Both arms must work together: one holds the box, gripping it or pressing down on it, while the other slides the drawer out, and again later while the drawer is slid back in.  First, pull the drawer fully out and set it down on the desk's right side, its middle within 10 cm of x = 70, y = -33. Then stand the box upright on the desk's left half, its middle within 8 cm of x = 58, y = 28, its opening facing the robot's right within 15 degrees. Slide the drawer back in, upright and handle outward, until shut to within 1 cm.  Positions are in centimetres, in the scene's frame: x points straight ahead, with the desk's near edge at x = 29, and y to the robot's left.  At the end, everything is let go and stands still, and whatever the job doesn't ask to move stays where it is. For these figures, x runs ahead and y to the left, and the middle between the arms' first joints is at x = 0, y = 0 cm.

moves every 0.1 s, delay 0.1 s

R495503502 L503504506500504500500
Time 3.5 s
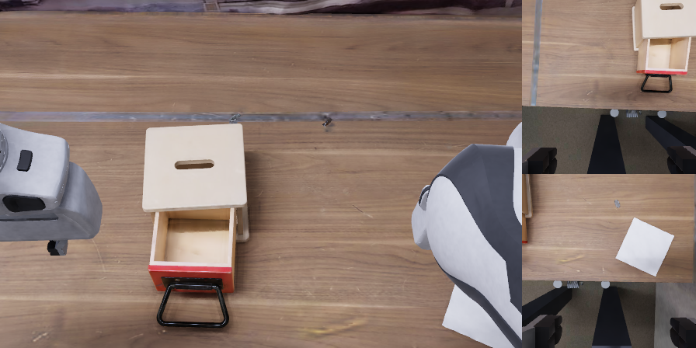C554 R559645327502600498600498499079e560558212 L436644328503600499600497503079e436558214

R490506504501500500500 L506507513499507499500
R481512508502500500500 L511513523498511498500
R476516510503500500500 L513515530498515498500
R481512508 L510511523499511498500
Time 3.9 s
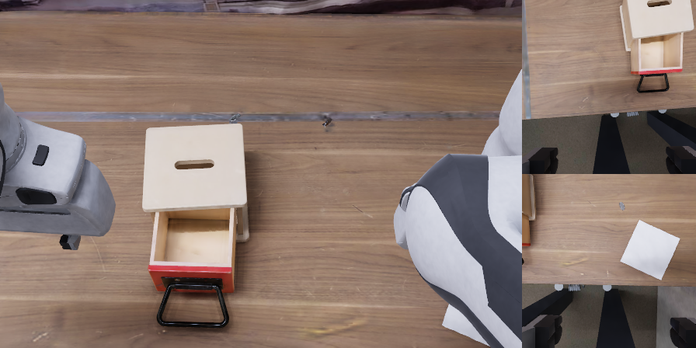C554 R554648329502600500600498500079e560558215 L439648334503600497599496490078e435555222

R480512508502501500500 L510511521499511498500
R476514511503501501500 L511512524499514498500
R477514510 L511513523499511498500
R478515509502500500500 L511513525498511498500
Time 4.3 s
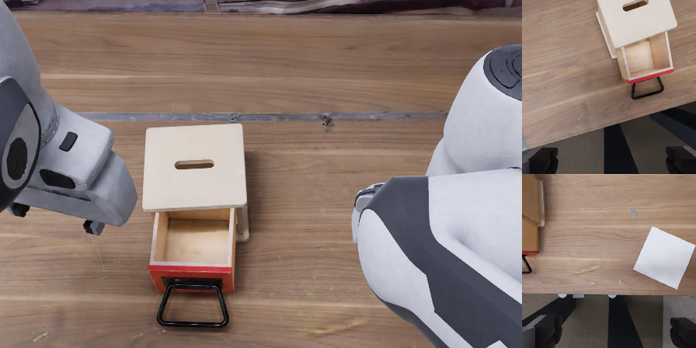C554 R545653332501600504600499499079e560555221 L443654343505600494596494472078e434552236

R477514510503500500500 L511511524499514498500
R476513509 L510511522499511498500
R478515510502500500500 L511514523498511498500
R477513512503501501500 L511513525499514498500
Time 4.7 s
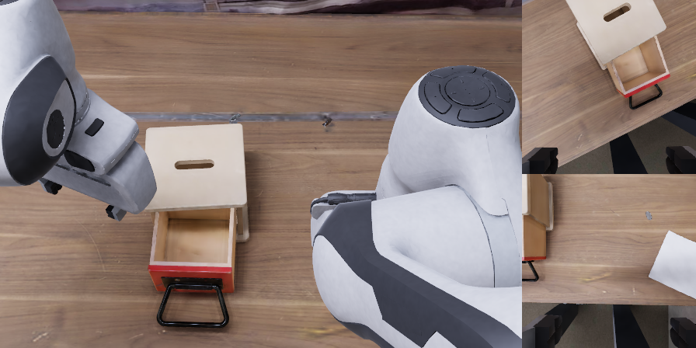C554 R536659336501600507600499499079e558553229 L447659352506599491589491455078e435552251

R477513509 L511511523499511498500
R477515509502500500500 L511513524498511498500
R476514512503500500500 L511513525498514498500
R478513510 L511511522498511499500
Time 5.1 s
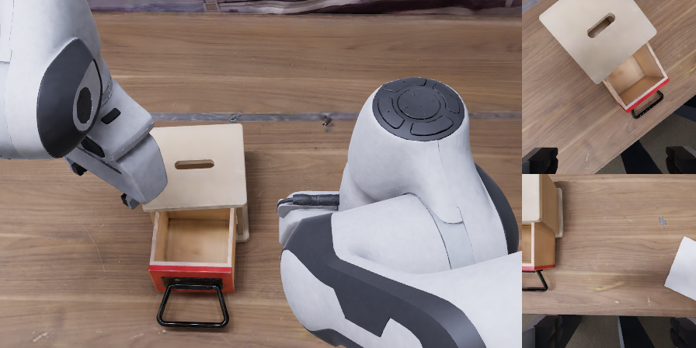C554 R527665340501599511600500499079e556552238 L451664361506599489578488439078e437553263

R479514510502500500500 L512513523498511498500
R477513512503500500500 L512512524499514498500
R477514509 L510511522499511498500
R478515510502501500500 L511514523498511499500
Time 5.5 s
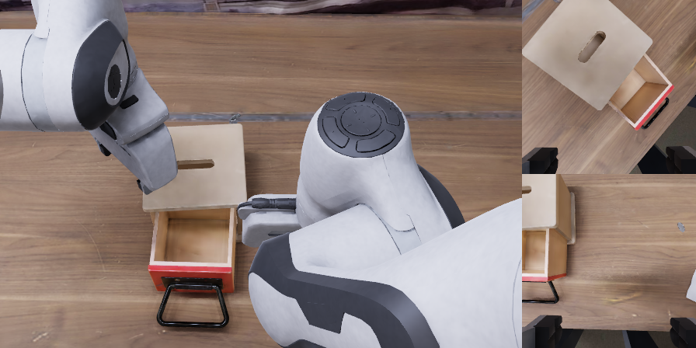C554 R516671343500599514600500499079e553552249 L456669371506599486565486426078e440557275

R478513513503501500500 L511512525498515498500
R477514509 L510511523498511498500
R478515509502500500500 L510514523498511498500
R478514513504500499500 L511513524498515498500
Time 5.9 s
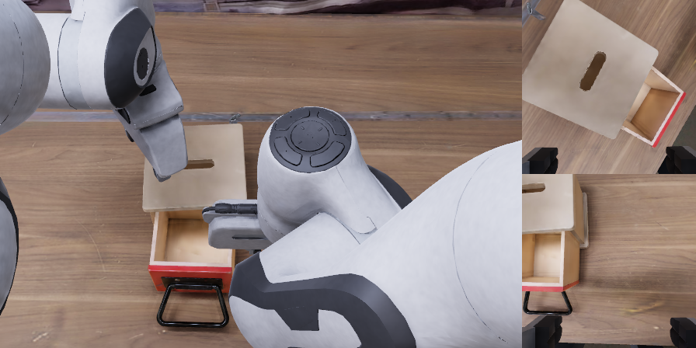C554 R508676347500598517600500499079e551553261 L460675380505598483550482415078e443563287

R477513509 L510511522498511499500
R478515510502500500500 L511513524498511499500
R477513512503500500500 L510512524499514498500
R477514510 L509511522499511499500
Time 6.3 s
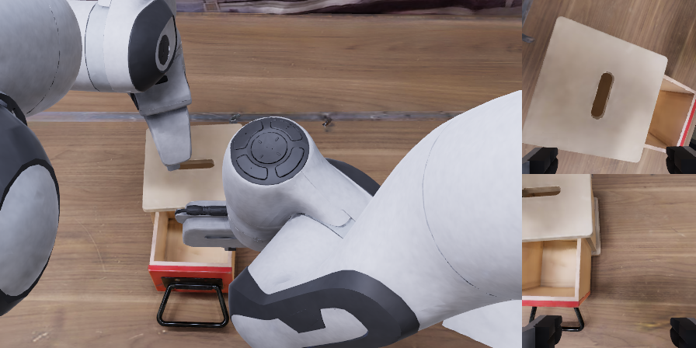C554 R498682351500598522600500499079e550556271 L465680389504598480533480408078e444570296

R483513508501501500500 L508511519498509499500
R488506508502501500500 L507508516499509499500
R487507505 L507507516499508499500
R489508505501500500500 L505508513499506499500
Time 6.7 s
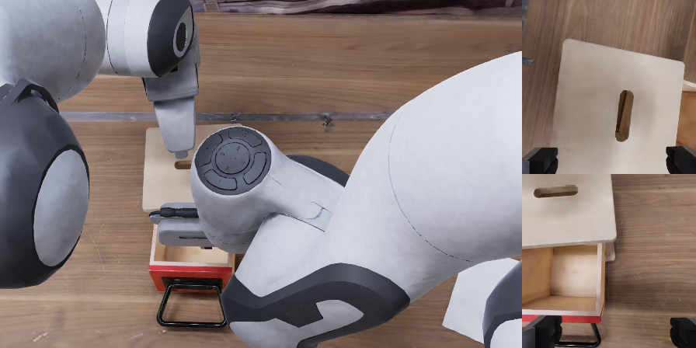C554 R491686353500597524600500498079e548560279 L468684397502598478519478404078e446577304

R492506506 L504505510499505499500
R495503504 L502502506499503500500
R496503502501500500500 L502503504499502500500
R497503503 L503503505500503500500
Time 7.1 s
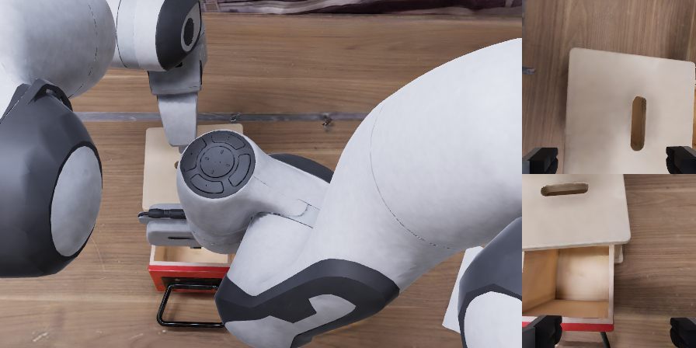C554 R488688355500597524600500499079e546561282 L470686400502597477513477404078e446581307

R494504502 L503504507500504500500
R494503503 L503504507499503500500
R495503503 L503504507499503500500
R497503503 L502503505
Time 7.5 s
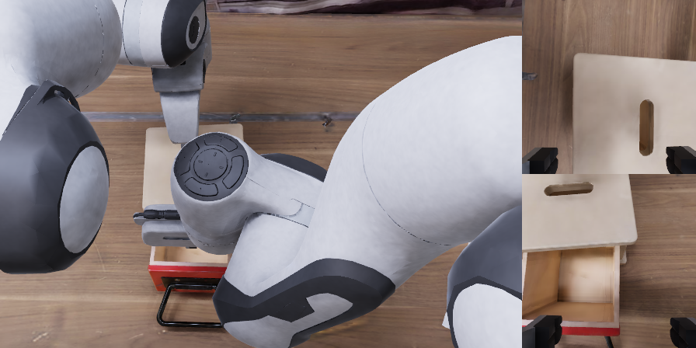C554 R486689355500597525600500499079e546562284 L471687403501597477508477403078e447583309

R499502502 L501501502
hold
hold
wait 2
R501507501501500500460 L502506498
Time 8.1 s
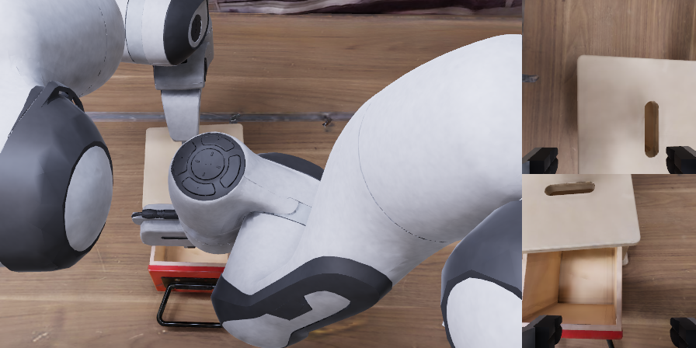C554 R486690356500597525600500499079e545563285 L471687403501597476507476403078e447584310

R502513502500501500460 L505512496
R502520504500501501465 L505515497
R502520506499500501487 L502512499
R501513504500500500507 L500506500
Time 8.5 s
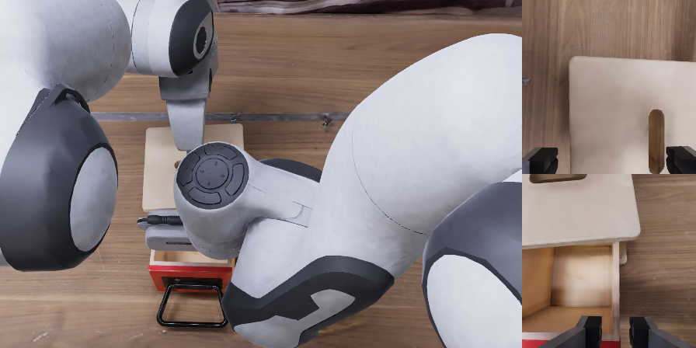C554 R487695357500597525600500498022e544565288 L472692402500597476507476403078e447585311

R500510502 L500506500
R499508503 L500508500
R500511503 L500509500
R500509503 L500506500
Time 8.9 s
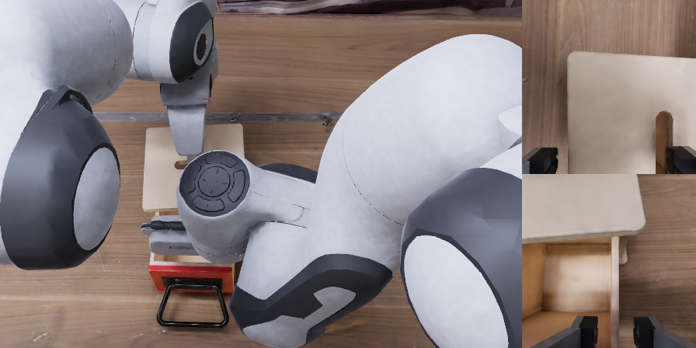C554 R487700358501597525600500498026e542568291 L472694402500597476507476403078e447587311

R499506502 L500504500
R498506502 L500505500
R499508503 L500507501
R500508503 L500507501
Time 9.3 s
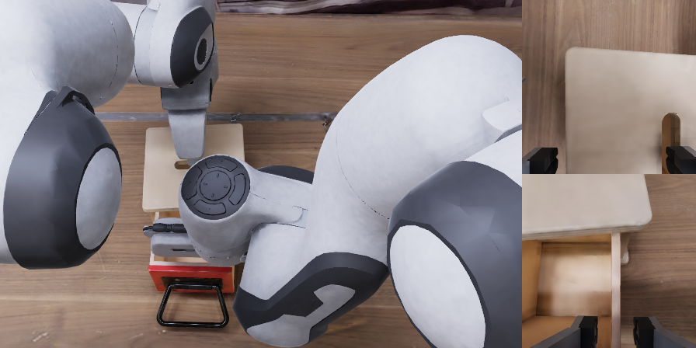C554 R487702358501597525600500498026e541570294 L472696402500597476507476403078e448587312

R500504501 L500503501
hold
hold
hold
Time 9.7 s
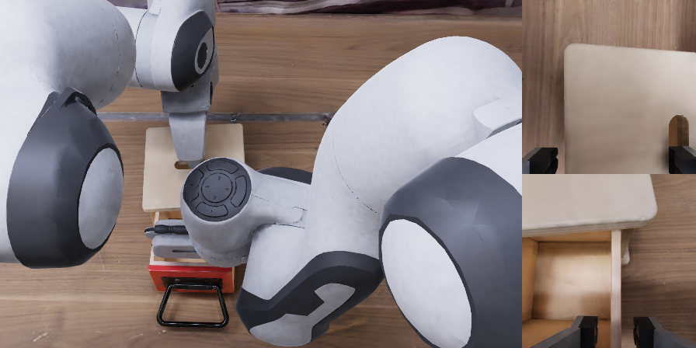C554 R487704359500597525600500498026e541571295 L472697402500597476507476403078e448588312

R500500500500500500492 L500500499500500500492
R500500500500500500492 L501500497500500500492
R500500500500500500487 L500500497500500500484
R500500500500500500492 L500501498500500500484
R500500500500500500492 L500500499500500500492
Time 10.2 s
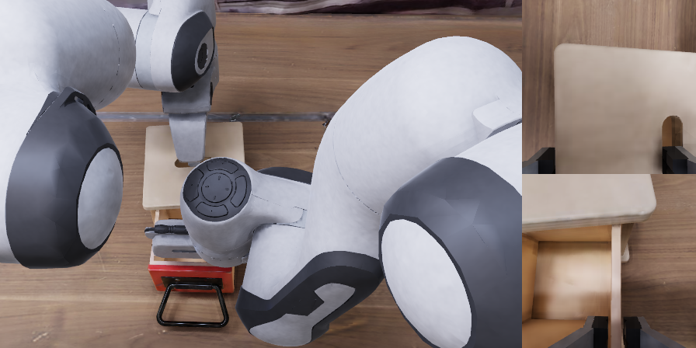C554 R487704359500597525600500498008e541571295 L472697402500597476507476403068e448588312

R500500500500500500495 L500500499500500500492
R500500500500500500495 L500500499500500500492
R500500500500500500495
R501497495495497500495 L500501500
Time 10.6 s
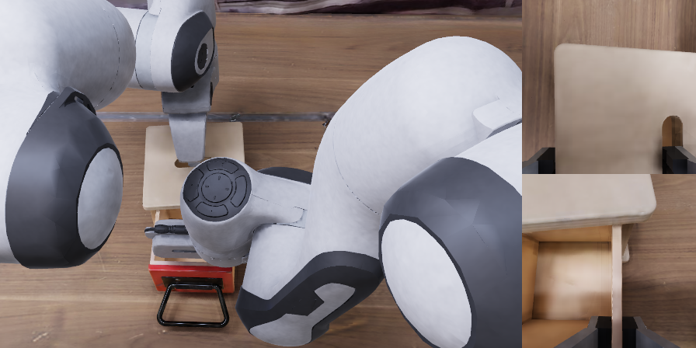C554 R487704359500597525600500498006e541571295 L472697402500597476507476403068e448588312

R503494489490495499495 L500501500
R505493481490496499495
R504493477494496500495
R507493472497497501495 L500500501
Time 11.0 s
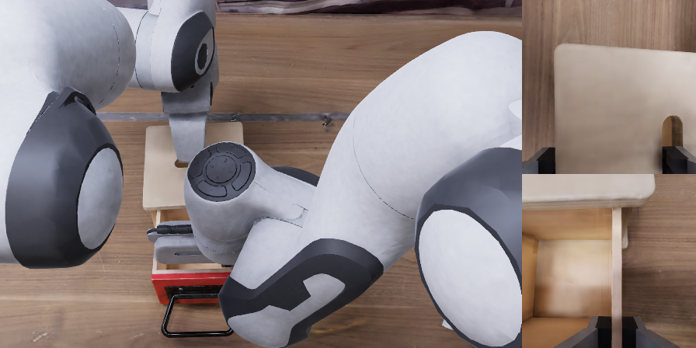C554 R489702354501599515600499503006e545569293 L472697402500597476507476403068e448588312

R512490472499497501495 L500500501
R524490482500493500495 L500500501
R531492491500490500495 L500500501
R531494499500491501495 L500500501
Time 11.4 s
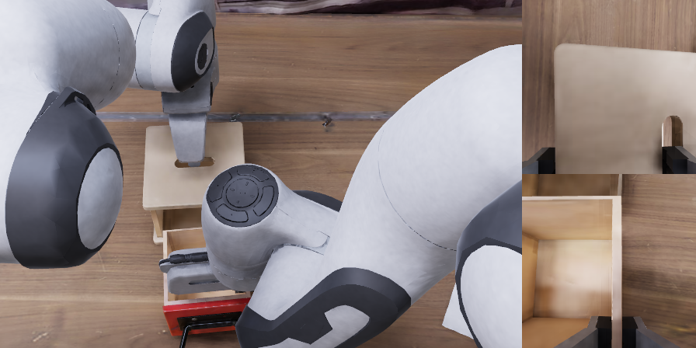C554 R495700345500599513599499512006e549564287 L472697402500597476507476403068e448588312

R530494502500491501495 L500500501
R529494501499491501495 L500500501
R534493504500491501495 L500500500
R523496503500494501495 L500500500
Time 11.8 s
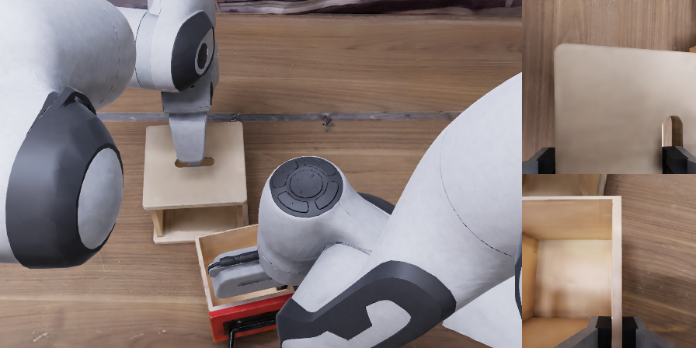C554 R509698346497599512597499525006e555561284 L472697402500597476507476403068e448588312

R520497508500493500495
R520497515500491500495
R531496521500491500495
R528499522500488501495
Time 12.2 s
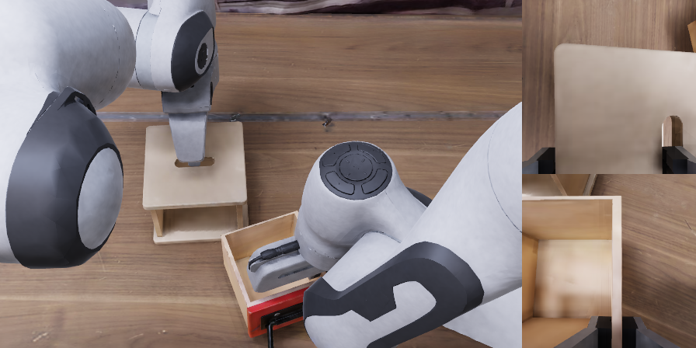C554 R520696350496599512593499536006e560560283 L472697402500597476507476403068e448588312

R521499523499485501495
R514499519499489501495
R516499521500489500495
R516499523500486500495
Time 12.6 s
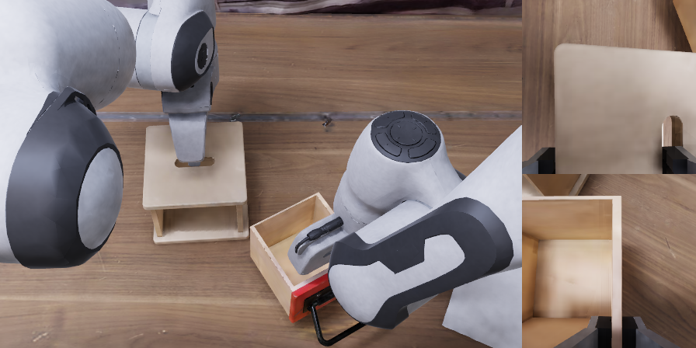C554 R530696359494599511583499555006e568563286 L472697402500597476507476403068e448588312

R519499526500488501495
R519500528499489501495
R516500527500488501495
R516499530499488500495
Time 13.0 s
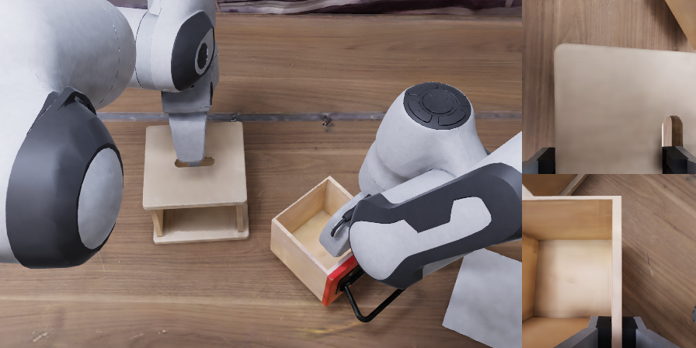C554 R538696369492599510573499568006e574566290 L472697402500597476507476403068e448588312

R511499519500493500495
R510500518500493500495
R512499522500489501495
R521499532499488501495
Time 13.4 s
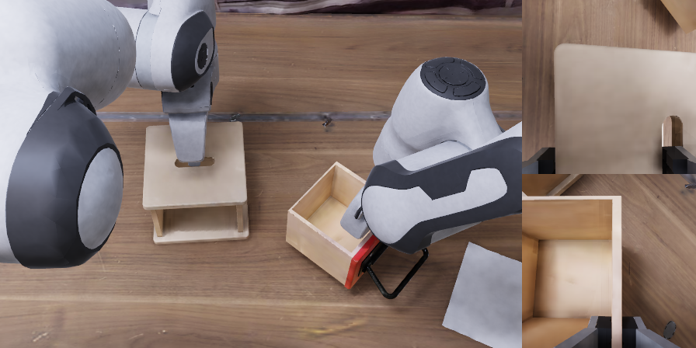C554 R543696378491599509563499577006e579570294 L472697402500597476507476403068e448588312

R514500522499493501495
R508499518500492501495
R510498522500489500495
R521499533500488500495
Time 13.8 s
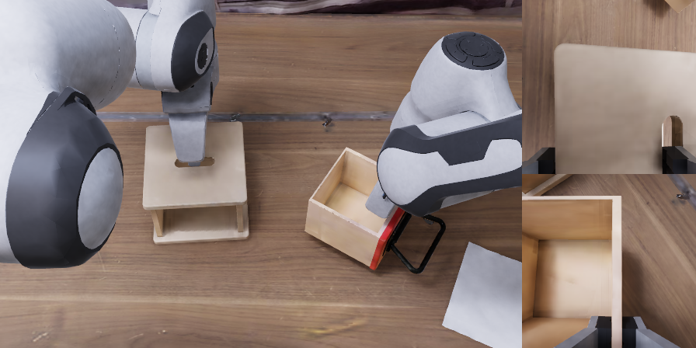C554 R549697387489599507552500586006e585575298 L472697402500597476507476403068e448588312

R515501522500493501495
R509500518500493501495
R512497522500489500495
R521497533499488500495
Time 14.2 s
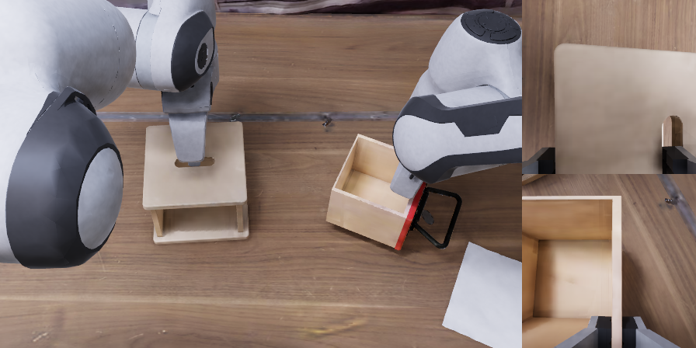C554 R556697397489599506539499592006e589581301 L472697402500597476507476403068e448588312

R514500521499493501495
R510500519500492501495
R512498523501488500495
R520498533500488500495
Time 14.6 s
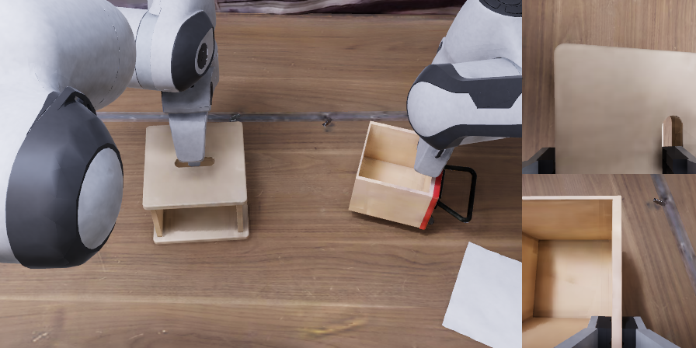C554 R562697406488599504525499597006e592587305 L472697402500597476507476403068e448588312

R513500521499493501495
R510500519499492501495
R511498521500488500495
R516499526500489500495
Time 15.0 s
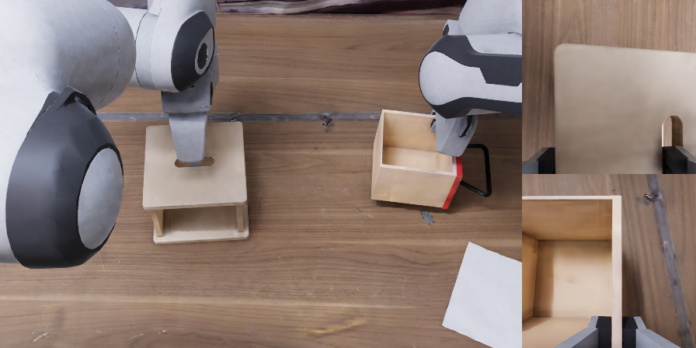C554 R568698416488599502511500599006e594595310 L472697402500597476507476403068e448588312

R509500515500495501495
R504503510500497501495
R505503510500497500495
R508505512499497500495
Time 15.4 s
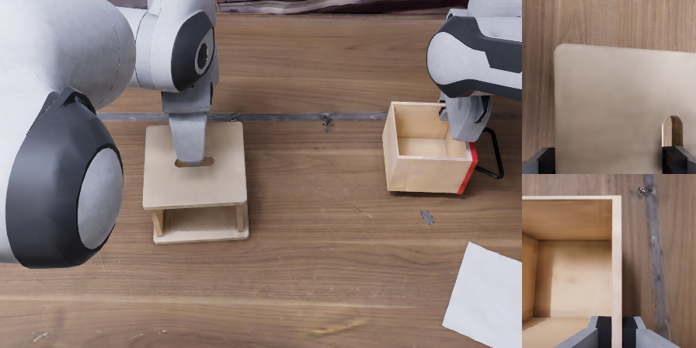C554 R572699422487599501502500600006e594601313 L472697402500597476507476403068e448588312

R505503509
R501502504
R500503502
R500506501
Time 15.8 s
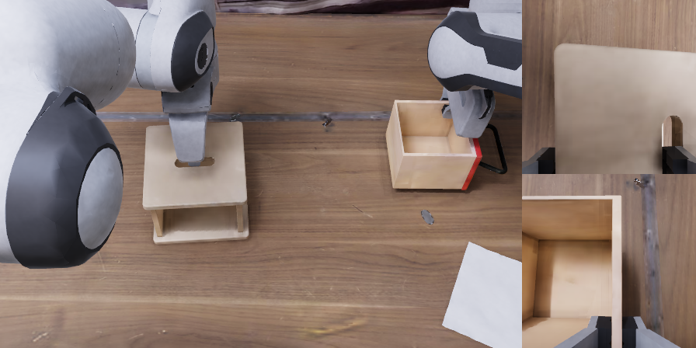C554 R574701424488599499500501600006e593605315 L472697402500597476507476403068e448588312

R501506502
R501505502
R500504501
R500502501
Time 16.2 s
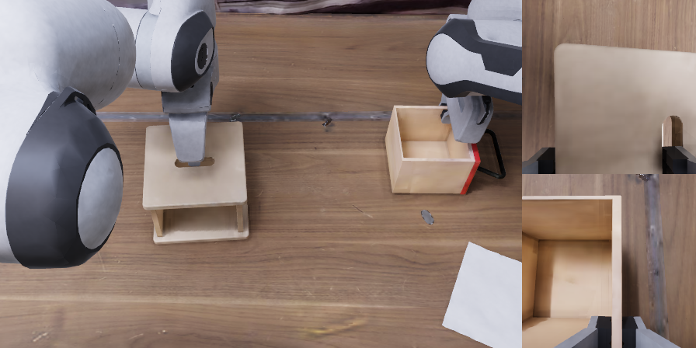C554 R574704424488599499500501600006e593607316 L472697402500597476507476403068e448588312

hold
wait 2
R500500501501500501522
R500500501501500501522
R500500500500500500519 L499492500
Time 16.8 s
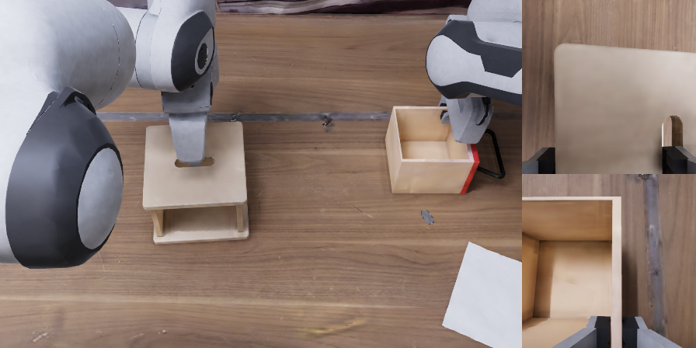C554 R574705425487599500500500600017e593607316 L472697402500597476507476403068e447588312

L498483500
L493481498500495500490
L489485496499490500490
L484495494499486500490
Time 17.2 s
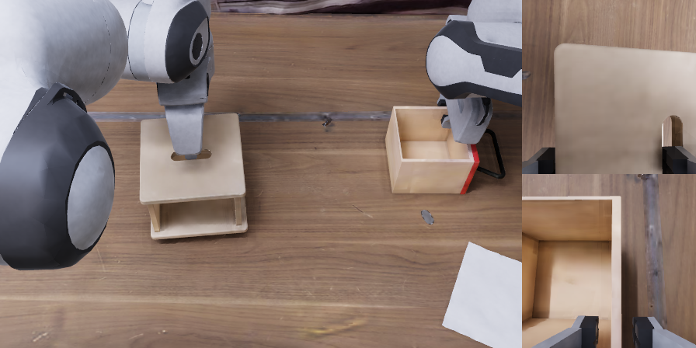C554 R574705425487599500500500600025e593607316 L470692401501597476512476404068e446585310

L482498495500483500490
L481496494501482499490
L480495493500482499490
L480496493500483500490
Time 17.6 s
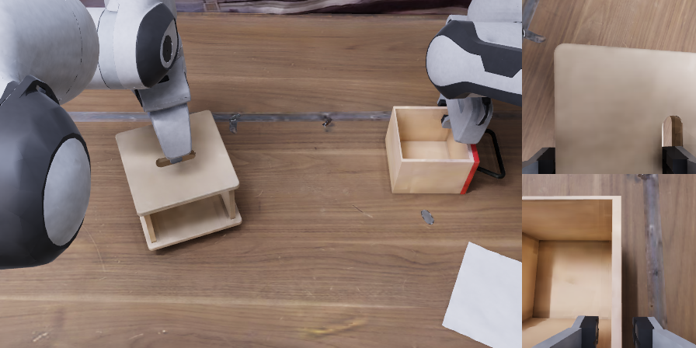C554 R574705425487599500500500600025e593607316 L462692399508597477536476410068e443581308

L481497494500483500490
L482497494500482500490
L480496493500482499490
L480496494500482499490
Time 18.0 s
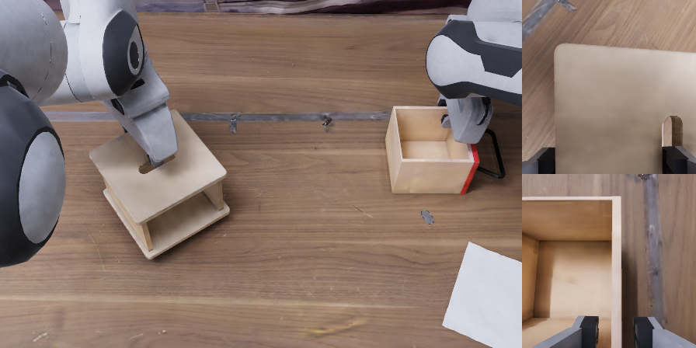C554 R574705425487599500500500600025e593607316 L453692396513597480559476423068e440578305

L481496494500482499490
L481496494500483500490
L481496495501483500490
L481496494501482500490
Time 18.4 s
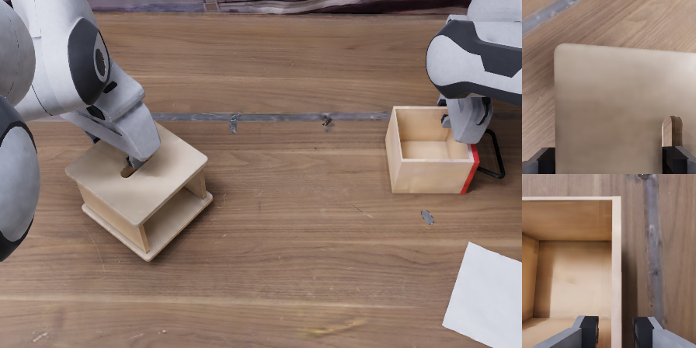C554 R574705425487599500500500600025e593607316 L444692393518597484578476442068e437575303

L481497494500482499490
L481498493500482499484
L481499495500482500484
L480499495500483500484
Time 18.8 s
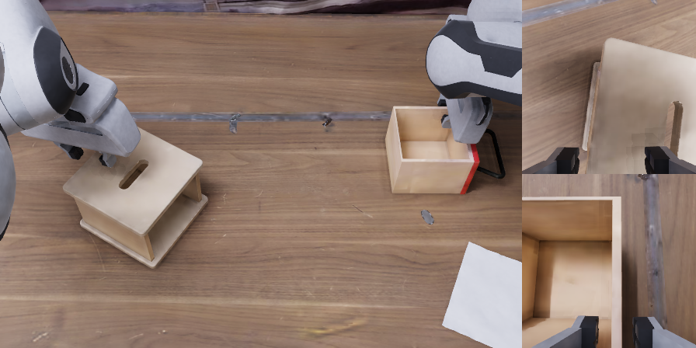C554 R574705425487599500500500600025e593607316 L435691391522597490591476465037e435572300

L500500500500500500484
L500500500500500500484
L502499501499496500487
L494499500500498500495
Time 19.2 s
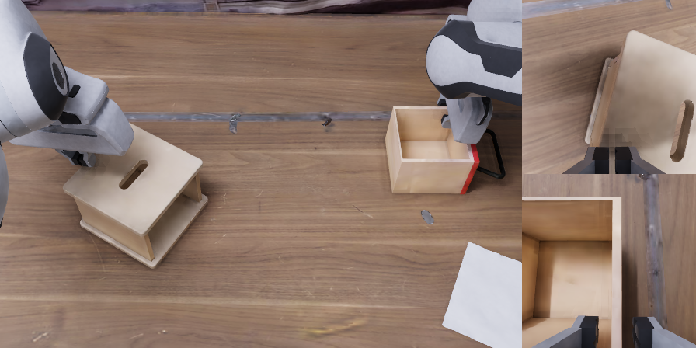C554 R574705425487599500500500600025e593607316 L433692390522597492594477474006e435571299

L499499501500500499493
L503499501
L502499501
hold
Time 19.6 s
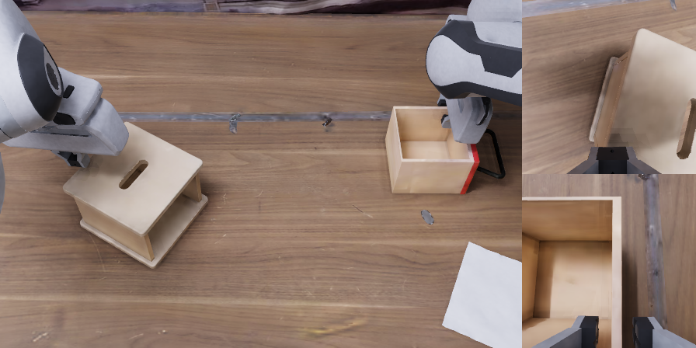C554 R574705425487599500500500600025e593607316 L432692389522597492594476474000e434571298

hold
L502492502500500500540
L503484502500500500540
L510485503500507500540
L514493504500512500540
L512500505499508500532
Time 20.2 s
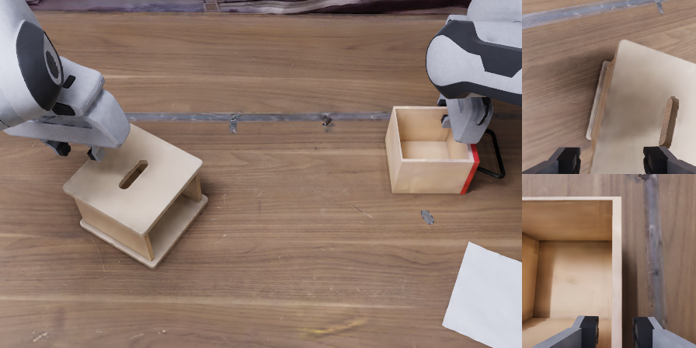C554 R574705425487599500500500600025e593607316 L434687390522597491592476468053e435569297

L508500505499506500517
L506498504500507500500
L509498504500507500500
L508500503500506500500
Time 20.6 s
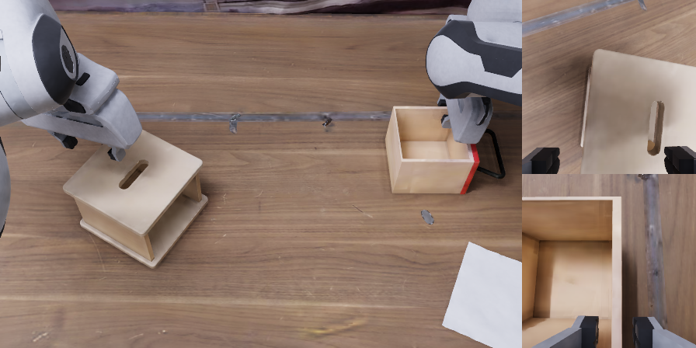C554 R574705425487599500500500600025e593607316 L438687391521597489588476458075e436570298

L506499503500505500500
L505499503500504500500
L506499503499505501500
L506499503499504501500
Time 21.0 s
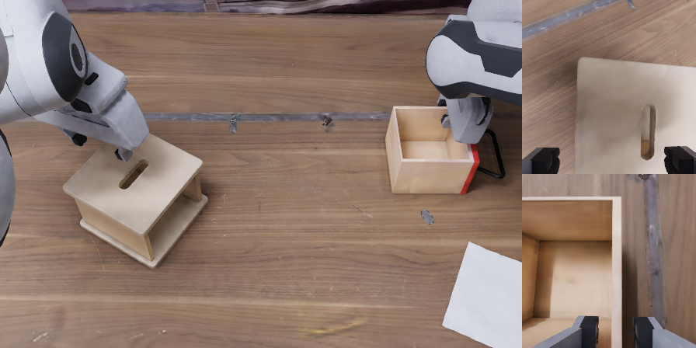C554 R574705425487599500500500600025e593607316 L441687392520597488584476452075e436571298

L503499503
hold
hold
hold
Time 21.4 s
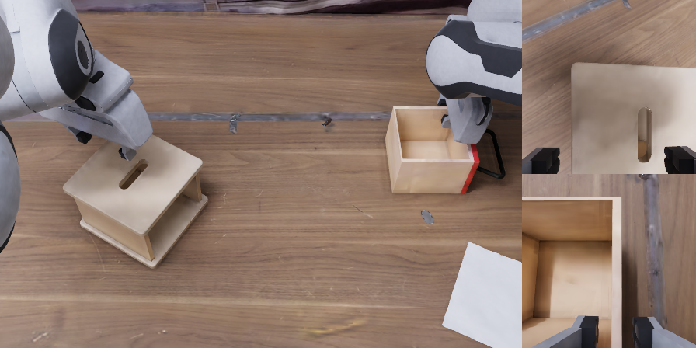C554 R574705425487599500500500600025e593607316 L442686392520597487583477450075e437571299

hold
hold
hold
hold
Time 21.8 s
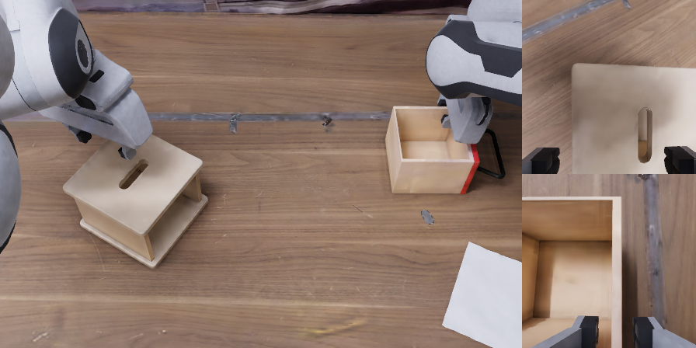C554 R574705425487599500500500600025e593607316 L442686393519597487583476450075e437572299

hold
L500507500500501500500
L501514499
L501517500
L501514501
L500506501
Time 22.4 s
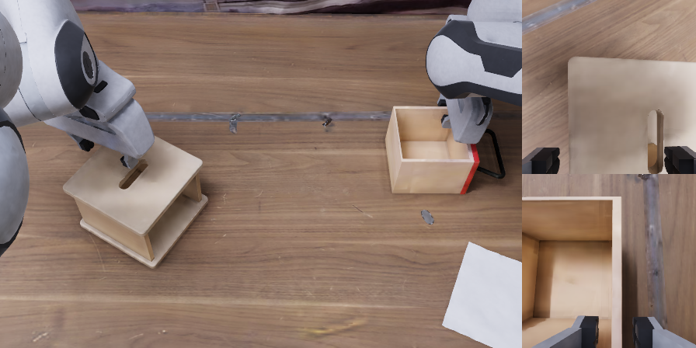C554 R574705425487599500500500600025e593607316 L442692392519597486583477449075e437573301

L500506500
L501507500
L501509500
L501505501
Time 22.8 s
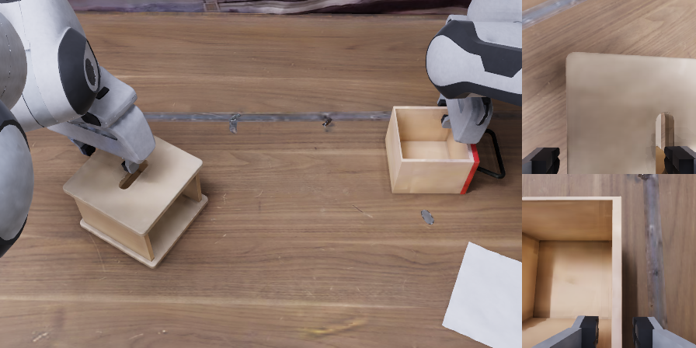C554 R574705425487599500500500600025e593607316 L442695392519597486583477449075e437575302

L500503501
L500505501
L500508500
L501506501
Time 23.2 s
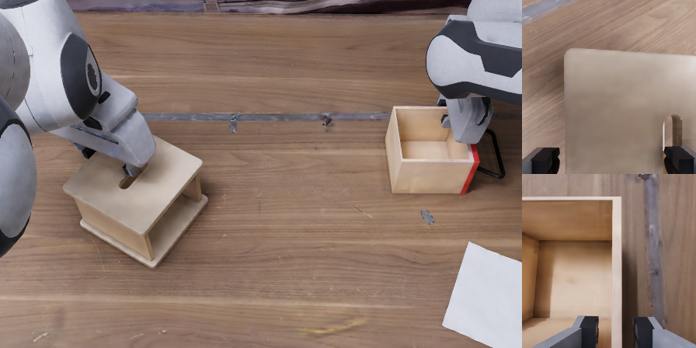C554 R574705425487599500500500600025e593607316 L442697392519597486583477449075e437576303

hold
hold
hold
hold
L501500499501501499492
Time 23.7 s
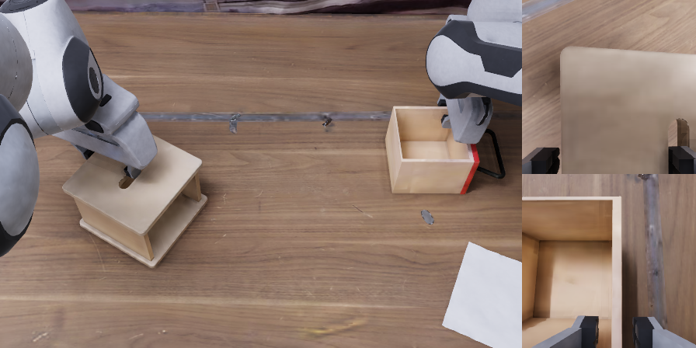C554 R574705425487599500500500600025e593607316 L442698393519597486583477449075e437576304

L503500498501501499492
L502500498500500500484
L501500498500500500484
L500500499500500500492
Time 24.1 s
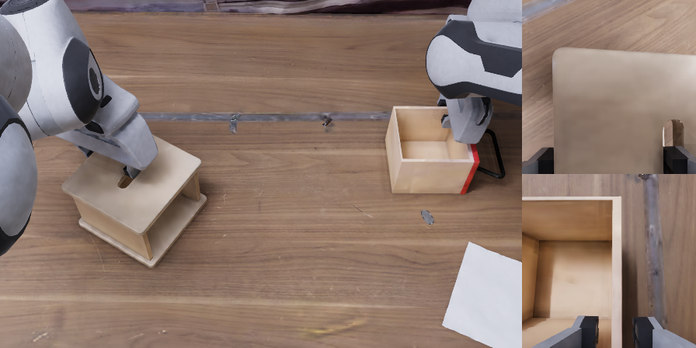C554 R574705425487599500500500600025e593607316 L443698392520597487582476448068e437576304

L500500499500500500492
L500500499500500500492
hold
hold
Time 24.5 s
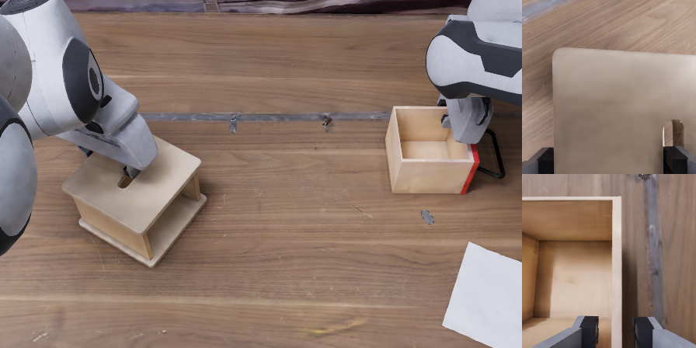C554 R574705425487599500500500600025e593607316 L443698392520597487582476448068e437576304

L500499499
L499491499
L499483500
L493482500500495500490
L488487498499490500490
L481496495500486500490
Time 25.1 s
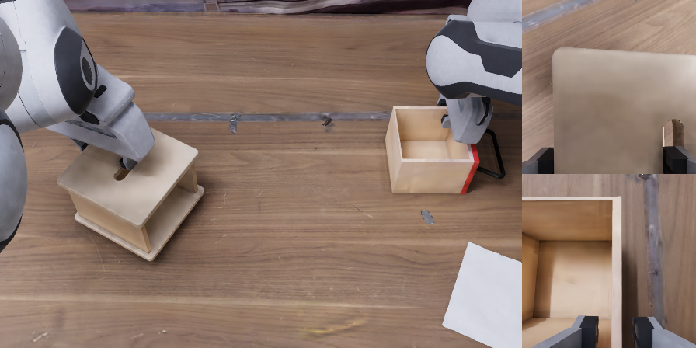C554 R574705425487599500500500600025e593607316 L441693392520597488585476453068e436574301

L479497495500483500490
L478496495501482500490
L479496495500482500490
L479497496501482500490
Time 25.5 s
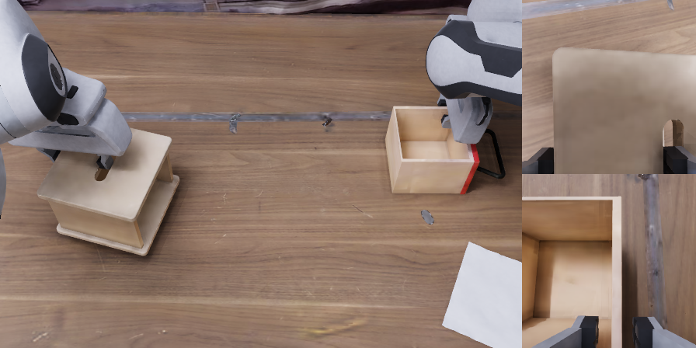C554 R574705425487599500500500600025e593607316 L432692390523597493594476476068e434572299

L482498496500484500490
L488498498501490500490
L493502499500494500490
L495504500501494500490
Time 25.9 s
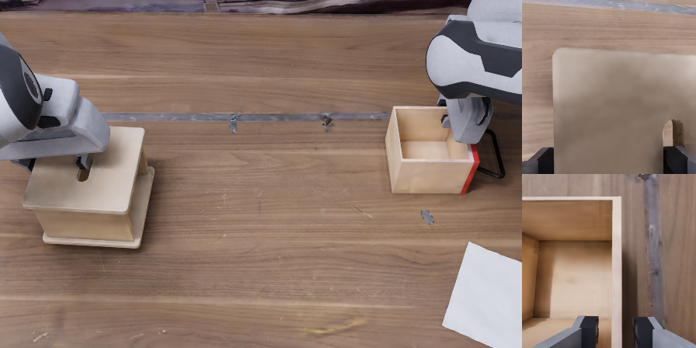C554 R574705425487599500500500600025e593607316 L425693388524597498597476495068e432570298

L495505500500496500490
L497505501
L500504502
L501505503
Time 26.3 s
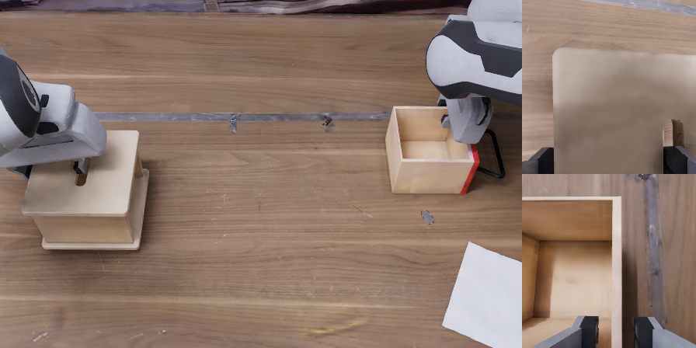C554 R574705425487599500500500600025e593607316 L423695387524597498597476499068e432571299

L501505503
L500506503
L500503503
L500501502
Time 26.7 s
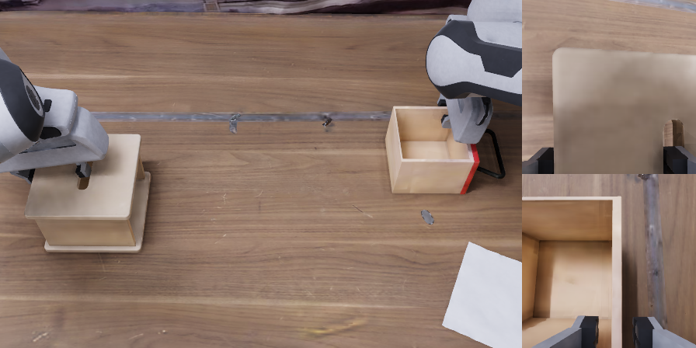C554 R574705425487599500500500600025e593607316 L423698388524597499597476499068e432572300

L500501502
L500501502
L500501502
L500501502
L500501502
L500501502
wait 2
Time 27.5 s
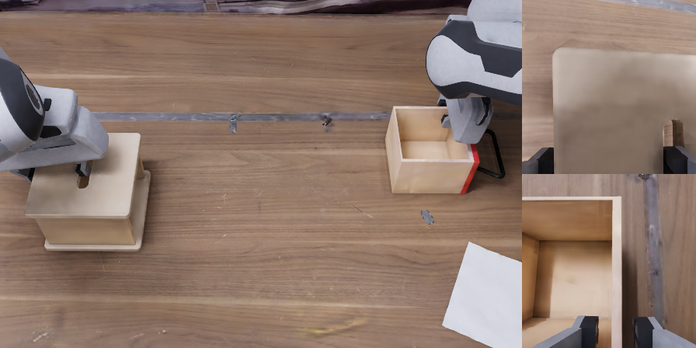C554 R574705425487599500500500600025e593607316 L423698388524597499597476499068e432573300

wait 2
R500500500500500500492
R500500501500500500492 L501501500
R500500501500500500487
R500500501500500500492
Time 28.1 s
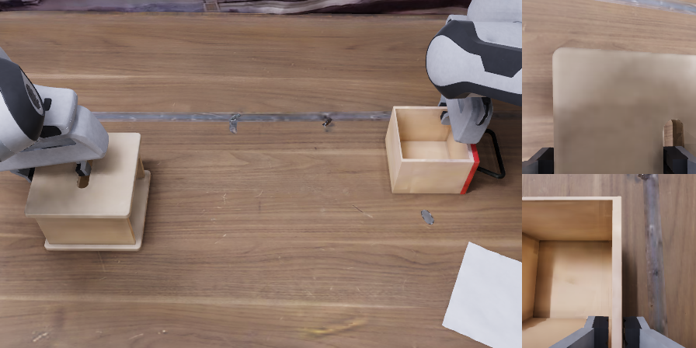C554 R574705425487599500500500600010e593607316 L423698388524597499597476499068e432573300

R500500501500500500495
R500500501500500500495
R500500501500500500495
R496492500500500500495
R491483500
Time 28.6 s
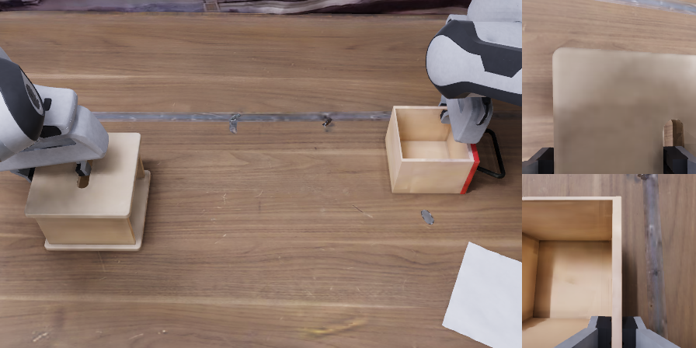C554 R574705425487599500500500600006e593607316 L423698388524597499597476499068e432573300

R479478496
R471480492
R480492493
R481498493
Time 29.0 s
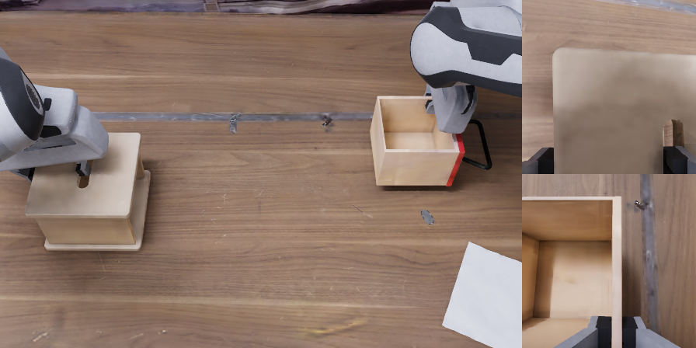C554 R565697424488599500500500600006e590602315 L423698388524597499597476499068e432573300

R476501492500499501495
R463499489
R477497493
R483497493
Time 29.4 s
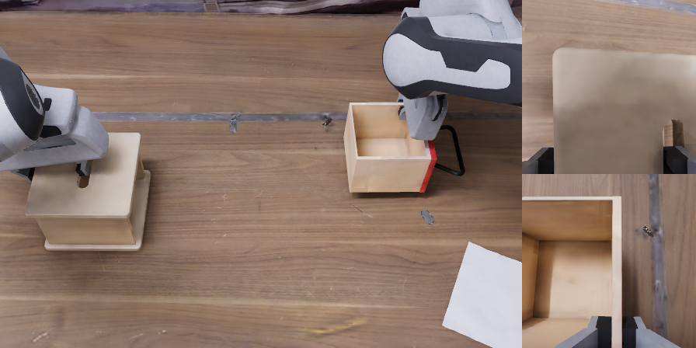C554 R554698421487599500498500600006e587600315 L423698388524597499597476499068e432573300

R478500491
R463500488500499501495
R475498493
R483497494
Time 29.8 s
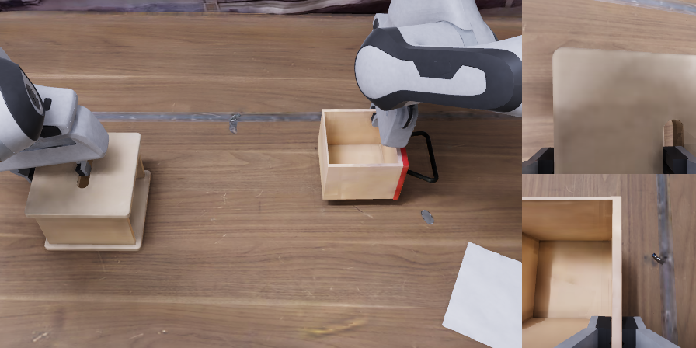C554 R543698417486599499497500600006e584597315 L423698388524597499597476499068e432573300

R479499492
R463499488
R475498493500499500495
R483498494
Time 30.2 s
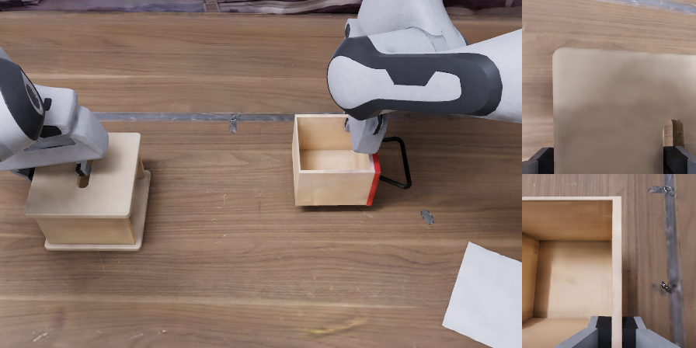C554 R532698414486599499497500600006e580596316 L423698388524597499597476499068e432573300

R480500493
R464500488
R475498492
R483498494500500500495
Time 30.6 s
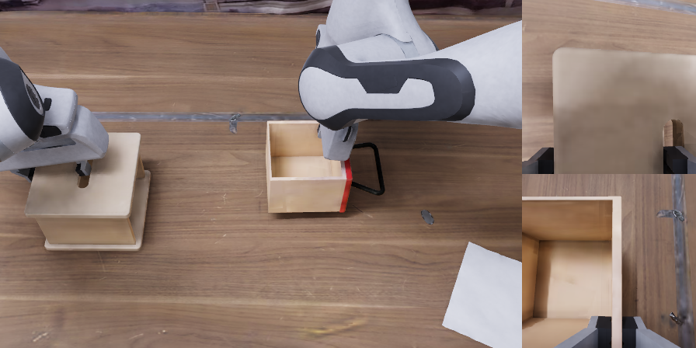C554 R521698411486599499496500600006e576595316 L423698388524597499597476499068e432573300

R480499494
R463500489500499501495
R474499493
R482499494
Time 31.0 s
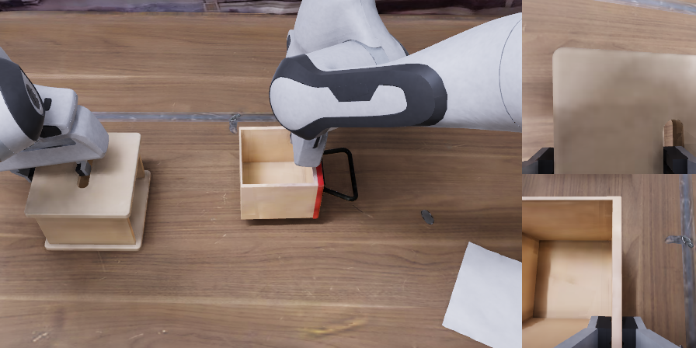C554 R510698408485599499495500600006e571595317 L423698388524597499597476499068e432573300

R481499494500500500495
R464499489500499501495
R475499493
R482501496
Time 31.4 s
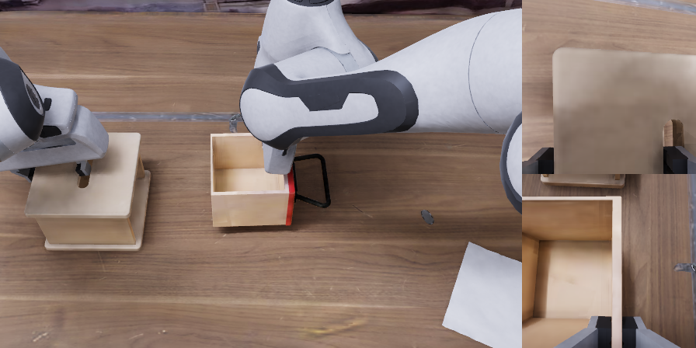C554 R499698405485599499494500600006e567595318 L423698388524597499597476499068e432573300

R479503497500500500495
R465503493499499501495
R466503496
R479504501
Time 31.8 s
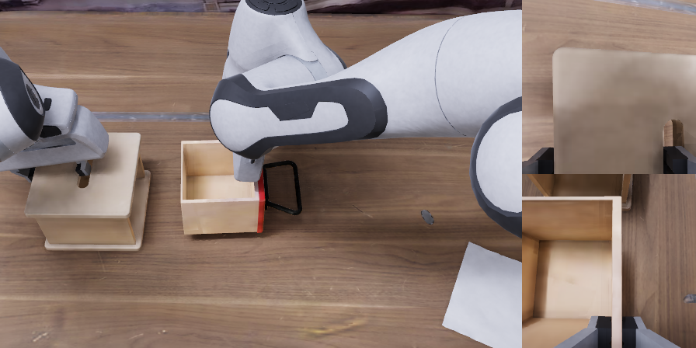C554 R488699402484599498493501600006e561597319 L423698388524597499597476499068e432573300

R485506502500499500495
R484505500
R488502500
R492501501
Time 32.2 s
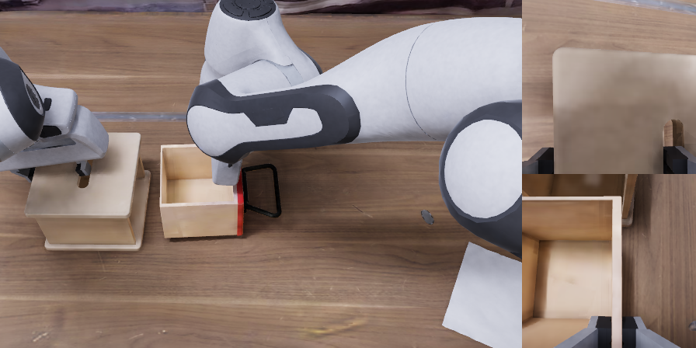C554 R481701402483599498492501600006e557600320 L423698388524597499597476499068e432573300

R494501501
R493502501500500501495
R492502501
R493502501
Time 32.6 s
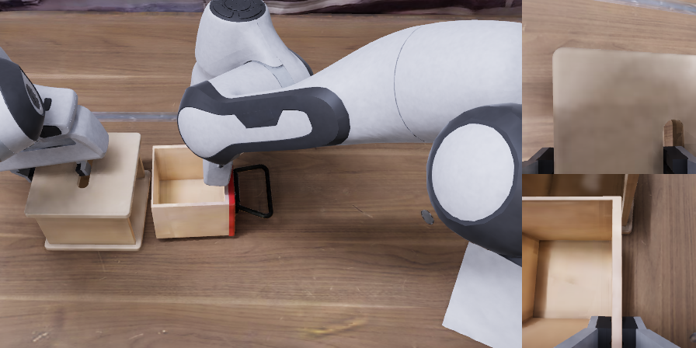C554 R478702402483599498492501600006e555601321 L423698388524597499597476499068e432573300

R493501501
R495500500
hold
hold
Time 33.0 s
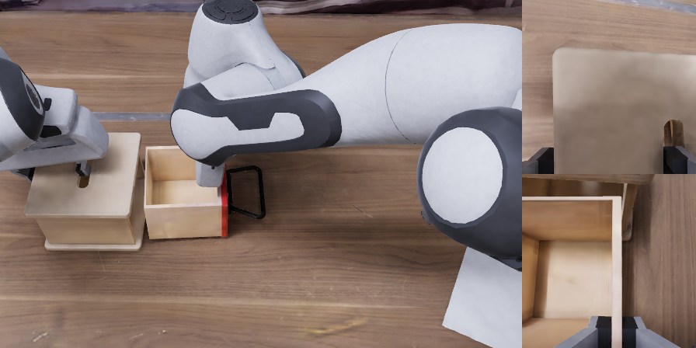C554 R476702402483598498492501600006e554603321 L423698388524597499597476499068e432573300

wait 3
R496499500
R492499501
R490500501
R491501502
R494501503
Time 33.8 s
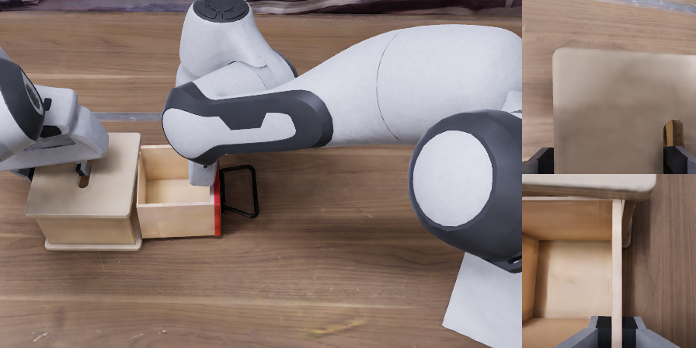C554 R473702403483598498492501600006e552603321 L423698388524597499597476499068e432573300

R494500503500500499495
R493500501500501499495
R491500499500502499495
R489500497500504499495
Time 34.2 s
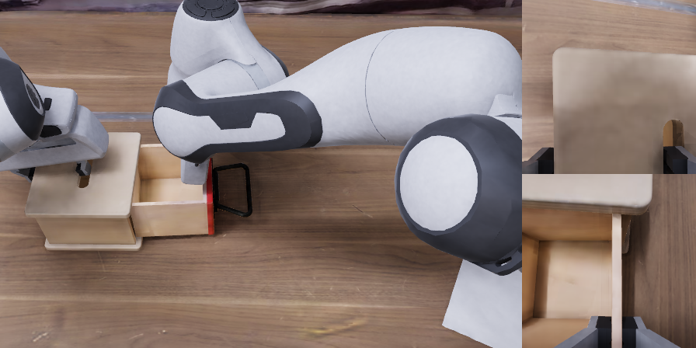C554 R470702403484599498493501600006e549605321 L423698388524597499597476499068e432573300

R486500496500506499495
R483499497500504499495
R484499499
R487500501500501500495
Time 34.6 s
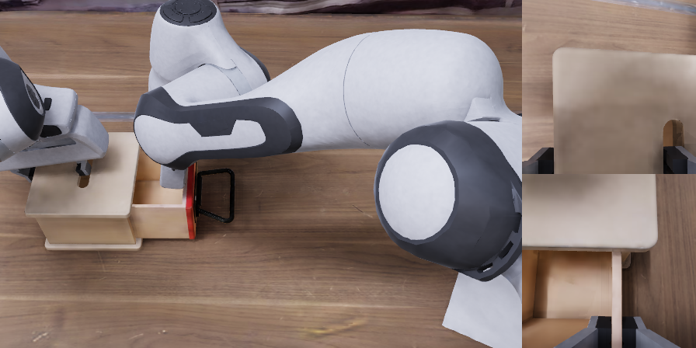C554 R464702401485599499498501600006e545605321 L423698388524597499597476499068e432573300

R492501501
R493501500
R493500500
R492500500500501500495
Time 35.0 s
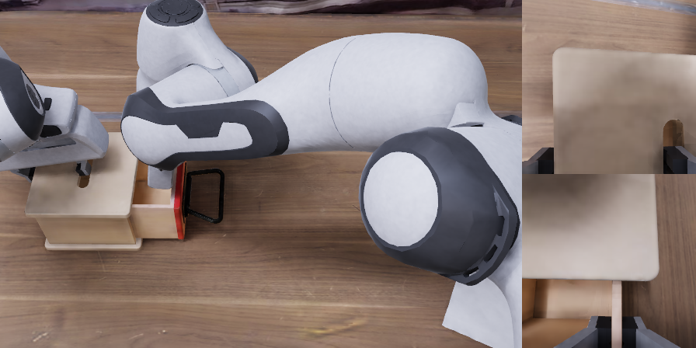C554 R460702401485599499499501600006e543607321 L423698388524597499597476499068e432573300

R493501500
R493501500
R495501501
R497500501
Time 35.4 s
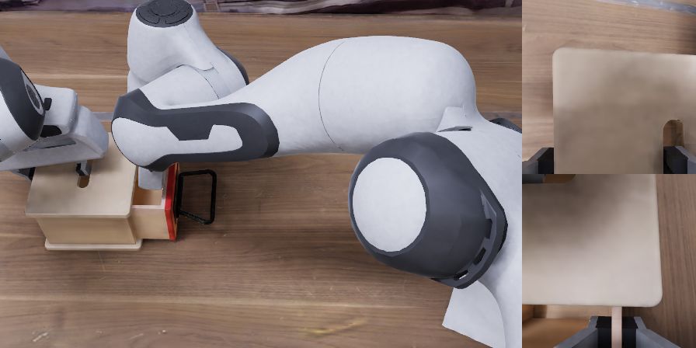C554 R457702401485599499500501600006e541608321 L423698388524597499597476499068e432573300

hold
hold
hold
R500500500500500500517
R500500500500500500517
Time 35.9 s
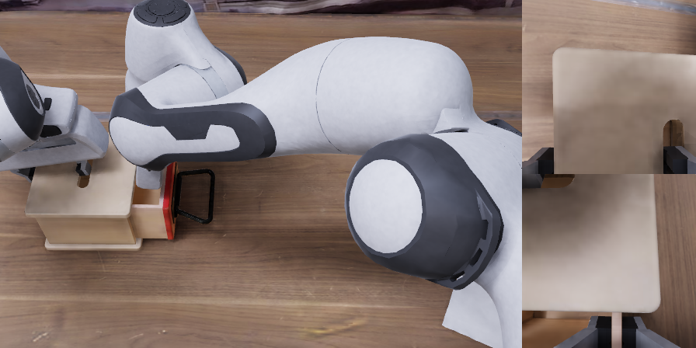C554 R457702401485599499500501600006e540608321 L423698388524597499597476499068e432573300

R500491500500500500516
R501482500
R509475494500500502500
R517476488500500505500
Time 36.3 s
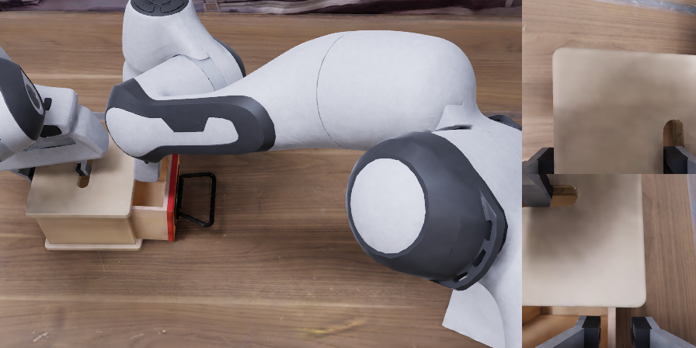C554 R457696402484599500501501600022e542605320 L423698388524597499597476499068e432573300

R528492483500500509500
R531505481501500510500
R531512480501500510500
R529513482501499506500
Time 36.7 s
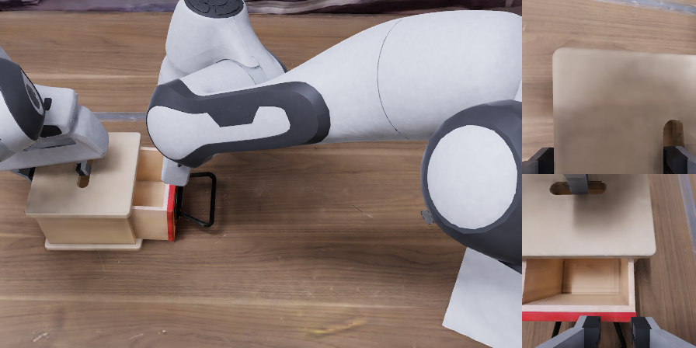C554 R467694396473596500501500600022e554596318 L423698388524597499597476499068e432573300

R529513485
R527516486
R525521487
R524525489
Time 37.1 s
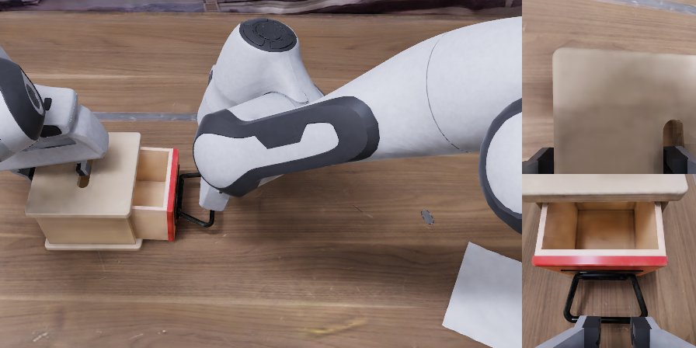C554 R479700390470595500500500600022e563593317 L423698388524597499597476499068e432573300

R518521492
R508526495
R501531497
R499527499
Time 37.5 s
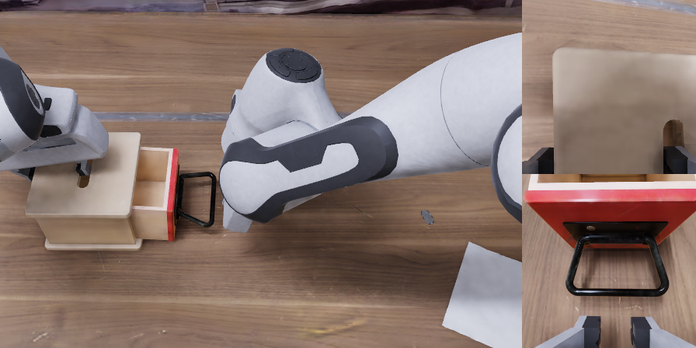C554 R486710388470595500500500600022e565595318 L423698388524597499597476499068e432573300

R493516501
R489508502
R481506499
R478504499
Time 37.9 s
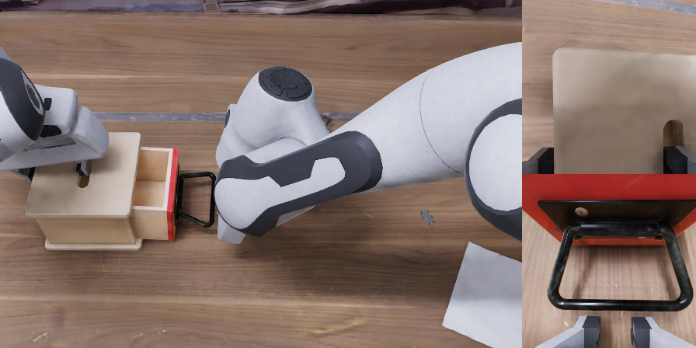C554 R482716388470595500500500600022e562600320 L423698388524597499597476499068e432573300

R478498501
R479497501
R488500500
R490501500
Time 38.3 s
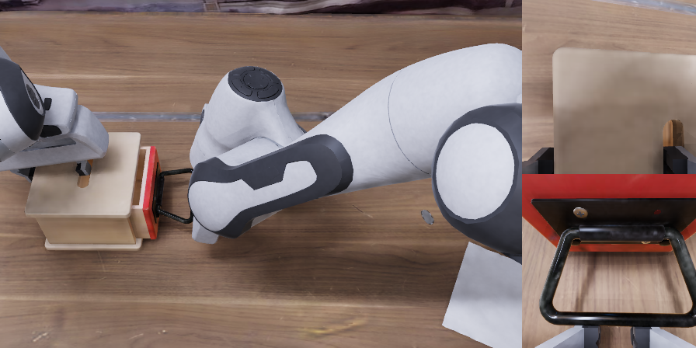C554 R473715388470595500500500600022e556602321 L423698388524597499597476499068e432573300

R491500500
R487500499
R490500499
R493501499
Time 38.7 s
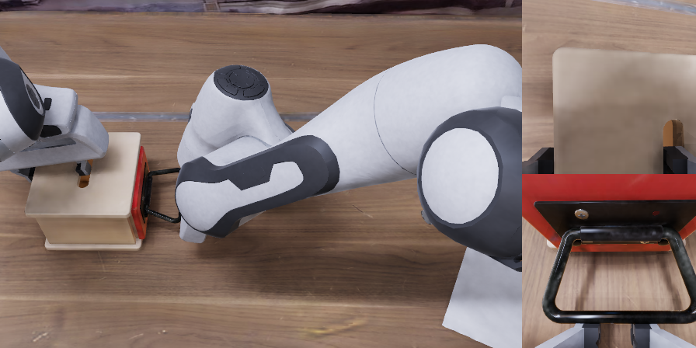C554 R469715388470595500500500600022e554602321 L423698388524597499597476499068e432573300

R494501500
R493501500
R492500500
R493500500
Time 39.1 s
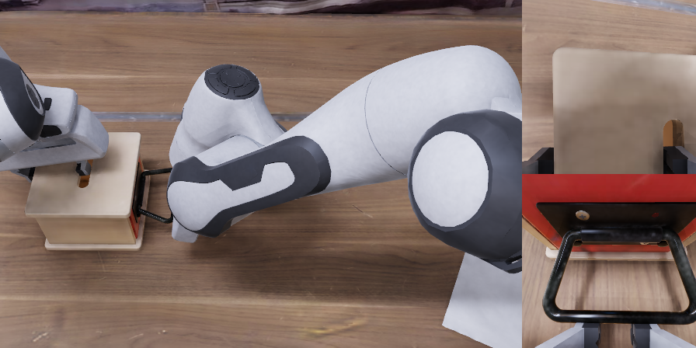C554 R466714388470595500500500600022e552603321 L423698388524597499597476499068e432573300

R496501499
R499502499
hold
hold
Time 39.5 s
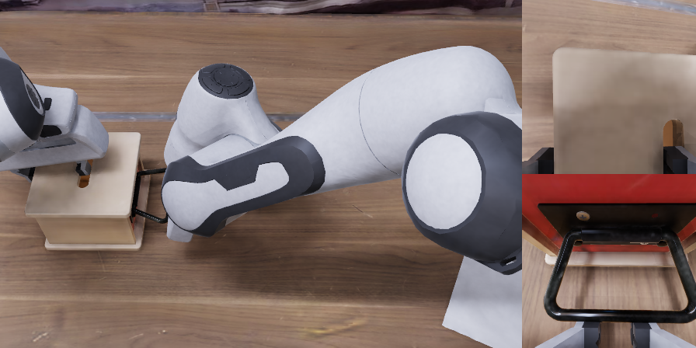C554 R465714388470595500500500600022e551603321 L423698388524597499597476499068e432573300

R503500500 L500500500500500500514
R507499500 L499500500500500500508
R514496499 L498499500500500503506
R519493498 L497496500500500506500
R519484497 L497492499500500510500
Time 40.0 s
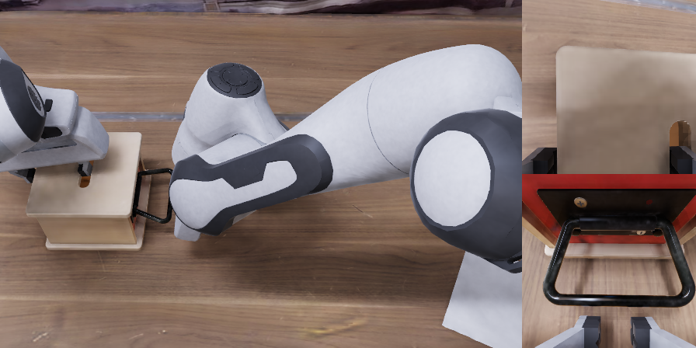C554 R469714388470595501500499600022e553602321 L423698389522598499598478499074e433573300

R517478497 L497491498500500512500
R511472497 L498486498500500512500
R508471497 L498481498500500510500
R504478497 L498473498500500506500
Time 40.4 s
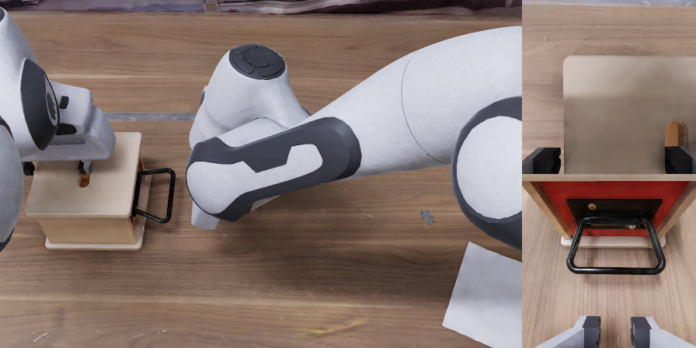C554 R475704388470595501501499600022e559595318 L423695389507600499600493499074e437571298

R503487497 L498472496
R502493498 L498475496
R502493498 L499481497
R502492498 L500485498
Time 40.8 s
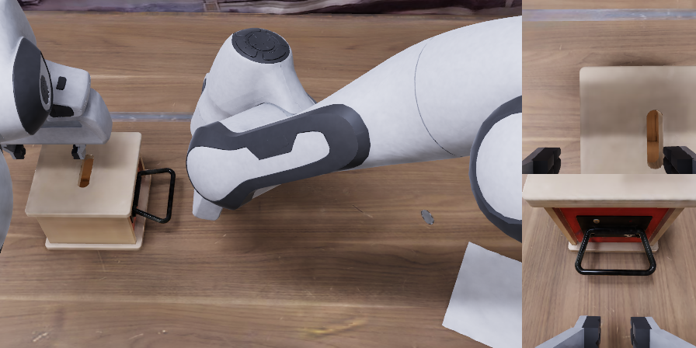C554 R476699388470595501500499600022e560591316 L422686389503600499600497499074e437567293

R501494498 L499486498
R501497498 L498488498
R501498498 L499489498
R501497498 L500490498
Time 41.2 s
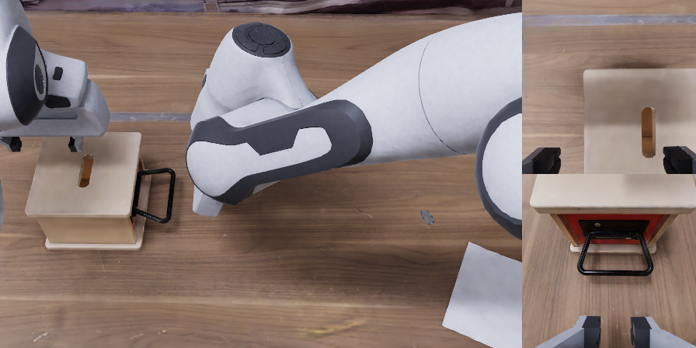C554 R476697388470595501500499600022e561590315 L422682389503600499600497499074e437565291

R501496498 L499489498
R502496498 L498489498
R502497498 L499491498
R501499498 L500495498
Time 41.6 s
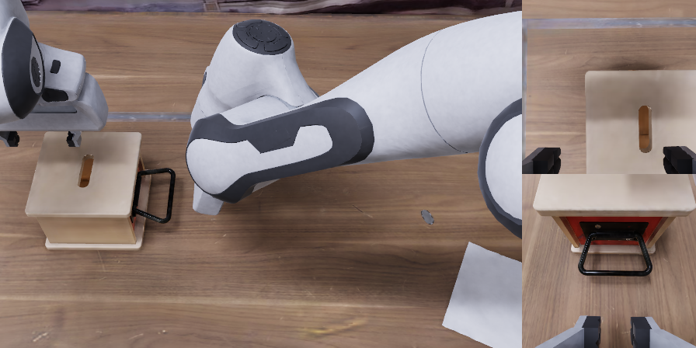C554 R476696388470595501500499600022e561589315 L422679389503600499600497499074e437565290

L499497498
L499497498
L499497498
L499497498
L499497498
L499497498
L499498498
L500499498
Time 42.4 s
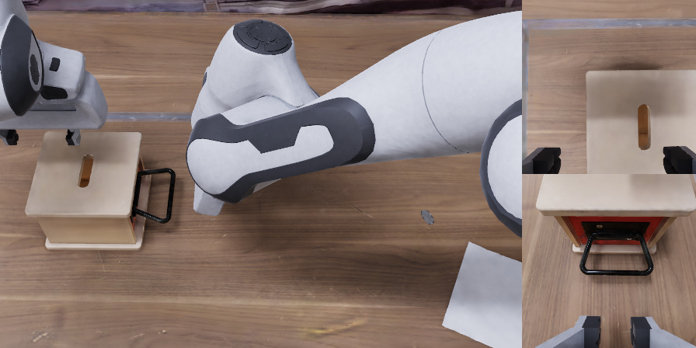C554 R476696388470595500500500600022e561589314 L422678389503600499600497499074e437564289

hold
hold
hold
hold
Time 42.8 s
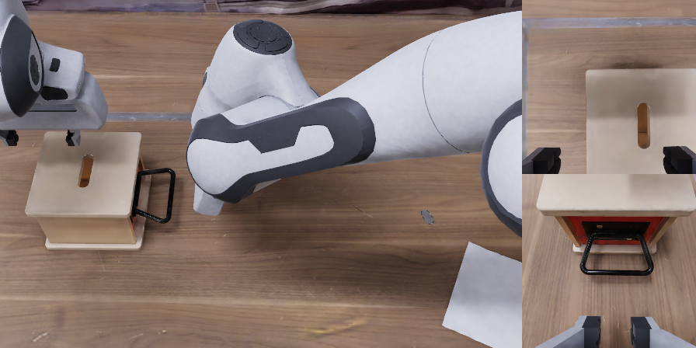C554 R476696388470595500500500600022e561589314 L422678388503600499600497499074e437564289

hold
hold
hold
hold
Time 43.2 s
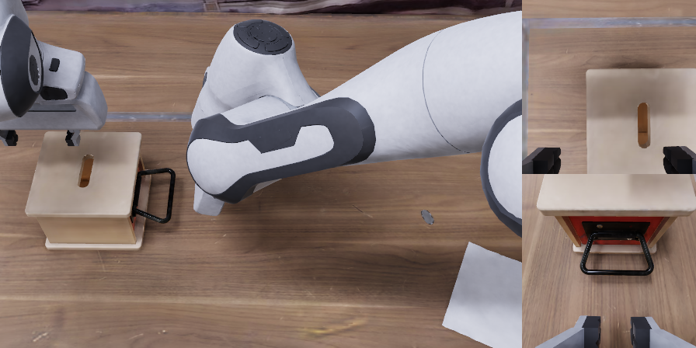C554 R476696388470595500500500600022e561589314 L422678388503600499600497499074e437564289

hold
hold
hold
hold
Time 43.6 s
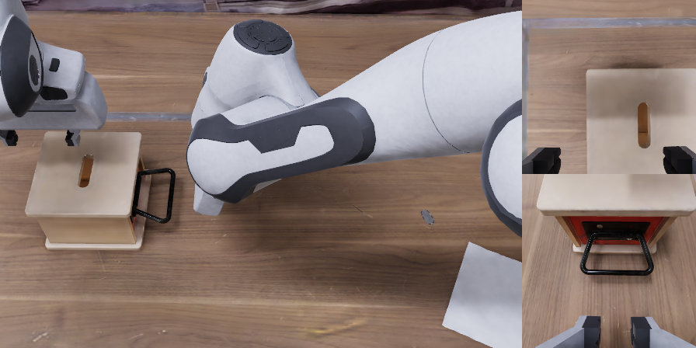C554 R476696388470595500500500600022e561589314 L422678388503600499600497499074e437564289

done
